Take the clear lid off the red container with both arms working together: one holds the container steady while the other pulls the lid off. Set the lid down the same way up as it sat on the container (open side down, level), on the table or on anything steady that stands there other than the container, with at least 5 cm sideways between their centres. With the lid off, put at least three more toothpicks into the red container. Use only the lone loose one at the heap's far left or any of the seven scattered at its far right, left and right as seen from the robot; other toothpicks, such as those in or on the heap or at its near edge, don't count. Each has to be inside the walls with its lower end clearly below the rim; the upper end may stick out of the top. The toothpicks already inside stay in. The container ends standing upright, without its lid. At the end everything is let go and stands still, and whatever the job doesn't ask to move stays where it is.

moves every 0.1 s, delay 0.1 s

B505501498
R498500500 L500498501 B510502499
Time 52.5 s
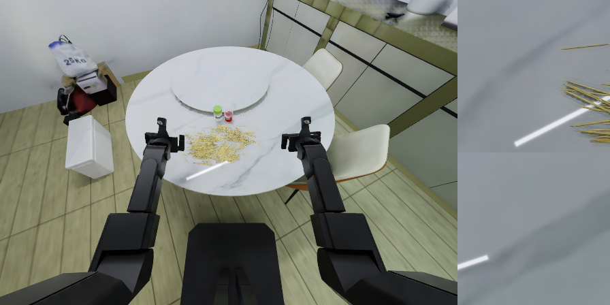C560 R575630348509553584599485498099e579606230 L435631347488554583599517503099e431606230

R498500500 L500498501 B514503500
R498501500 B518504500
B520504500
B520505500
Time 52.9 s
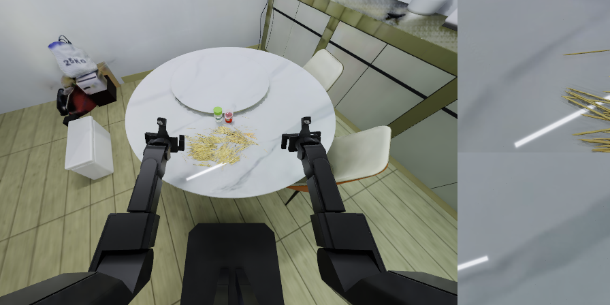C560 R575633348509553584599485498099e580610230 L435634347488554583599517503099e431609230

B520505500
B520505500
B520505500
B520505500
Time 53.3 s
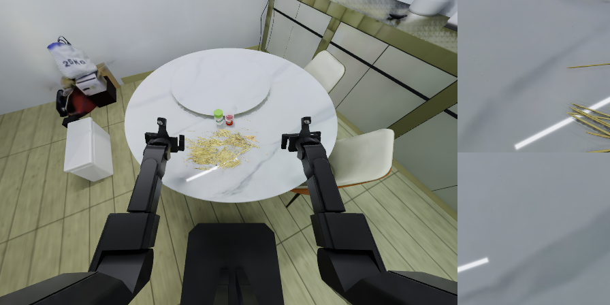C559 R573628348510553584599485498099e577604230 L433629348489554583599517502099e429604231

B520505500
B520505500
B520505500
B520505500
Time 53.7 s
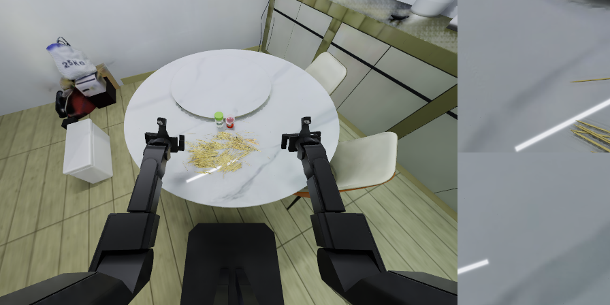C560 R577630350509553584599485498099e581606233 L437631350488554583599517503099e433606232

B520505500
B520505500
B520505500
B520505500
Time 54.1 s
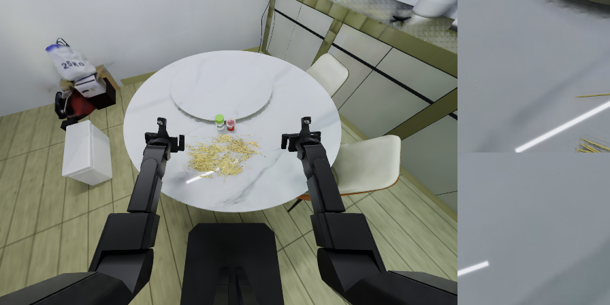C560 R572627350509553584599485499099e577604232 L432629348488554583599517503099e429603231

B520505500
B520505500
B520505500
B520505500
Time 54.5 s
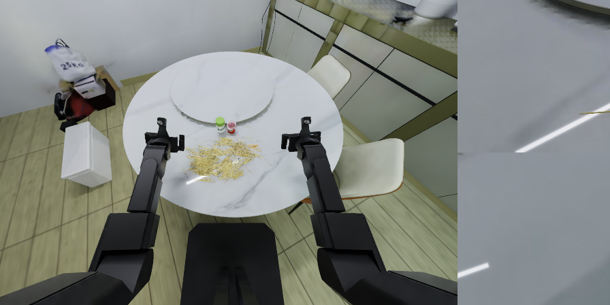C560 R578631349510553584599485498099e582607231 L438632349489554583599517502099e434606232

B520505500
B520505500
B520505500
B519505500
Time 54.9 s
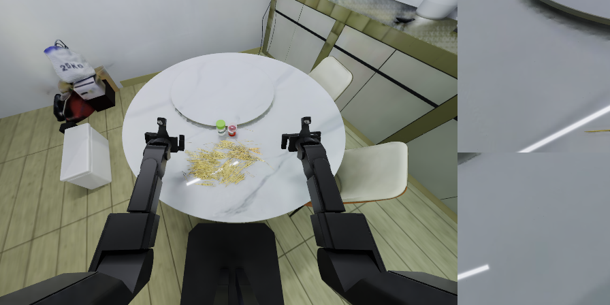C560 R580631349509553584599485499099e585608231 L440633348488554583599517503099e437607230

B519505500
B519505500
B520505500
B520505500
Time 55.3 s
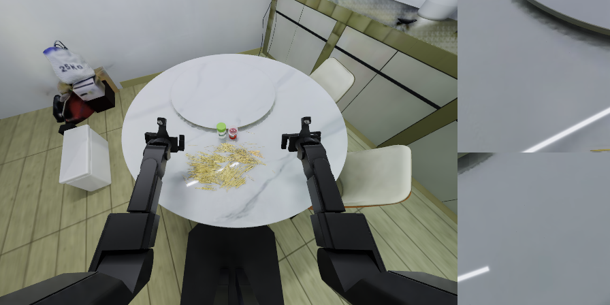C560 R575632350509553584599485499099e580608232 L435633349488554583599517503099e432608232

B520505500
B520505500
B520505500
B520505500
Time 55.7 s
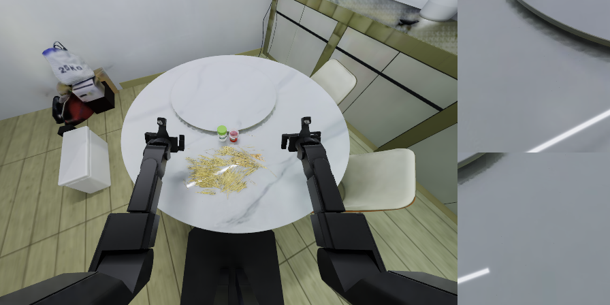C560 R569632352509553584599485499099e575608234 L429633351488554583599517503099e426608233

B520505500
B520505500
B520505500
B520505500
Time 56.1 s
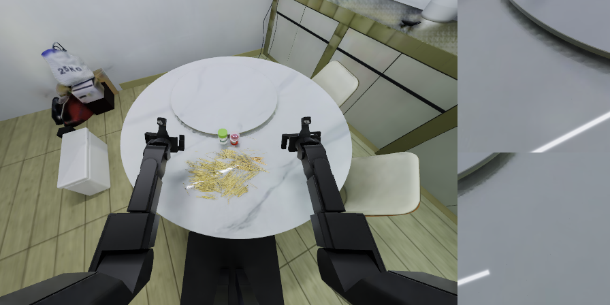C560 R576630352509553584599485499099e581606234 L436631351488554583599517503099e432606234

B520505500
B520505500
B520505500
B520505500
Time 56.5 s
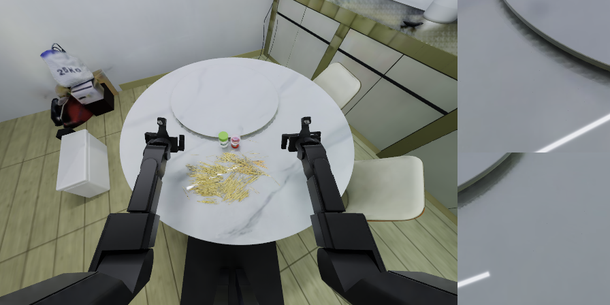C560 R575629349508553585599485500099e581606231 L435631347487554583598517504099e433605229

B520505500
B520505500
B520505500
B520505500
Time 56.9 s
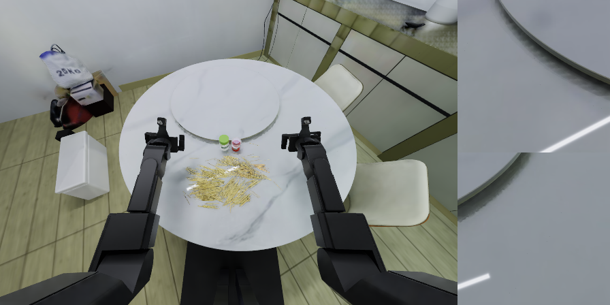C560 R578629354509553584599485498099e583606236 L438631353488554583599517503099e434605236

B520505500
B520505500
B520505500
B520505500
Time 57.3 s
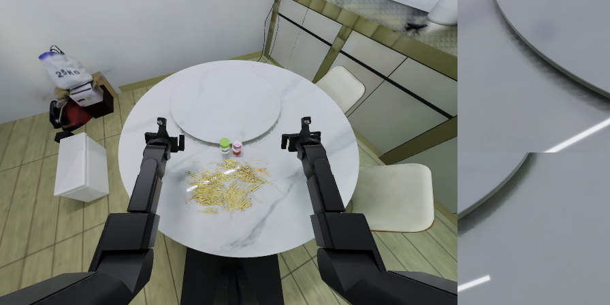C560 R573632348510553584599485498099e577609230 L433633348489554583599517503099e429608231

B520505500
B520505500
B520505500
B519505500
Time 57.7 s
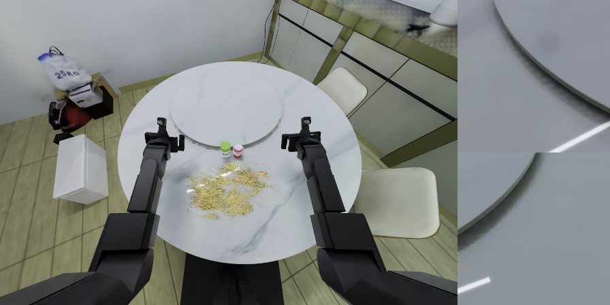C559 R571632348509553584599485499099e576608230 L431633347488554583599517503099e427608230

B519505500
B519505500
B520505500
B520505500
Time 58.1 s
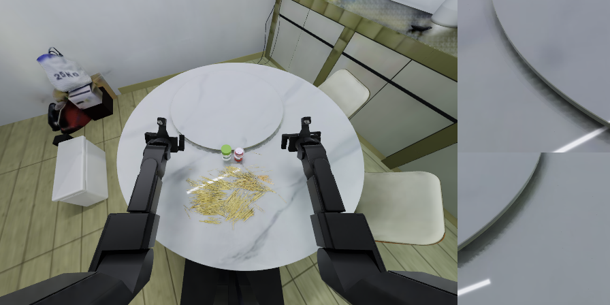C560 R573631350510553584599485498099e577608232 L433633350489554584599517502099e429607233

B520505500
B515504500
B510503500
B506502500
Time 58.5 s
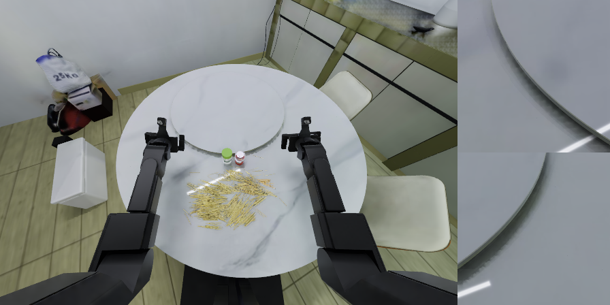C560 R572630350509553584599485499099e577607231 L432632349488554583599517503099e429606231

hold
hold
hold
hold
R495501496500498500467 L503500500499502500468
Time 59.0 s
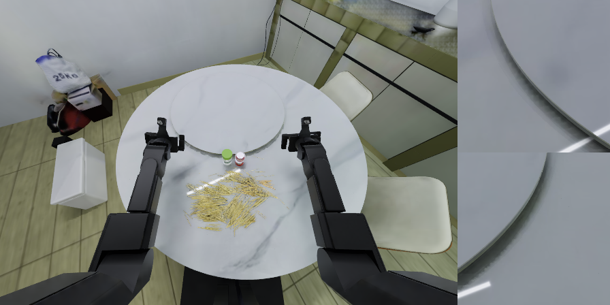C560 R572630349509553584599485499099e577607231 L432632348488554583599517503099e429606231

R490503492500496501467 L506500499499504500468
R479506484500492502480 L510499498498508500482
R471509476500489503500 L514498497497512500500
R476507479500490502500 L510497498498509501500
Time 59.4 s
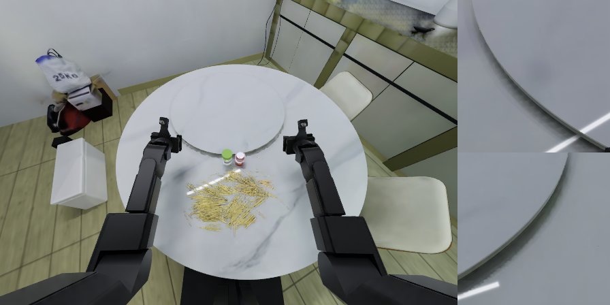C560 R566632346502553585599487506064e577607229 L436631348495556583599516495066e427606231

R478504480500491502500 L511498498498509501500
R477502481501489502500 L517499497497512500500
R472505476501488503500 L516499497497512501500
R484505482500493501500 L508498499498507501500
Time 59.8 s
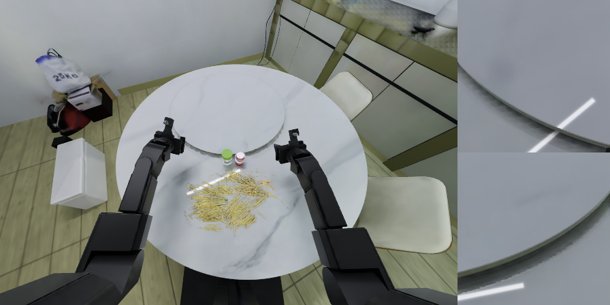C560 R556635339487552584597491521064e578607222 L441632346507559580597516479067e423604231

R483504483500492501500 L510497500498508501500
R477502482501489502500 L515495500498511500500
R473506476500488503500 L515495500498512501500
R483506481499493502500 L508496501499507501500
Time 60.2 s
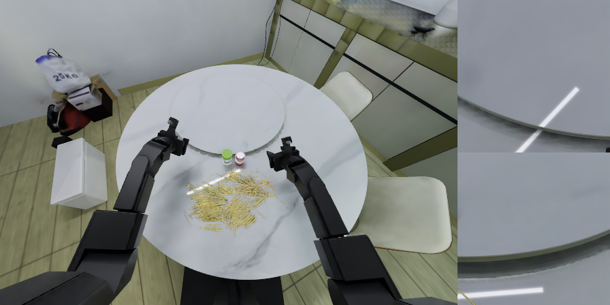C560 R546638332475551582594494533064e580606218 L446631345518563576593515466067e419603233

R483505482499492501500 L509497500499507501500
R476503481501489502500 L514498498497511501500
R472507476500488503500 L516497499497512502500
R483507481499493501500 L507496502499507502500
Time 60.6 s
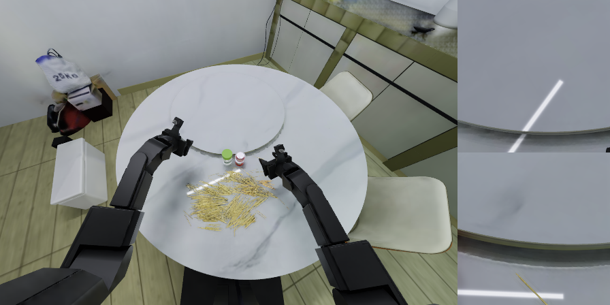C560 R537640325463550578589496545064e581605216 L452631344527565571587514454067e416601235

R483510484499492501500 L511499499498509501500
R477513484500489502500 L517501496496514501500
R481516485499490501500 L513500499496511502500
R486519493499492500500 L512500500496511503500
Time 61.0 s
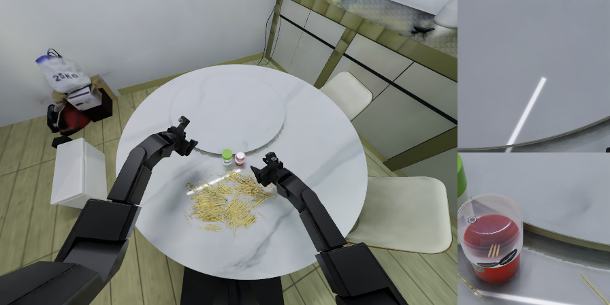C560 R528643319451548572583500556064e582605215 L458629343537567564579514440067e413599240

R488521498501493500500 L519502496495516503500
R491518503501495499500 L521502497495518504500
R496513505500496499500 L519501498495517504500
R498505504 L519502497495516504500
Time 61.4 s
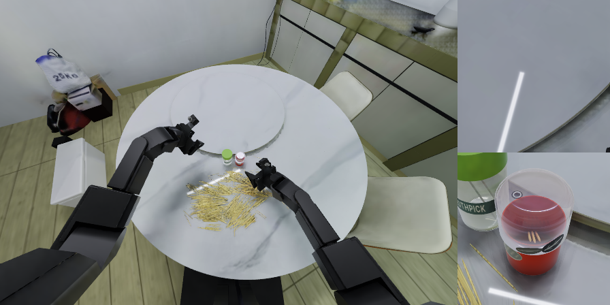C560 R523650317444547568578501563064e582605218 L467628341548572550562513423067e411596248

R501502503 L520503496495517504500
R501500502 L520502497495517504500
R502500502 L519502498495516505500
R502500502 L521502498495516505500
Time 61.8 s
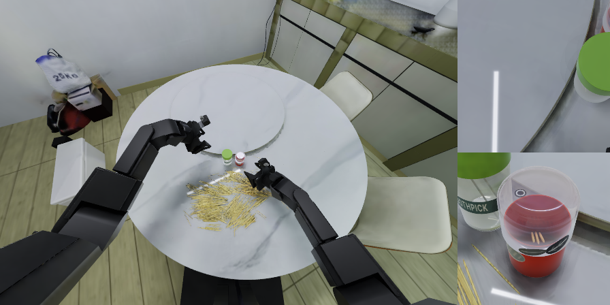C560 R522651318443547568577501564064e582605219 L476627339554577533540511409067e411592258

R502499502 L523502496495517505500
R502499502 L526502496496517504500
L527501497496517504500
L525502496496517505500
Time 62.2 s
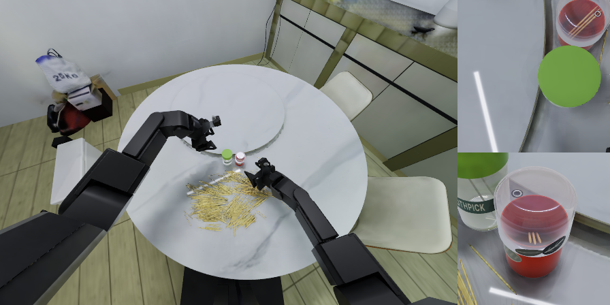C560 R522651318443547568577500564064e583605220 L484627337555582515515508401067e414587270

L525501497497517505500
L525501496496517505500
L526501496496517505500
L523500498497515505500
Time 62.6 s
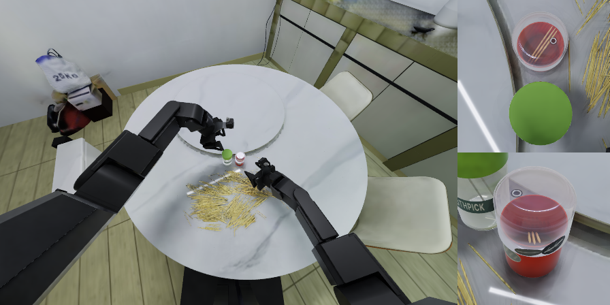C560 R522651318443547568577500564064e583605220 L494626334551586498488505401067e421582281

L519501498498512505500
L515502498498510504500e512480523
L512503498498508504500e508479522
L505503500500507506500
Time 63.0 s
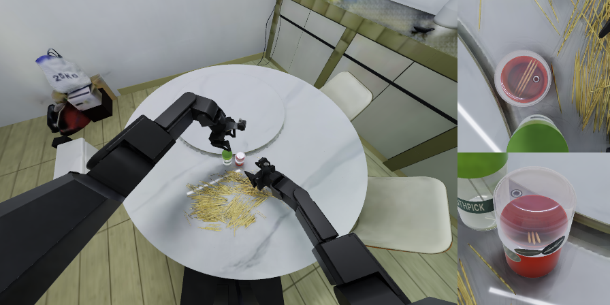C560 R522651318443547568577500564064e583605220 L502625333545588488470502404067e428576290

L507501499499506503500
L510502497499506502500
L507502500500504502500e507484514
L506501500499504502500e504481515
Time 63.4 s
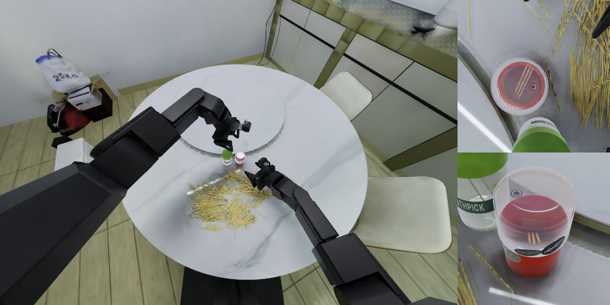C560 R522651318443547568577500564064e583605220 L506625332542589484463501407067e431572295

L500501502500505505500
L500501503500502502500
L501503500
L501503499
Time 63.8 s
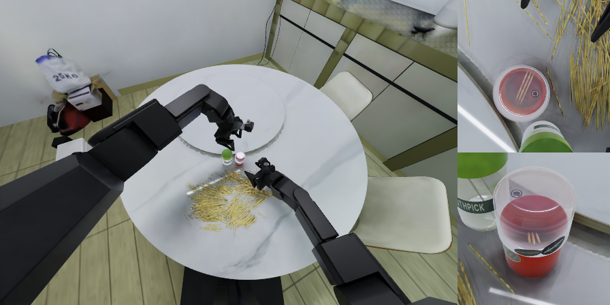C560 R522651318443547568577500564064e583605220 L506625332539590483459500409067e432567298

L501502499
L501502499
L501502499
L501502499
hold
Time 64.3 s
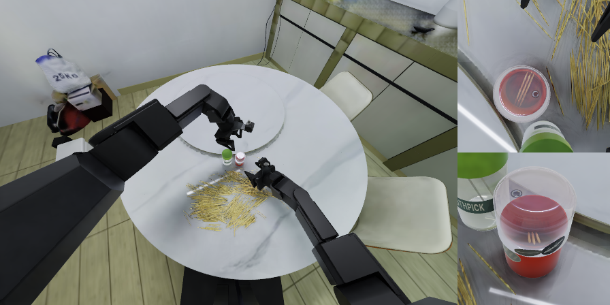C560 R522651318443547568577500564064e583605220 L506625332539590483458500409067e432567298

hold
hold
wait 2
R499502502 L501503500
R497504504501498501500 L501505500
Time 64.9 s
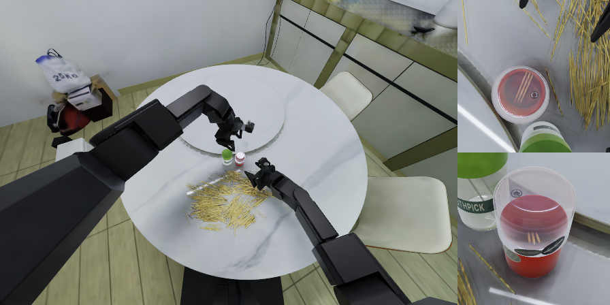C560 R522651318443547568577500564064e583605221 L506626332539591482458500409067e433567298

R494509509501495501500 L503510499500500501500
R494516513500494500500 L504514500e505494505
R494519517500493501500 L506521497499500501500e508494506
R492522517500492501500 L501525500501501505500
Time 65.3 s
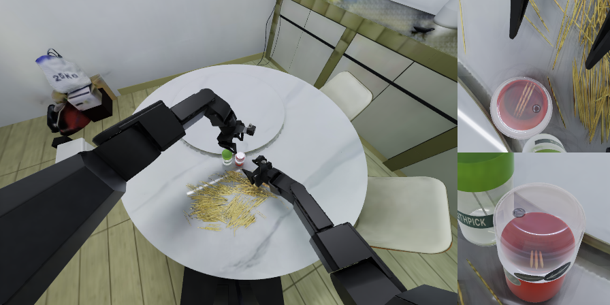C560 R519653323437543564571500570064e583605227 L508631331539590482458499409067e435567299

R497518509499496499500 L503511502
R497516506498498500500 L505510501
R493513503499497501500 L504514502501499501500
R493513505 L502515500
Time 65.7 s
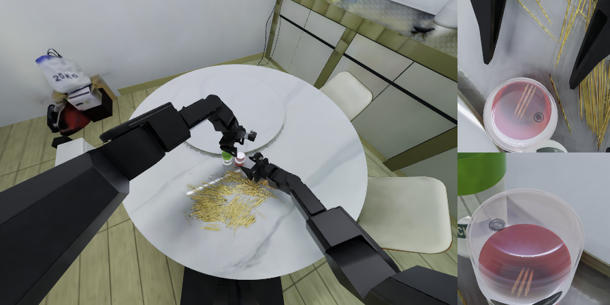C560 R517658328432542560566499575064e583604237 L509637332536592483458499409067e438567300

R491505508 L504512499e507496504
R488504504 L502511499e505495504
R485504501499499502500 L498510500
R485502501 L501504504501500501500
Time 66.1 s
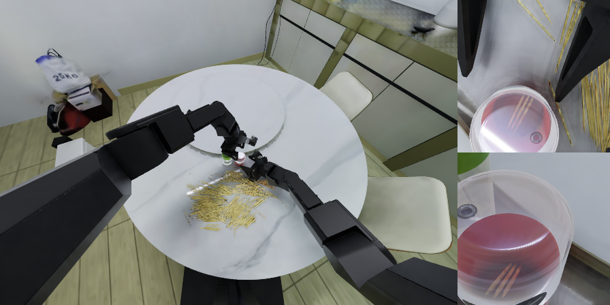C560 R517660330432543559565498576064e582604242 L510643330535592482458498409067e441567301

R486502504 L502503503
R485502504 L502503503
R485501502 L501502503
R487501501 L499501503
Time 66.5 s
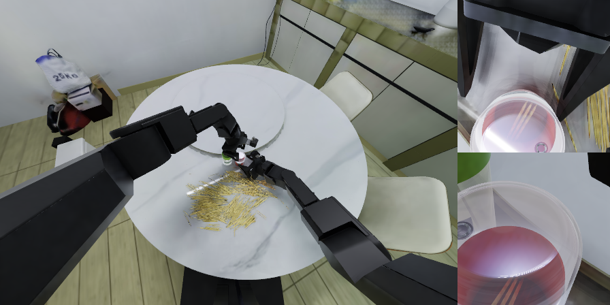C560 R515661332432543559564498576064e580604244 L511645331534592482458498409067e443566301

R488501500 L500499503
R489501500 L500498503
R489500499 L500498503
R490500499 L500498503
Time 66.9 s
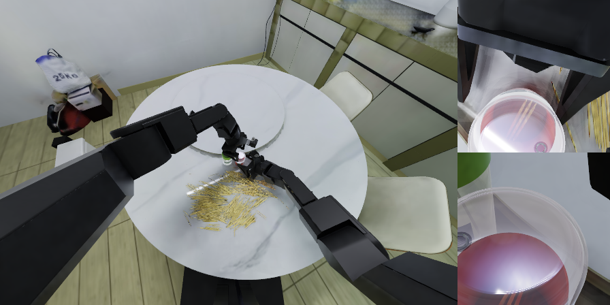C560 R514661332432543559564498576064e580604245 L511645331534592482458498409067e443566301

R490500499 L500498502
R490500499
R492499499
R497500500
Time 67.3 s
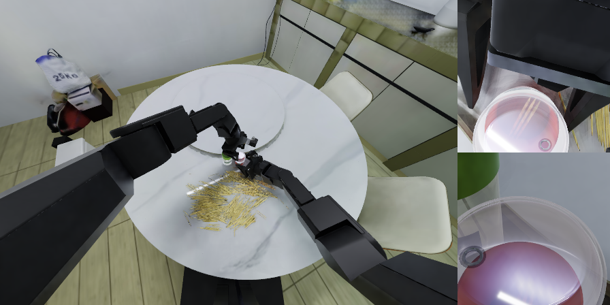C560 R512661332431543559564499576064e579604245 L511645331534593483458498409067e443566301

hold
hold
R499499500500500500460
R499499500500500500460 L501500500
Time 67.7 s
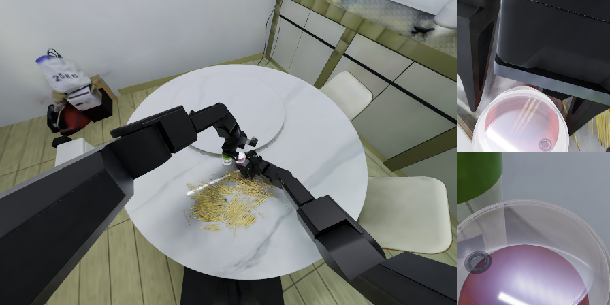C560 R512661332431543558565500576058e578604245 L511645331534593483458498409067e443566301

R499499500500500501460 L501503500
R499499500500500501460 L501505500
R500500500500500500460 L500509499
R500500500500500500460 L499511499
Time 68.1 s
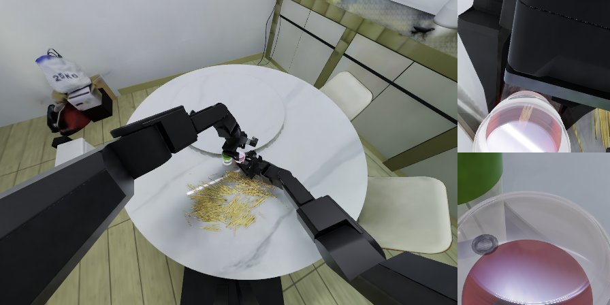C560 R512661332431542559565500576043e578604245 L512645332535592483458499409067e444566301

L498509498
L498510498
L499511498
L498510497
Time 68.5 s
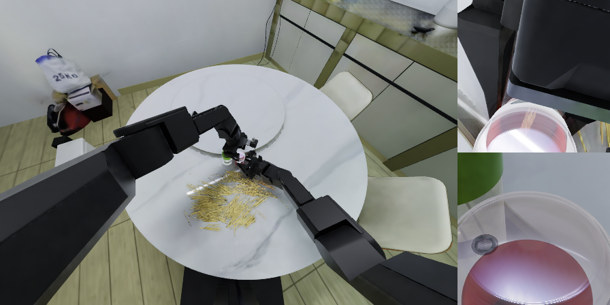C560 R512661332431542559565500576043e578604245 L512648332535592484458500409067e445566301

L498509497
L498508498
L498507497
L498506497
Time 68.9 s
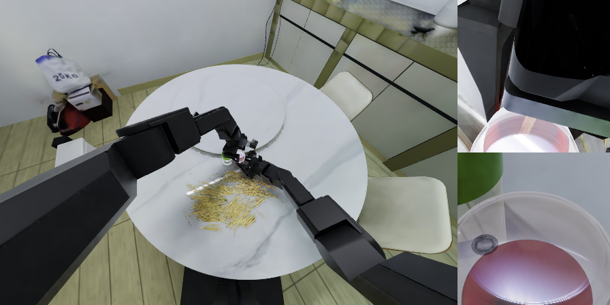C560 R512661332431542559565500576043e578604245 L512649332535592483458499409067e447566302

L498505497
L498505498
L498504498
L499503498
L500502499
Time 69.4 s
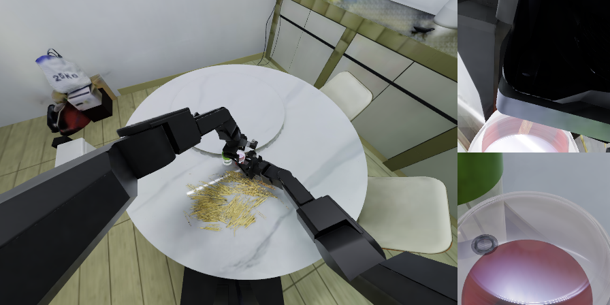C560 R512661332431542559565500576043e578604245 L512650332534592483458499409067e447566302

L500502498
L499502499
hold
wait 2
L500501499500500500460
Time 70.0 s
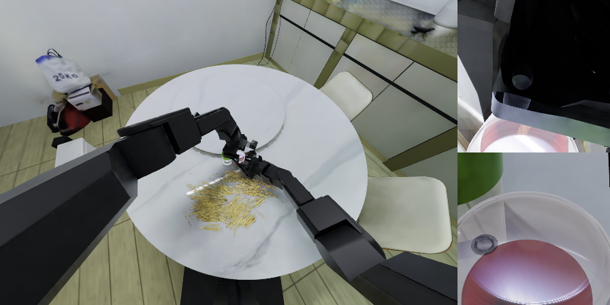C560 R512661332431542559565500576043e578604245 L512650332534593483458499409067e447566302

L500501499500500500460
L499500499500500500460
L500500499500500500460
L500500499500500500460
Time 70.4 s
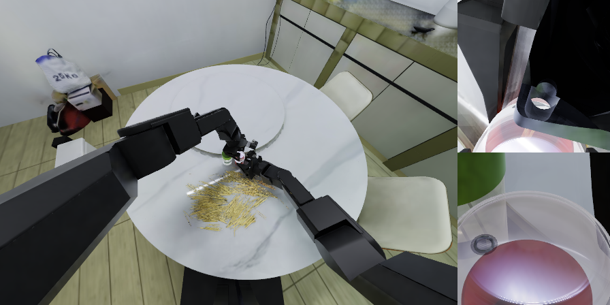C560 R512661332431543558564500577043e578604245 L512650332534593484459500409049e447566302

L500500499500500500460
hold
hold
L501498499
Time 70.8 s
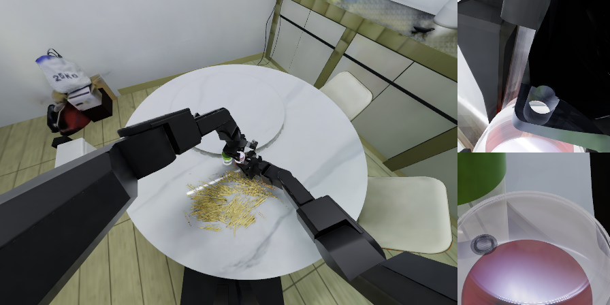C560 R512661332431543558564500577043e578604245 L512650332534593484459500409049e447566302

L501497499
L501493498
L502489498
L502488499
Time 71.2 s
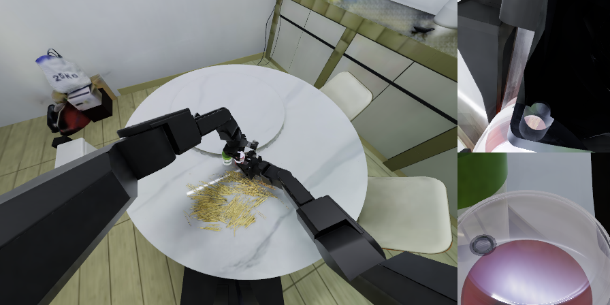C560 R511661332430542558564500577043e578604245 L512650332532593485458500409049e447567301

L502487500
L502489500
L501491504
L499493505
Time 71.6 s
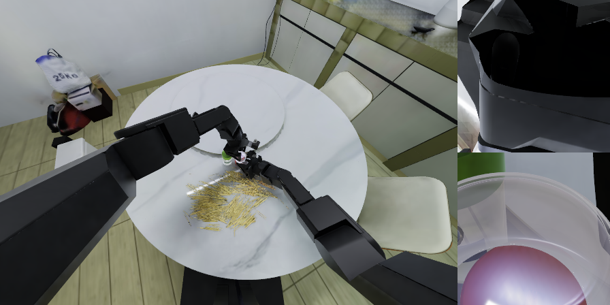C560 R511661332431542559564500576043e578604245 L513647330533593483457499410049e445567301

L499495506
L499496505
L499496505
L499496505
L499496505
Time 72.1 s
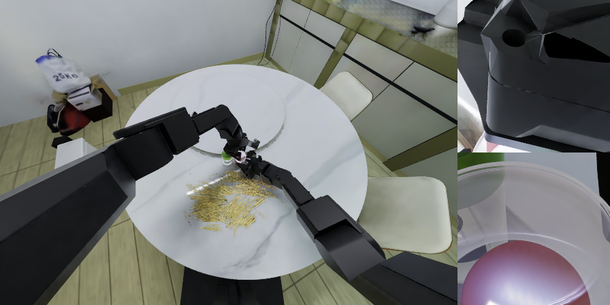C560 R511661332431542559564500576043e578604245 L513646330533593483457499410049e445567301

L499497504
L500498503
L500498502
L500498502
L501498502
L500499502
L500499502
hold
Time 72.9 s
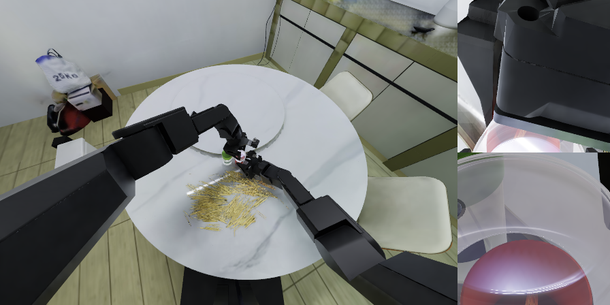C560 R512661332431542559564500576043e578604245 L512646331534593484458499409049e444567301

hold
hold
hold
R500500500500500500515
R500500500500500500515
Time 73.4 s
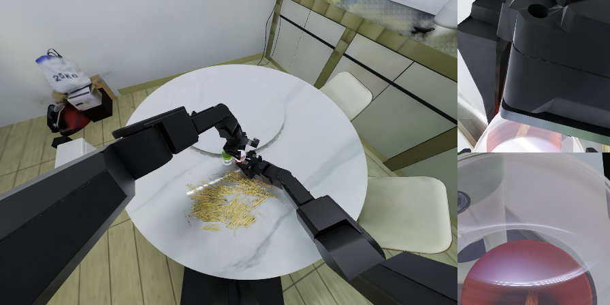C560 R512661332431542559564500576043e578604245 L512645331534593484458499409049e444567301

R500500500500500500514
hold
hold
hold
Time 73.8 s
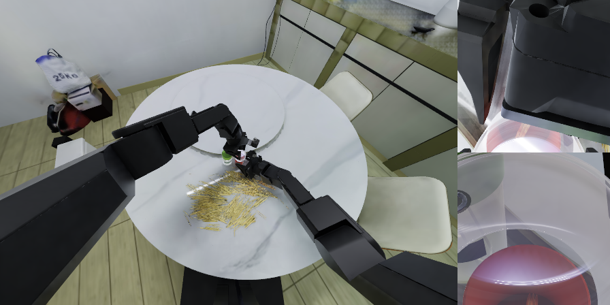C560 R512661332431542559564500576056e578604245 L512645331534593484458499409049e444567301

hold
R501499499 L500497499
R502499498499500500500 L499493499
R507496493498498498500 L497483499
R512492489498497497500 L494476500
R521489488496497495500 L484477499501496498490
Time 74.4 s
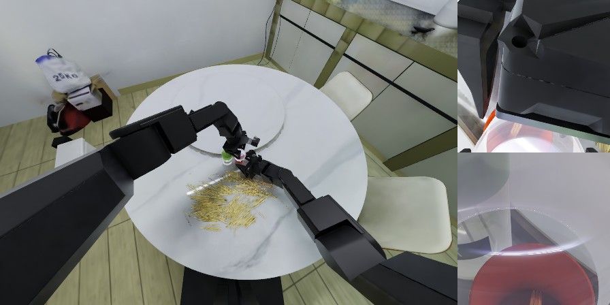C560 R512660332431545556563500578056e579604244 L511642330533593483458498409049e441567301

R524491485494496492500 L477478497501494498490
R519490492495496492500 L468489493500493499490
R513490499495496492500 L465499489499492499490
R508492502496497493500 L471502489499493498490
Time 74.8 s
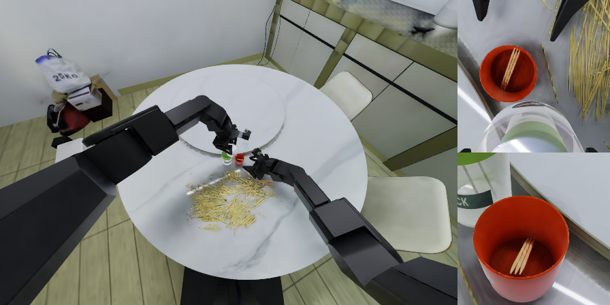C560 R520658327434558547558500581056e585603242 L501634331534593487467499406049e428568297

R509490508496497492500 L471502490500492499490
R511489511495496490500 L470502490500491499490
R510489513497497492500 L474504489500493499490
R510490512496496491500 L477513491499492499490
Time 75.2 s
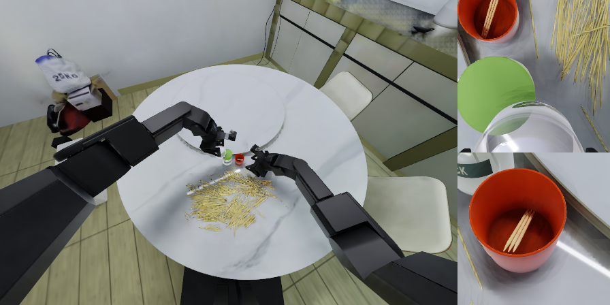C560 R523657328441571538554501584056e586601246 L488635329535593492479500402049e416570289

R512494508493495487500 L482520492499490498490
R513492512494495487500 L487531493500489500490
R511491513494495487500 L490538492499489501490
R508497507495497491500 L497527493498493499490
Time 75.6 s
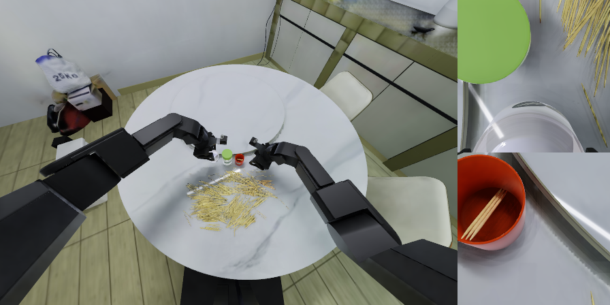C560 R527654332453584527549499587056e586599253 L481643328537593498493501400049e411573283

R505499505495496492500 L496527496498494500490
R506501501493495489500 L499526499499493500490
R503498505495496492500 L501523494498495500490
R501495507495496491500 L501521492498497500490
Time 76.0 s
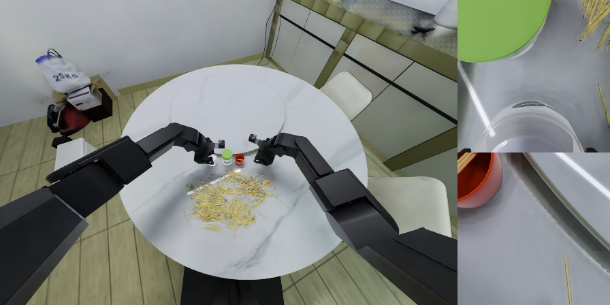C560 R532653334466592518545499589056e586596260 L480652328537593501502500400049e412577281

R503498504493495487500 L500519496499497500490
R495498504496496494500 L501514495
R495497505496496495500 L502512492
R501500501494495491500 L502510493
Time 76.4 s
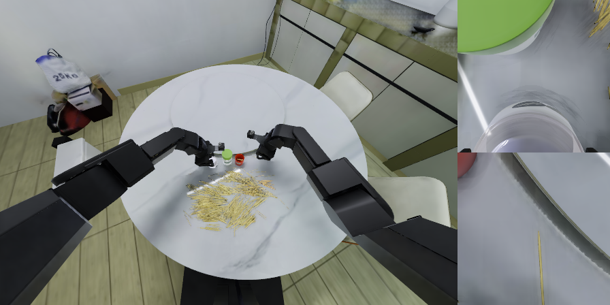C560 R536651336479597511540498591056e585594266 L479657328538593502506500400049e414578280

R499499504495496491500 L502510494
R494498504498497497500 L502508494
R493500501498497497500 L502507493
R499501499496497493500 L502507493
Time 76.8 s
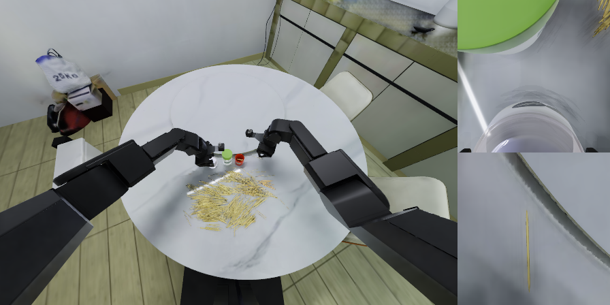C560 R538650338490599506537498593056e583591271 L479658329538593503506500400049e414579280

R498499503496496493500 L502508493
R495497505498497495500 L502507494
R497498503498498496500 L501504496
R496502499498498498500e499495508 L500502498
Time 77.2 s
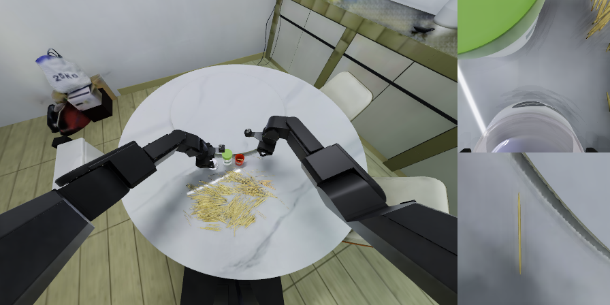C560 R540650339499600502534499594056e581590275 L480659328538593502506500400049e415579280

R495503498e500495506 L500502498
R498501499 L500502498
L500502498
L500501498
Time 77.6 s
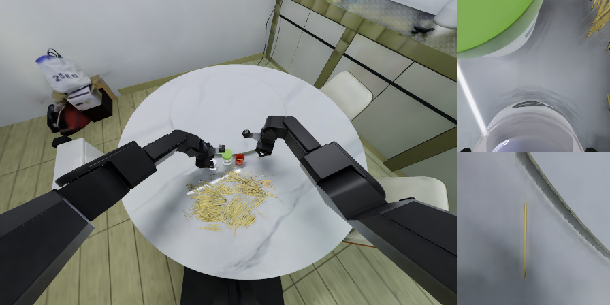C560 R538650339500600501532499595056e581589276 L480659327538593502506500400049e415579280

hold
hold
hold
hold
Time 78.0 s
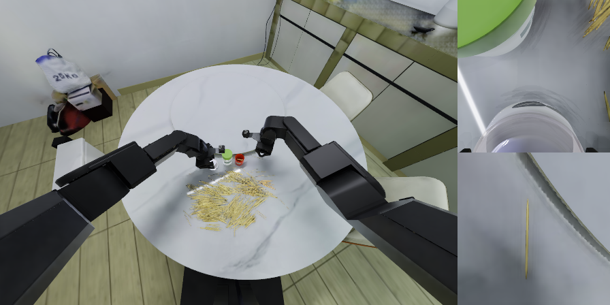C560 R538650339500600500532500595056e581588277 L480660327537593502506499400049e415580280

R499504500500500500464 L501500500500500500521
R498509501500500500464 L501500500500500500521
R495518501500500499477 L501499500500500500519
R491524501
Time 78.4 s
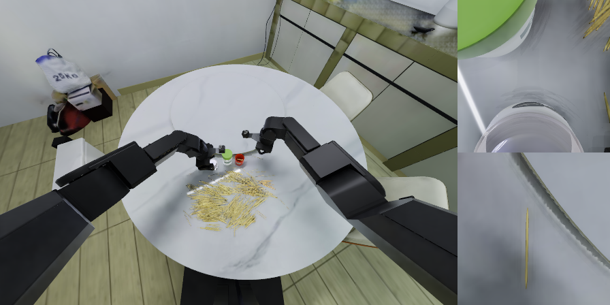C560 R538652339499600501533500594020e580588277 L480660327538593502506499400067e415580280

R487525498 L501494500
R484524497 L500489500
R490519498 L498482499500500500500
R495516498 L493479499501500502500
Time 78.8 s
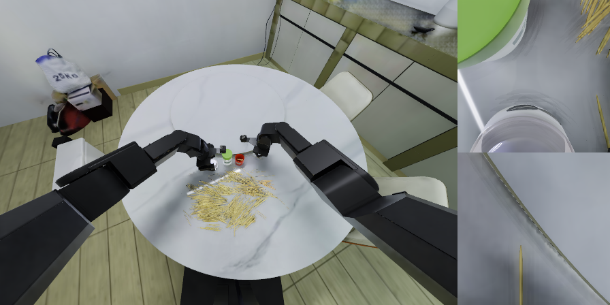C560 R536662340499600501533499594019e577587280 L481658326536593501505498400068e414579279

R495511499 L479481497501500506500
R492507498 L470484493501499510500
R490504499 L465489491501499511500
R490502500 L469491489500500510500
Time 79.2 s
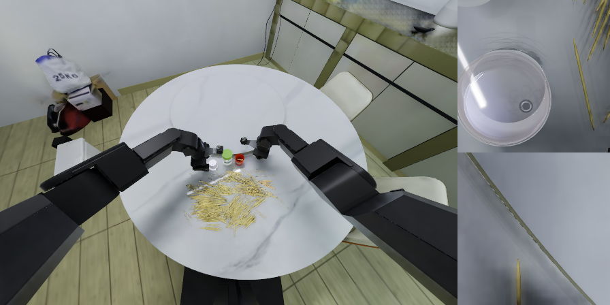C560 R537666339500600500534500594019e576586281 L472654323524597500505499400068e409578277

R491501500 L472493492500500509500
R492500500 L486494497501500504500
R491500500 L488496496501499504500
R491500500 L486497494500500505500
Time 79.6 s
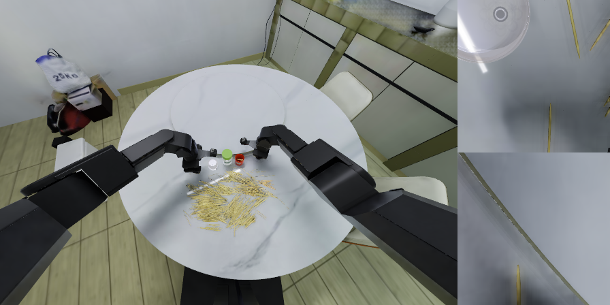C560 R537666339500600500534500594019e575586282 L464652320512599500505500400068e404576274

R491500500 L484497493499500505500
R493500499 L484497496500500504500
R497500499 L489497496500500503500
L490498496500500503500
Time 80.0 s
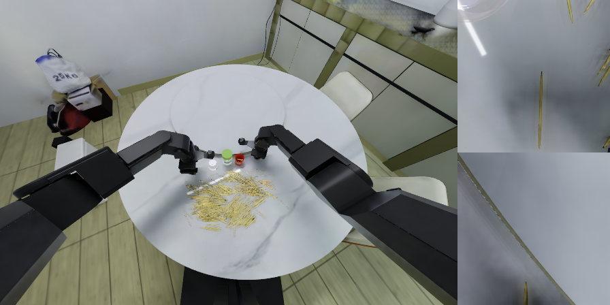C560 R535666339500600500533500594019e574586282 L459652318506600500505500400068e402576273

L491498496500500502500
L490498496500500503500
L489498496500500503500
L492498497
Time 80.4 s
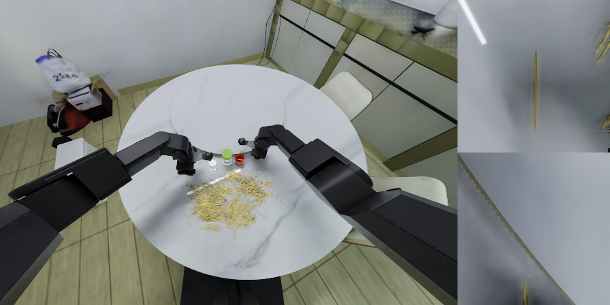C560 R535666339500600500533500594019e574586282 L456652317502600500505500400068e401575272

L494498498
L495498499
L497498499
L497498499
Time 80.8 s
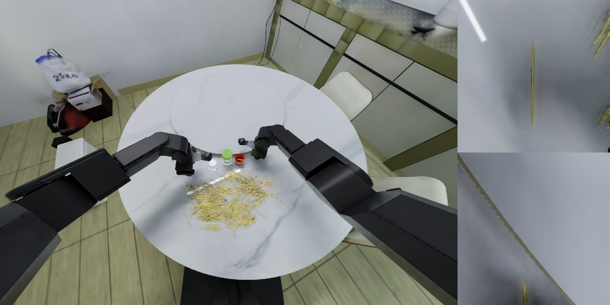C560 R535666339500600500533500594019e574586282 L455651317501600500505500400068e400575272

L498499499
hold
hold
hold
L502504499500500501460
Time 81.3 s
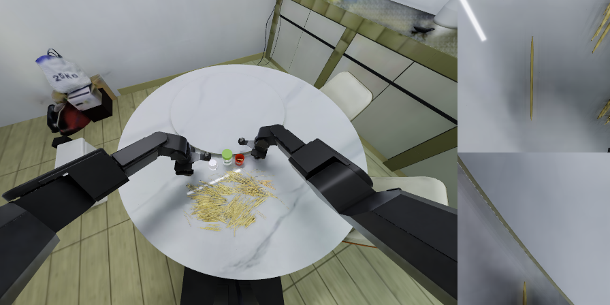C560 R535666340500600501533500595019e574586282 L455651317501600500505500400068e400575271

R500501500 L504508500500500501460
L509518500499501500467
R500502500 L510524502500500500488
R500502500 L510519500
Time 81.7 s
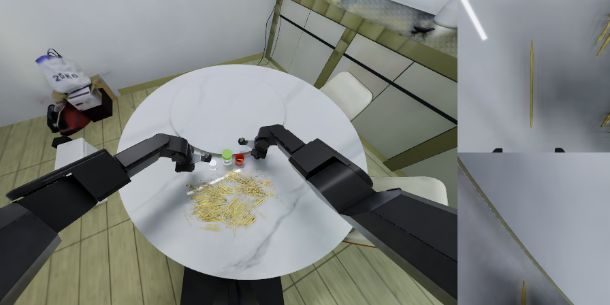C560 R535666340500600501533499595019e574586282 L455655317500600500505500400022e401576272

L506516499
R500502499 L501516502
R501502499 L502516501
R501502499 L503511501
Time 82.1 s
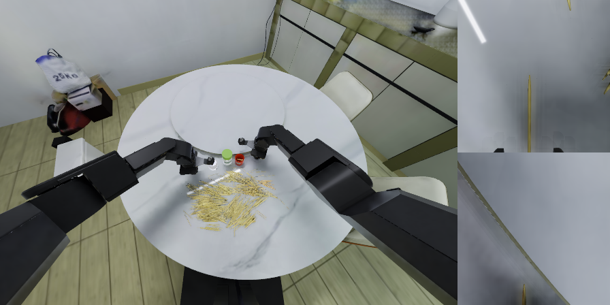C560 R534666340500600501533499595019e574586282 L457660317501600500505500400021e404578273

R501502499 L502510501
R501501499 L502510502
R501502499 L502510501
R501502499 L502508501
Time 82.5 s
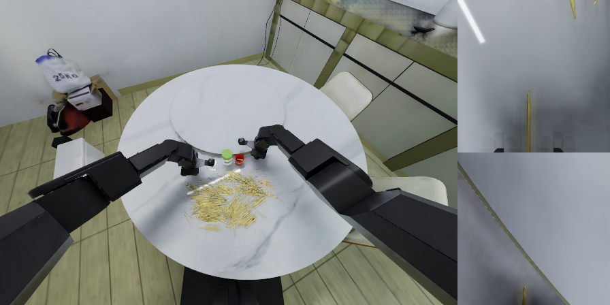C560 R534666340500600501533499595019e574587282 L457663316501600500505500400021e406579273

R501502499 L501508501
R501502499 L501508501
R501502499 L502508500
R501501499 L503506501
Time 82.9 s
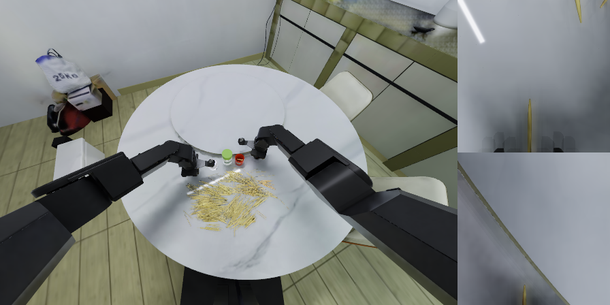C560 R534666340500600501533499595019e574586282 L457665317501600500505500400021e407579273

R501502499 L502504501
L501503501
R501502499 L501503501
R501502499 L501503501
R501501499 L501503501
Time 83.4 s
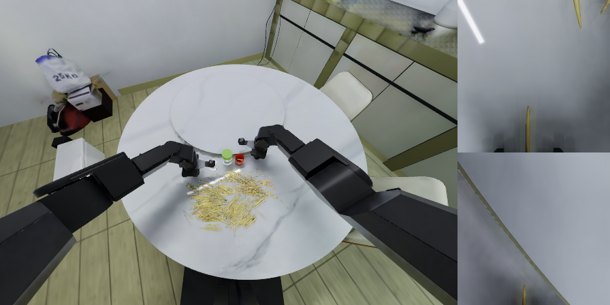C560 R534666340500600501533499595019e574586282 L457666316501600500505500400021e407580273

R501502499 L502502501
R501501499 L502502501
R501502499 L502502501
R501501499499500499480 L502502501499500501479
R501501499499500499480 L502501501499500501478
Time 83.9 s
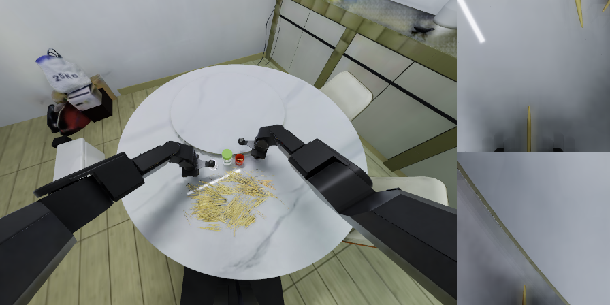C560 R534666339500600501532500595013e574587282 L457666317500600500505500400015e407580274

R501500499500500500492 L502501500500500500491
R502500499 L501498499
R502498500 L500496498
R503497500 L499495498
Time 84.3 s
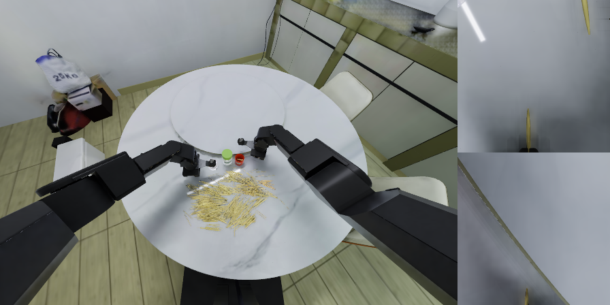C560 R534666339500600500532500595000e574587282 L458666317499600500505500400000e408580274

R502490501 L502489499
R502485500500501502500 L504482500500499497500
R498481497502501508500 L504477501501495494500
R503480495504501510500 L503475502502492493500
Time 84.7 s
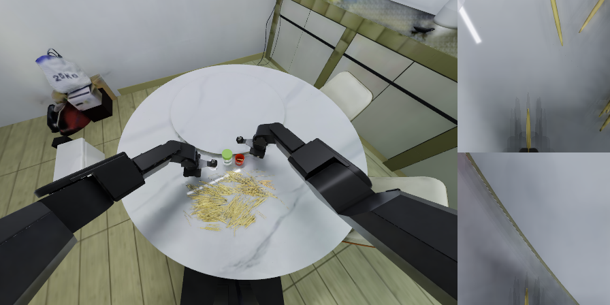C560 R532662340498600501531500595000e575587281 L460663315501600498506498400000e407580273

R505482491505501513500 L506477500503489490500
R502482490506501516500 L512478499503487488500
R500481490506501518500 L512479497504486487500
R500481490507501518500 L512478498505486487500
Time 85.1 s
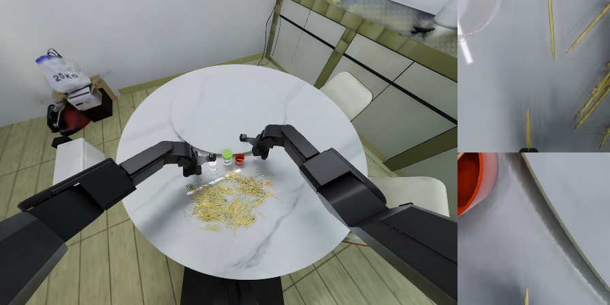C560 R529655336478597507531500595000e582591272 L464656314514599502523499403000e402581266

R501481491507502517500 L510477497505486487500
R501482489506501517500 L511477498506486488500
R500482489506500518500 L512476498506486488500
R501481489506501517500 L513476497507486487500
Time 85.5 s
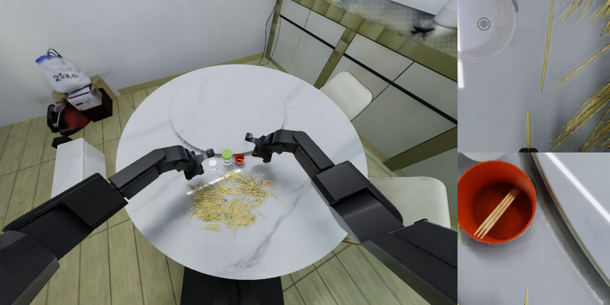C560 R525648332454587515531500595000e589594263 L468651313528595513543499410000e399584256

R503483491505502515500 L511476498508486488500
R502485490505501514500 L510477497508487489500
R504489494504501509500 L509478498509488491500
R508494496502500504500 L509479499508489492500
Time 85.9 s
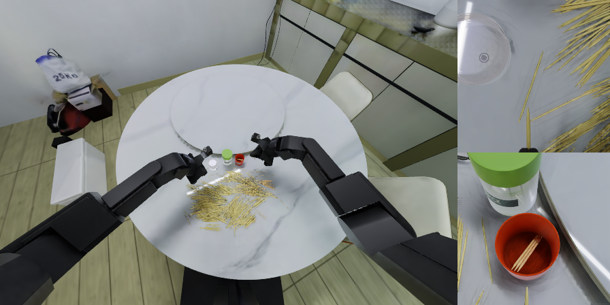C560 R522642329436574522532500595000e592595256 L473645311538588528561499421000e398588245

R508495498501500503500 L509481500507491493500
R509498500 L510483501506493494500
R510499500 L509484502505495495500
R509499499 L505485502505495496500
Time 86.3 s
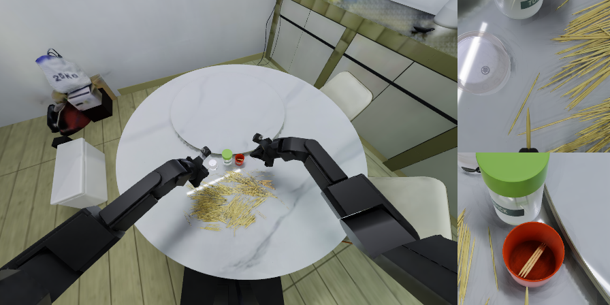C560 R522641328433571522531500595000e593595254 L476641310540583539570499429000e400591238

R509500499 L505485503506494496500e507508485
R509500499 L505487502505495496500e508508485
R507500500 L506488501504495495500
R503499500 L501489504504497498500
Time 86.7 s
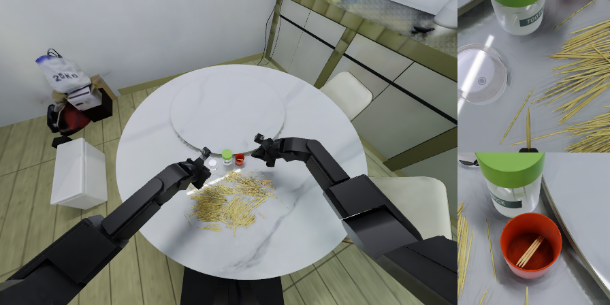C560 R524641328434571523532500595000e594595254 L478638309541579546575499434000e402593233

L500491504
L500492505
L500492504
L500492504
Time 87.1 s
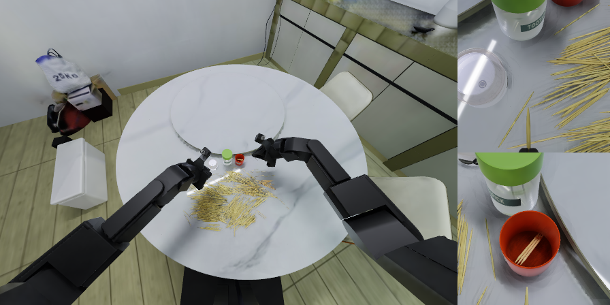C560 R524641328433571523532500595000e595595254 L478638309541578547576500435000e403594232

L499492504
L499494504
L499497503
L500498502
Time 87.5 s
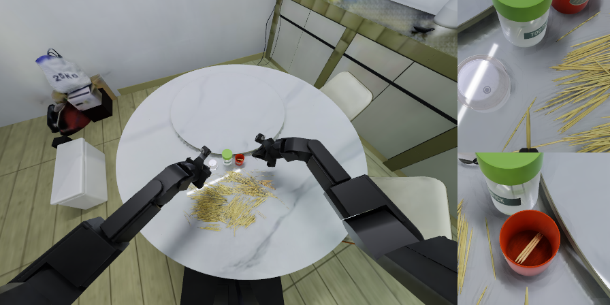C560 R525641328433571523532500595000e595595254 L478636310541577548576500435000e403594232

L500498501
hold
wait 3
R496500501501499502500
R493499503501498504500
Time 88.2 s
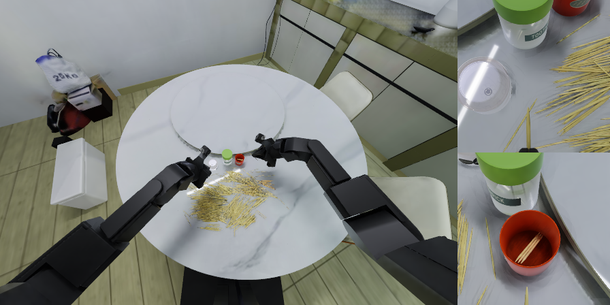C560 R524641328432570523532500595000e595595254 L478636310541577549576500435000e403594232

R488501506502495506500
R482503510503493509500
R477501515503492511500
R471499516503491513500
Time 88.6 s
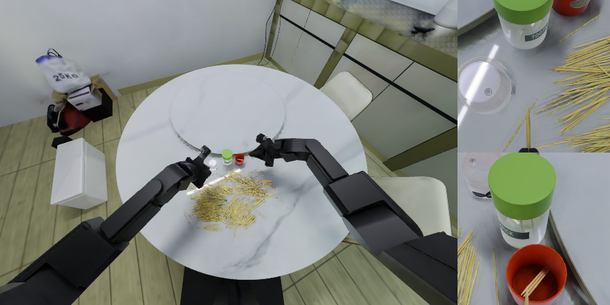C560 R520640329422559520525500597000e594593258 L478636310541577549576500435000e403594232

R470502512502491512500
R473505510501492510500
R481509507500495505500
R487511506499497501500
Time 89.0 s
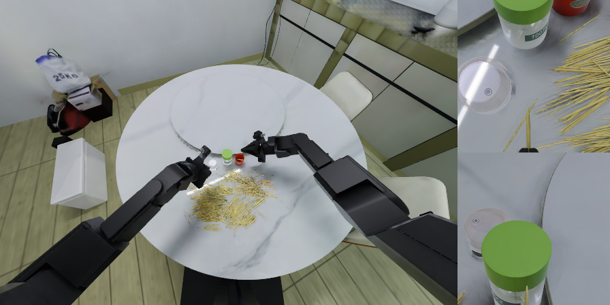C560 R511639333410542514515499599000e590590268 L478636310541577549576500435000e403594232

R491511503
R493512503
R492511503
R492511503
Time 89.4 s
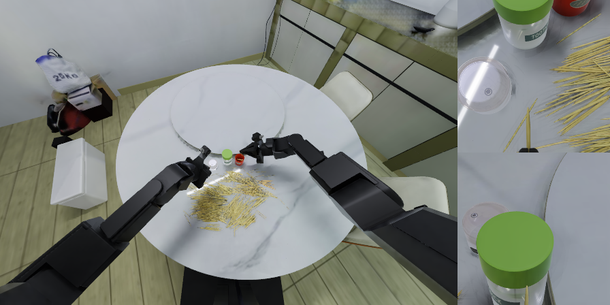C560 R511643333409540512514500599000e588589272 L478636310541577549576500435000e403594232

R492510503
R493510504
R493508503
R492507503
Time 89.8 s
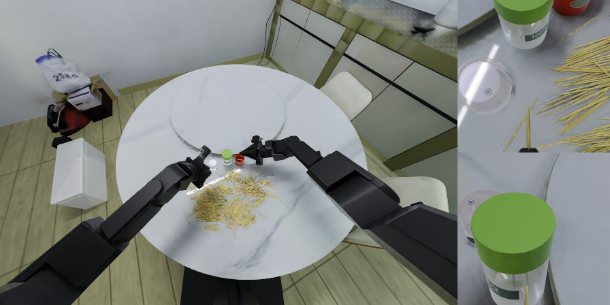C560 R511647334409540512514501599000e586588273 L478636310541577549576500435000e403594232

R492506504
R493507504
R493505504
R493504503
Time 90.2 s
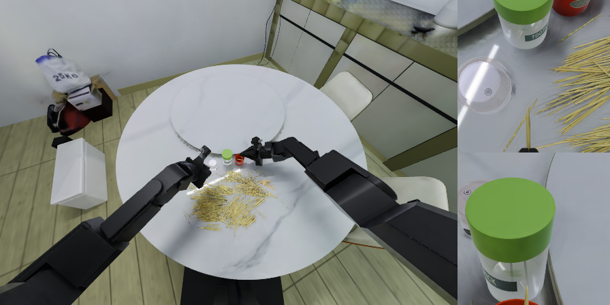C560 R511650334409540512514501599000e585588275 L478636310541577549576500435000e403594232

R492503503
R491501503
R491500504
R491499504
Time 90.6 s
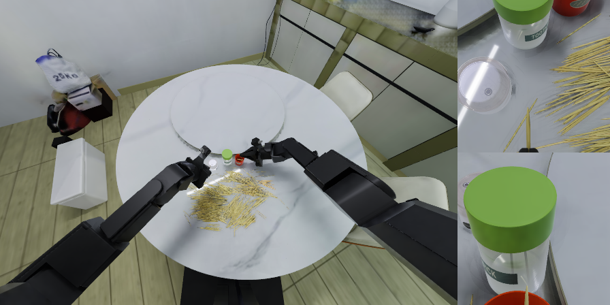C560 R511651334409540512514501599000e585588275 L478636310541577549576500435000e403594232

R492499504
R492499503
R491499503
R493498503
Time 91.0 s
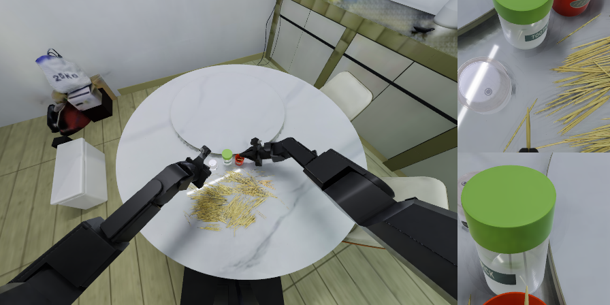C560 R510651334410541512513501599000e584587276 L478636310541577549576500435000e403594232

R497499501
hold
hold
hold
R501501500500499500521 L505501502500498499500
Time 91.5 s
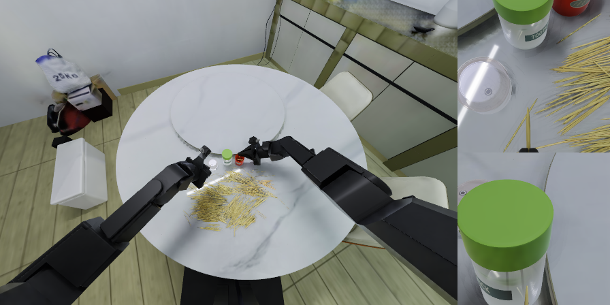C560 R509651335409541511512500599000e583587277 L478636310541577549576500435000e403594232

R501501500500499500521 L510502503500496499500
R501499501500500499515 L523506504501492498500
R500497500 L532509505501489498500
R502491499500501499500 L540515500499489497500
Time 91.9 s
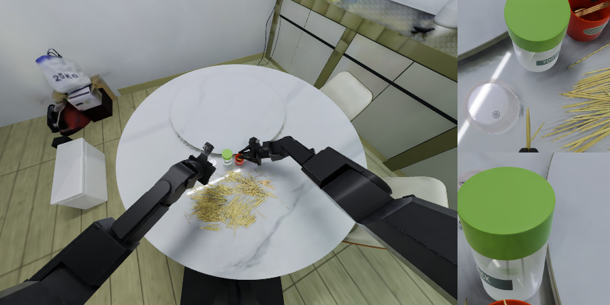C560 R510652335410543511512500599019e583587277 L482634314536574557583502444000e410598232

R506489498500501497500 L542517497499489498500
R508487497501501498500 L535518497498491499500
R519492489498504493500 L536517497498492498500
R524492482498506489500 L534517500500490499500
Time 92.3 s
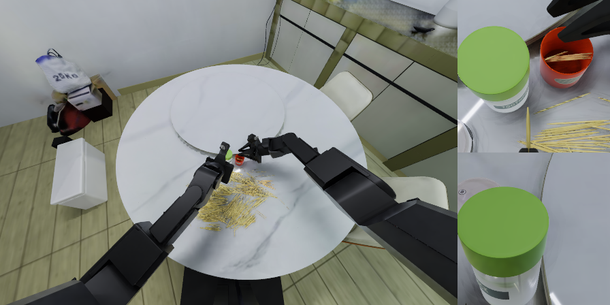C560 R510648335414549511513499599019e586588273 L496637317528571564591501459000e429606231

R527494474499507488500 L531516497499493499500
R527496470498509488500 L525515492497497500500
R516495480500506494500 L509512494
R516496480500505494500 L503511494
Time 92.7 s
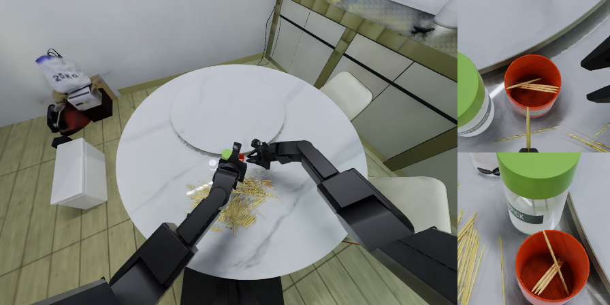C560 R519648325426565517523501597019e592594258 L506639319522570568595499469000e442609231

R524498479498508487500 L501509494
R519496480499506493500 L501508494
R518501474497506493500 L501508494
R525501475496509488500 L501508494
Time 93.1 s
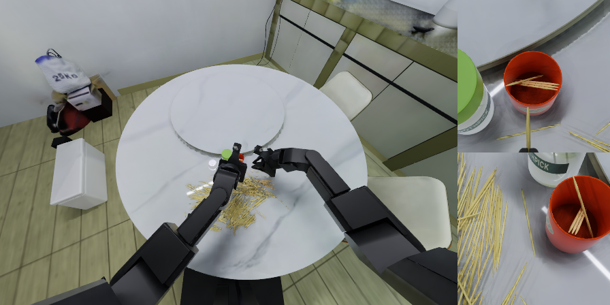C560 R526648318438576521532500595019e595597246 L506640318522570568595500469000e442609231

R518497480498505493500 L501506495
R519500476496505492500 L501504497
R525500475495509488500 L500502499
R517497479498506493500
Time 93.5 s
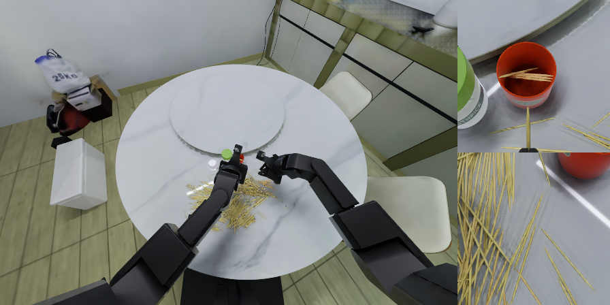C560 R533649311453586522542500591019e596598237 L507641317522571567595500469000e442609231

R517501474496505493500
R524501474494508488500
R518498480496506493500
R517501476495505493500
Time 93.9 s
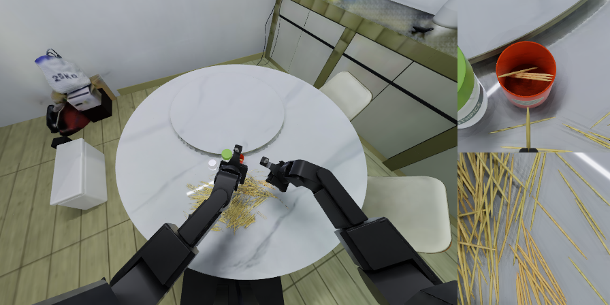C560 R540650302468593520550499586019e597599228 L507641317522571567595500469000e442609231

R526501474493508489500
R518499478495506493500
R517501477494505493500
R520500479494507492500
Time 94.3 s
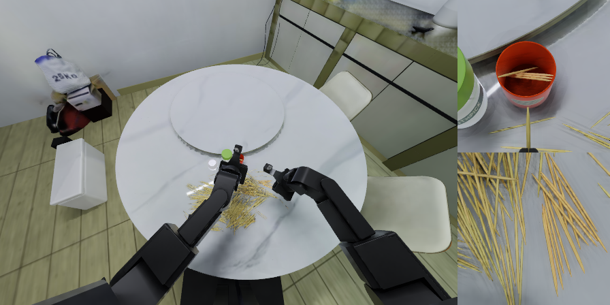C560 R547651294481597513558500581019e598599221 L507641317522571567595500469000e442609231

R518500479495506493500
R516501479495505494500e512492490
R514500485496504495500e514491496
R513500485496501495500
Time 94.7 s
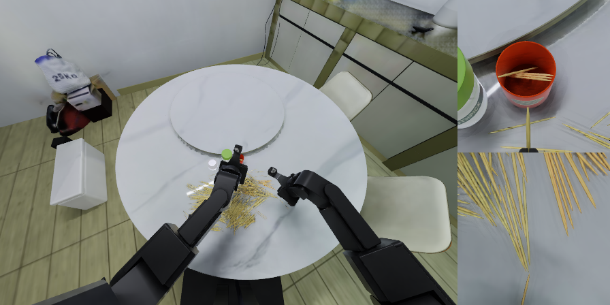C560 R553651288492599508566500575019e599598218 L507641317522571567595500469000e442609231

R507501486496501497500
R505501486496501498500
R504501489497501498500e512492500
R504501489498501499500e515491502
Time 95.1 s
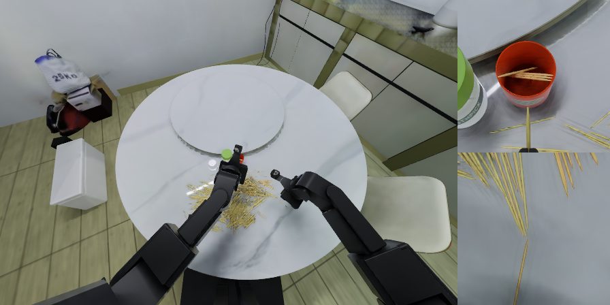C560 R556651285497600503569499573019e601597217 L507641317522571567595500469000e442609231

R508500489498499497500
R508499492498501498500
R503500492
R502501492e510493502
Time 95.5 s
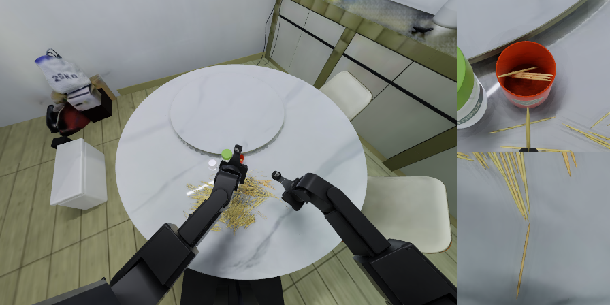C560 R558651283500600502570499572019e604595218 L507641317522571567595500469000e442609231

R502500493e510493503 Le497499504
R504499495 Le497499504
R502499498
R501499498 L499498503
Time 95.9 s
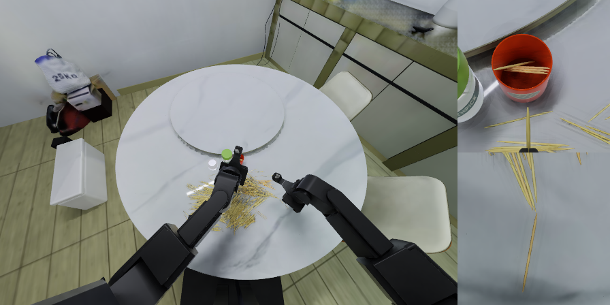C560 R558652281500600500570500572019e606594218 L507642316522572566595500468000e441609231

R502499499 L499498503
L499498503
L499498502
hold
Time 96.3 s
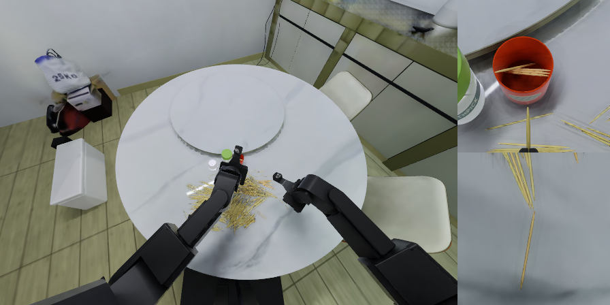C560 R559651282500600500570499572019e606593218 L507642317522572566595500468000e441609231

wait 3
R499504500500502500500 L501499504503499499500
R498509501500504500500 L503500508505500498500
R497519502499508499500 L505503515508500497500
R495527503498511499500e488509505 L506503522512500496500
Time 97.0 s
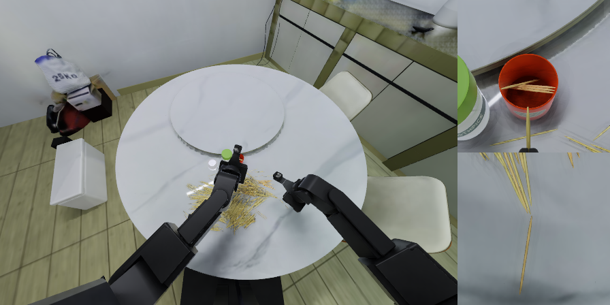C560 R559652282500600502572499569019e606593218 L507641320523566572595500469000e441609232

R492529501498509501500e489508507 L507505526513500496500
R496526501499503499500 L507506528513499495500
R498520505 L506507524510499495500
R495516505 L505509518507499496500
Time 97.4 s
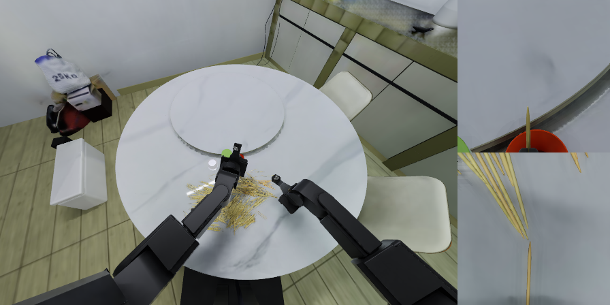C560 R558662281500600500578500562019e604595219 L509640330528547584595501468000e443609236

R496511505 L502512509503499498500
R497508505 L502514503
R497506506e499501509 L503512501
R496505505e499501509 L503510501
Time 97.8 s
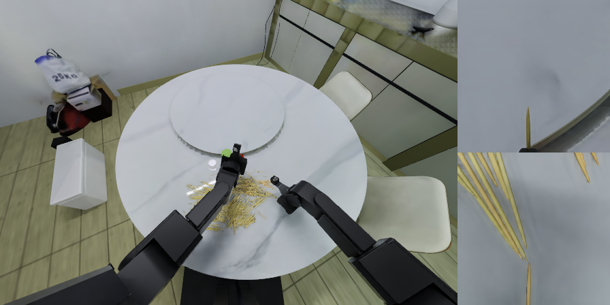C560 R558666281500600500579500562019e603596220 L510644334528542586595501468000e444608238

R498502505 L502510501
R502502504 L502510500
R502502504 L502508500
R502502504 L502507500e501499506
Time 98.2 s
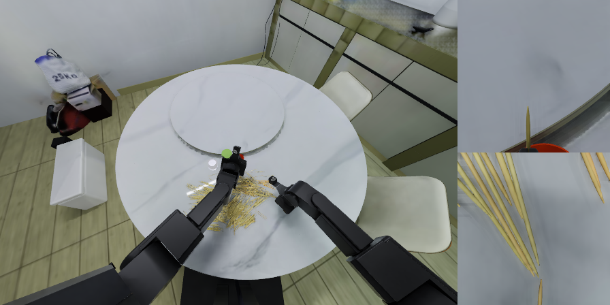C560 R557666282500600500578500562019e603596221 L509648334528542586595501468000e445608239

R502502504 L503506500e500499506
R502502504 L504507499
R502502504e504498508 L503508497
R502502504e505497509 L502508496
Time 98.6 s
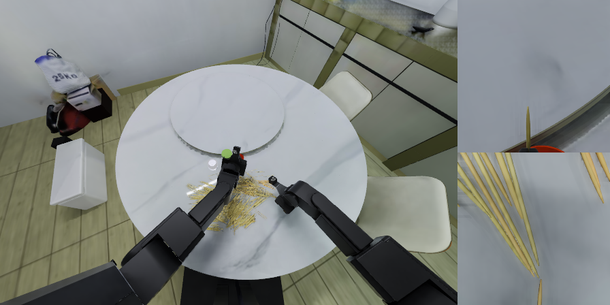C560 R557666282500600500578500562020e603596221 L510649334528541587595500469000e445608240

R502502503 L503505497
R502502503 L504504497
R502502503 L503504497
R502502503 L504502498
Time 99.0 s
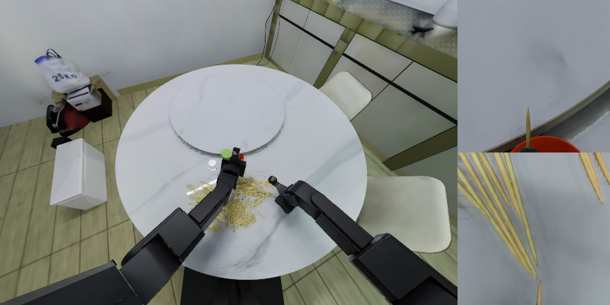C560 R557666282500600500578500562020e604595223 L509651334528542587595500470000e445608240

R502502503 L504502498
R502502503 L504501498
R502502503 L504502498
R502502503 L503501498
R502502503 L502501498
R502502503 L502500498
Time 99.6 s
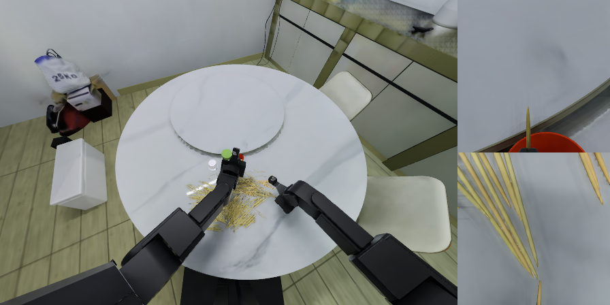C560 R557666282500600500578500562020e604595223 L509651334528542586595500470000e445608240

R502502503 L501500499
R502502503
R502501503500501500480 L500500499501500500521
R502501503500501500480 L501500499501500500521
R503501503500501499492 L500500499500500500515
R503501502 L500499499
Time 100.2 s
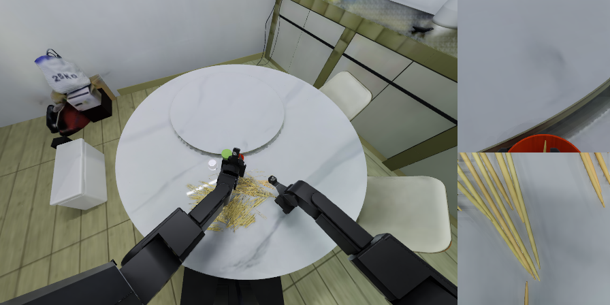C560 R556666282500600500578500562000e604595223 L509651334528541587595500469019e445608240

R502499502 L498492496497500501500
R500500500 L500500500500500500500 B500500500
L500500500500500500500
L494511497495499503500
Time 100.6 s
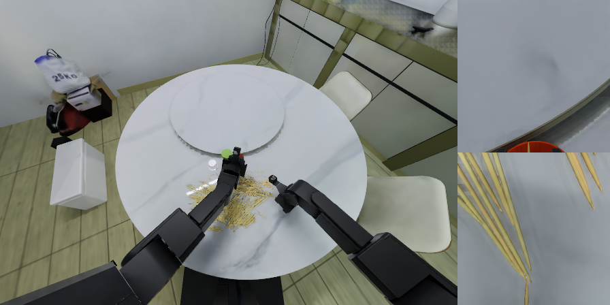C560 R557666283500600500579500562000e604595223 L510651333528543586595499469020e445608240

L496501500
L498499501
L498499502
R501499501 L498494500
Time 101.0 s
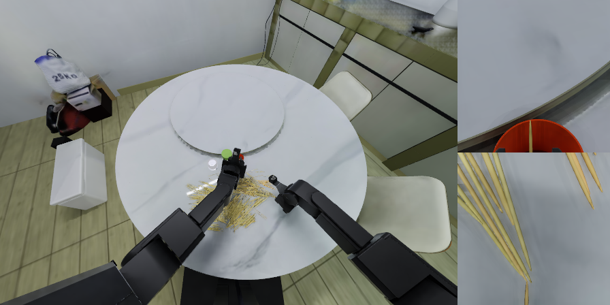C560 R557666283500600500579500562000e604595223 L510652333528546584595500469020e445608240

R501497501 L497490499
R500491502 L498484499
R499485503501499501500 L497485497
R492480511504498504500 L488481490499502501500
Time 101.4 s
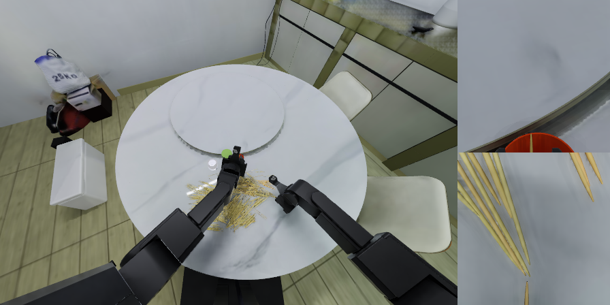C560 R557666282501600499579500562000e604595223 L510649333527546585595499470020e444608239

R488477518507496506500 L481475485496503502500
R488481516506496505500e508494511 L480475490499502502500
R488483518507496506500e508494513 L482473492501503500500
R485486519508493507500 L479475488499504500500
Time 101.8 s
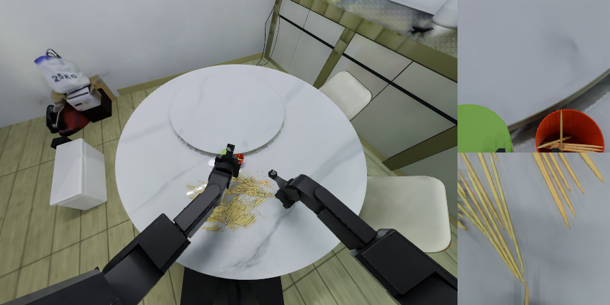C560 R555660288496600505577500564000e606594226 L503642329528552581595500467020e435607236

R480486519508493508500 L471473486498503500500
R485489511505496505500 L478483491
R484489512505495506500 L478483494500502500500
R478488516507493509500 L472486490497504501500
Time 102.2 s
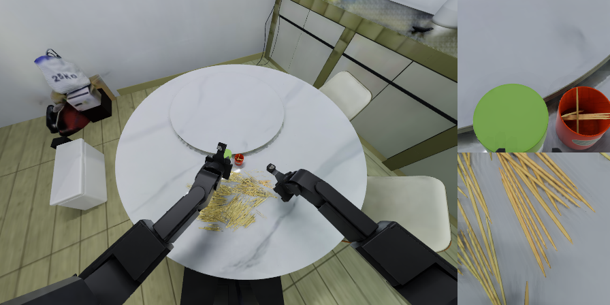C560 R550657295488598513572499569000e607593230 L495636324531555577593500462020e424605233

R478486522508493509500 L462484488497504502500
R479487522508494509500 L457490489497504503500
R479490519506494509500 L463494489496506502500
R479492517505493509500 L461499488495506503500
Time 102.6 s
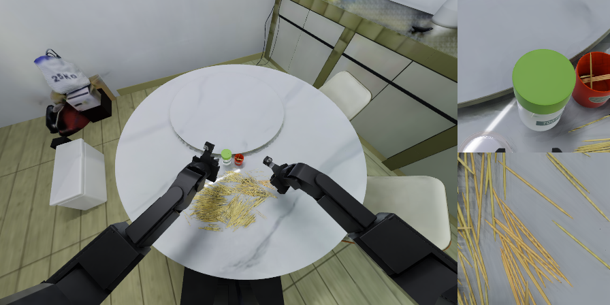C560 R544652304475594523566499576000e607592234 L484633318537561570589499455020e412599230

R484494511504496506500 L471497495498503503500
R482493513504496507500 L473499494498504503500
R474491517506493511500 L473501489496506502500
R476489520505494510500 L467502491497505505500
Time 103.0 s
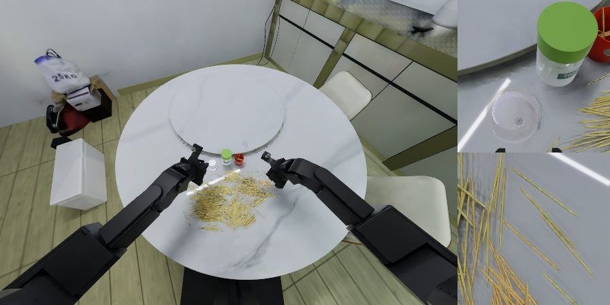C560 R539650310465589528560499580000e606592239 L474634314541566563585498447020e401593229

R476488521505494510500 L471501496498502504500
R473490518505493511500 L485499497498502501500
R475492517504494510500 L489499497
R482495509502496506500 L490499499
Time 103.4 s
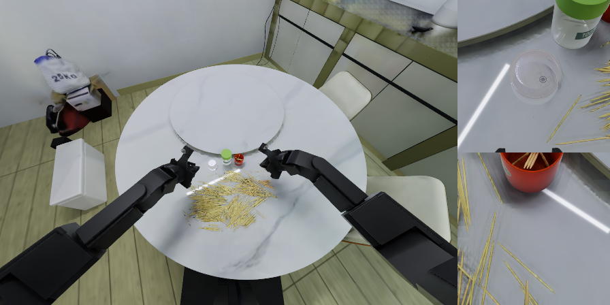C560 R532645319451581531553499585000e605591245 L466635312541570558582500443020e393587228

R485496506501497505500 L493499500
R482495505502496506500 L497498500
R482494507502496506500 L497499500
R483493507502497506500 L497498500
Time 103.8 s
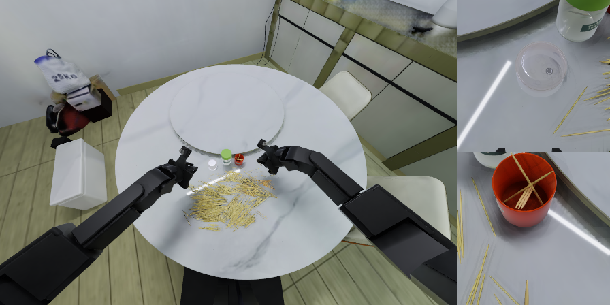C560 R529644323445577532549499587000e604591249 L464635311540571558582500443020e392586228

R486496505501497504500 L497498500
R486497502501497504500 L498498500
R486495503501498504500 L499498500
R486496502501497504500 L499499500
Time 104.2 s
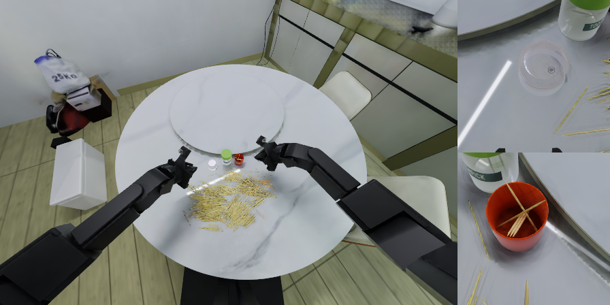C560 R527643326441574532547499588000e603591252 L464635311540571558582500443020e392586228

R485495503502497504500
R487496502501498503500
R488497499
R489499497
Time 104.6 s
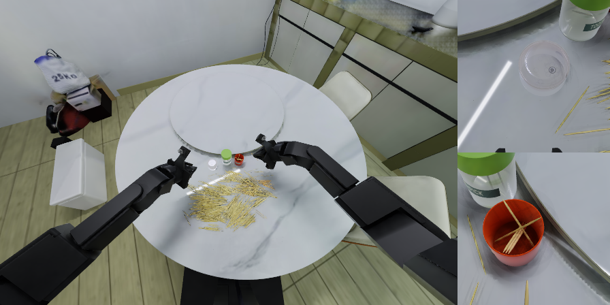C560 R526642328438572532546500589000e602590254 L463635311540571558582500443020e392586228

R489498497
R489498497
R492498498
R496498499
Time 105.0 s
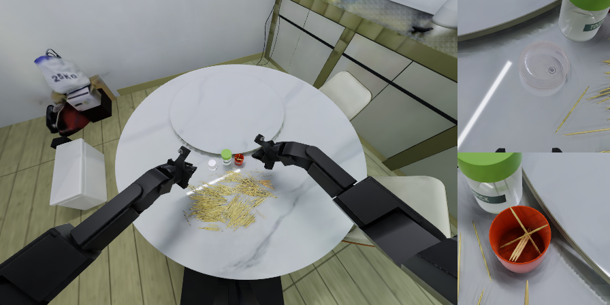C560 R524642327437571531545500589000e601591254 L463635311540571558582500443020e392586228

R498498499
hold
R495499502501500503500
R492499504503500505500
R485500508505500509500
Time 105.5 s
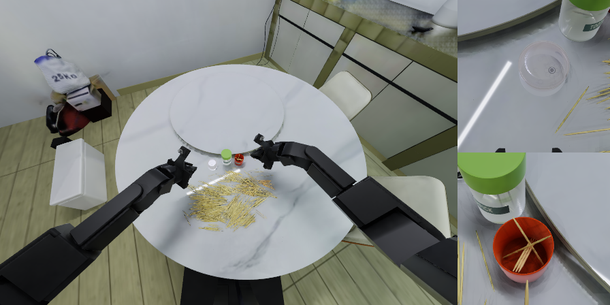C560 R522641328435568533545500590000e600591254 L463635311540571558582500443020e392586228

R481501511505500512500
R479504513505501513500
R479504514506501514500
R484508510504501511500
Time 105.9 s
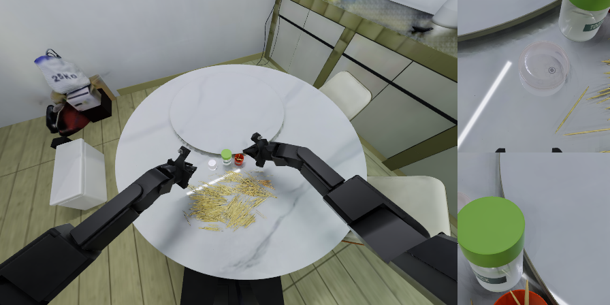C560 R513638333422550539544499590000e596593256 L463635311540571558582500443020e392586228

R491512508502501507500
R497513505
R502515503
R503514501
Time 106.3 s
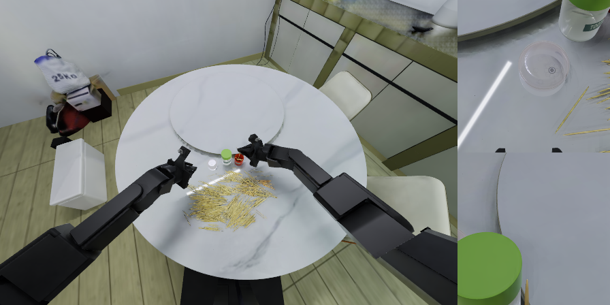C560 R508641335418540541544500590000e591595259 L463635311540571558582500443020e392586228

R503515501
R502515501
R501514501
R502511501
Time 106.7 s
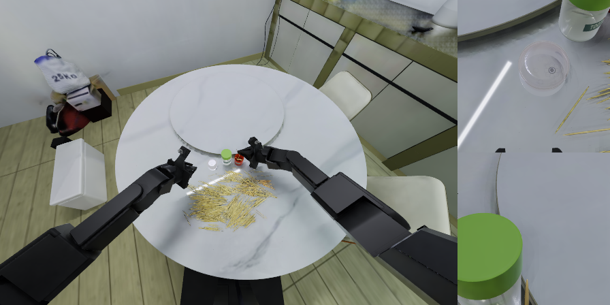C560 R508645335418540540544500590000e590595260 L463635311540571558582500443020e392586228

R502510501
R503510501
R502510501
R502509501
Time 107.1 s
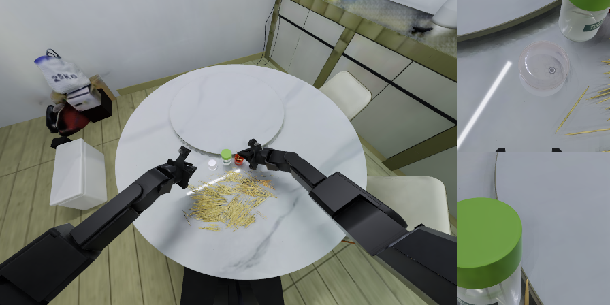C560 R509648335418540540544500590000e589595261 L463635311540571558582500443020e392586228

R502508501
R502507502
R502505502
R502504501
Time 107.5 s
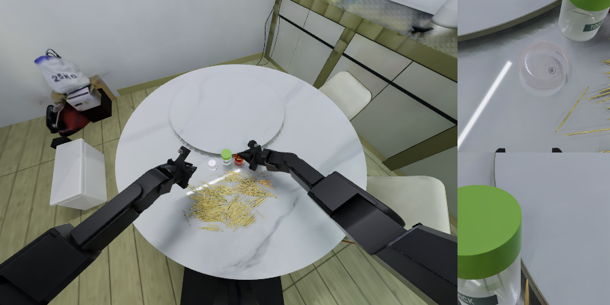C560 R509650335418540540544500590000e588595261 L463635311540571558582500443020e392586228

R502502501
R502503501
R502503501
R502503501
hold
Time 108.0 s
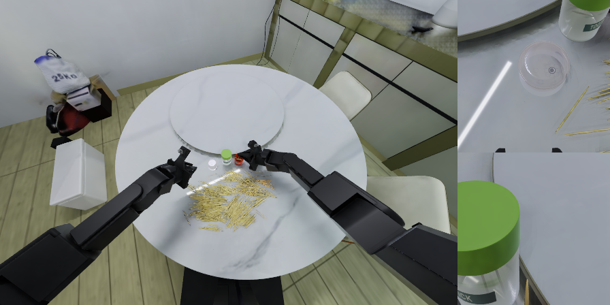C560 R509651335418541540544500590000e588595261 L463635311540571558582500443020e392586228

hold
hold
hold
R500500500500500500521
R500500500500500500521
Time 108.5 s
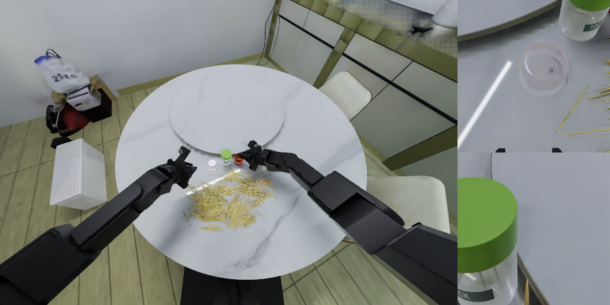C560 R509651335418541541545500590003e588595261 L463635311540571558582500443020e392586228

R500500500500500500515
hold
hold
hold
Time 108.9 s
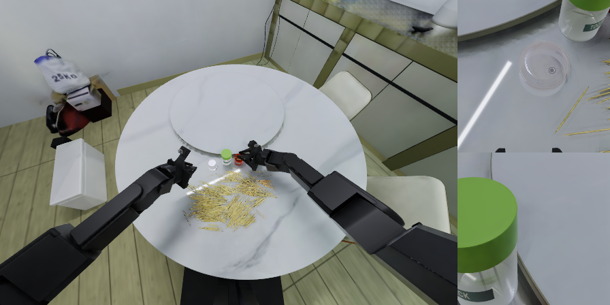C560 R509651335418541541545500590019e588595261 L463635311540571558582500443020e392586228

hold
R500499500
hold
R504493499499499498500
R507487497498499496500
R518475496498497495500
R534473495498495493500
R545477496499493493500
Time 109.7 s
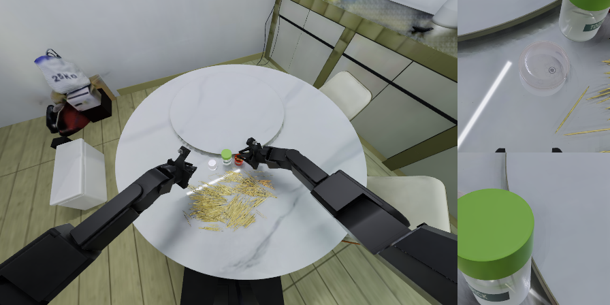C560 R511647333420549534540501592019e592593261 L463635311540571558582500443020e392586228

R544479497499492494500
R538479501500493495500
R524484503501496497500
R521489499500497497500
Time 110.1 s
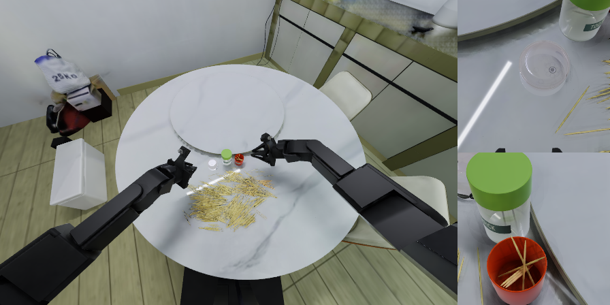C560 R525641331421556525530500595019e602586262 L463635311540571558582500443020e392586228

R519491494499495498500
R524490497500496497500
R523491501501497497500
R516491499500497498500
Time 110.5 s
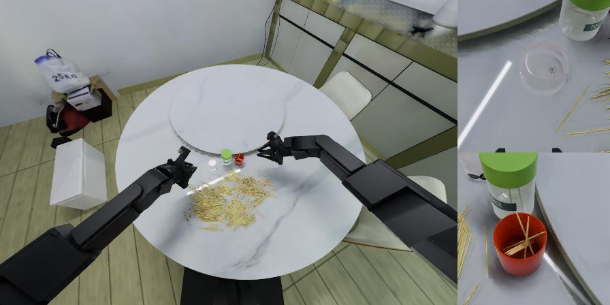C560 R531638330422559519524500597019e606583263 L463635311540571558582500443020e392586228

R513494498500498498500
R513494498500498499500
R514494497
R514494500500498498500
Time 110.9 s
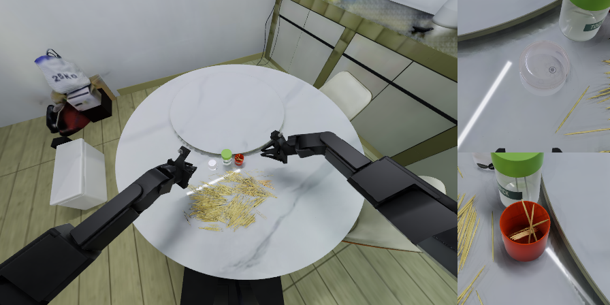C560 R534637329422561516520500598019e608580263 L463635311540571558582500443020e392586228

R514494499
R512495501
R510497499
R507498498
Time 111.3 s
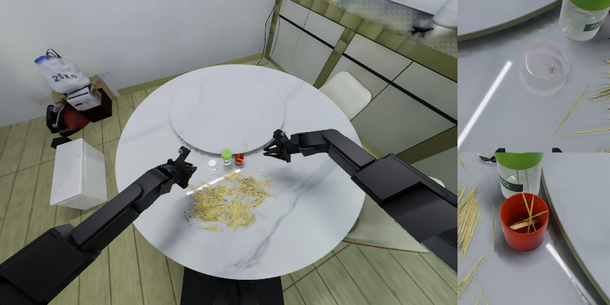C560 R536636329423562515518500598019e610579264 L463635311540571558582500443020e392586228

R506497499
R506498498
R506497498
R506499499
R502499498
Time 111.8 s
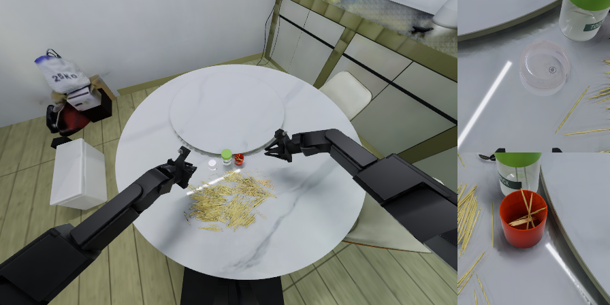C560 R537635329423562515519500598019e611578264 L463635311540571558582500443020e392586228

hold
hold
hold
hold
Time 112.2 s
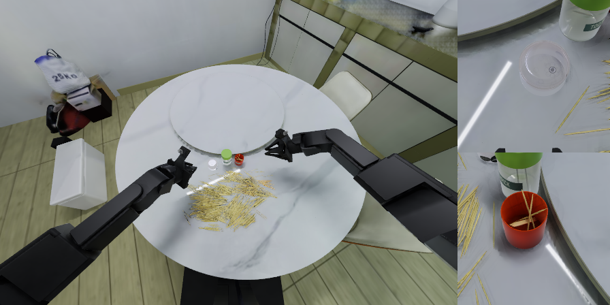C560 R537635329423562515518500598019e611578264 L463635311540571558582500443020e392586228

hold
hold
hold
hold
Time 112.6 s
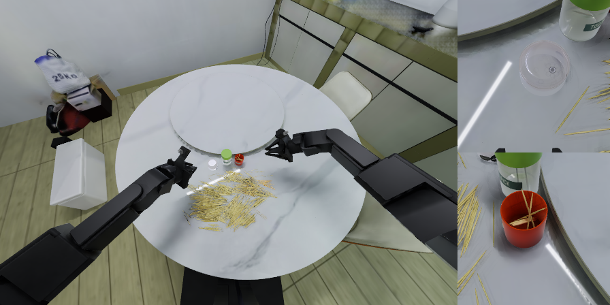C560 R537635329423562515518500598019e611578263 L463635311540571558582500443020e392586228

hold
hold
hold
hold
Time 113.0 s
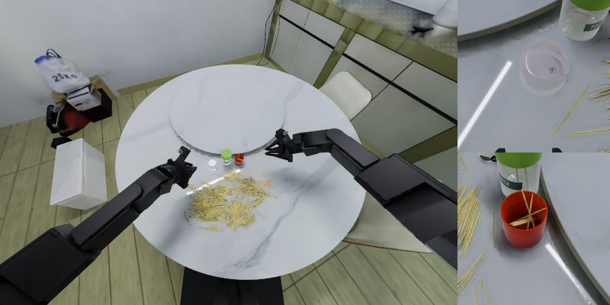C560 R537635329423562515518500598019e611578263 L463635311540571558582500443020e392586228

hold
hold
hold
hold
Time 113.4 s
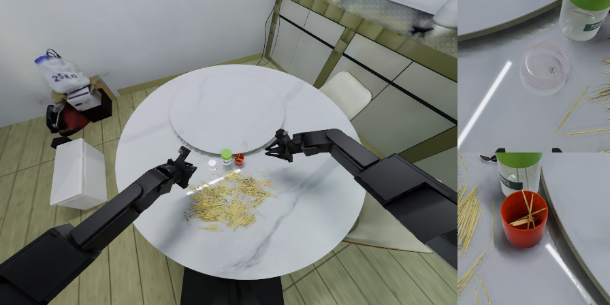C560 R537635329423562515518500598019e611578263 L463635311540571558582500443020e392586228

done
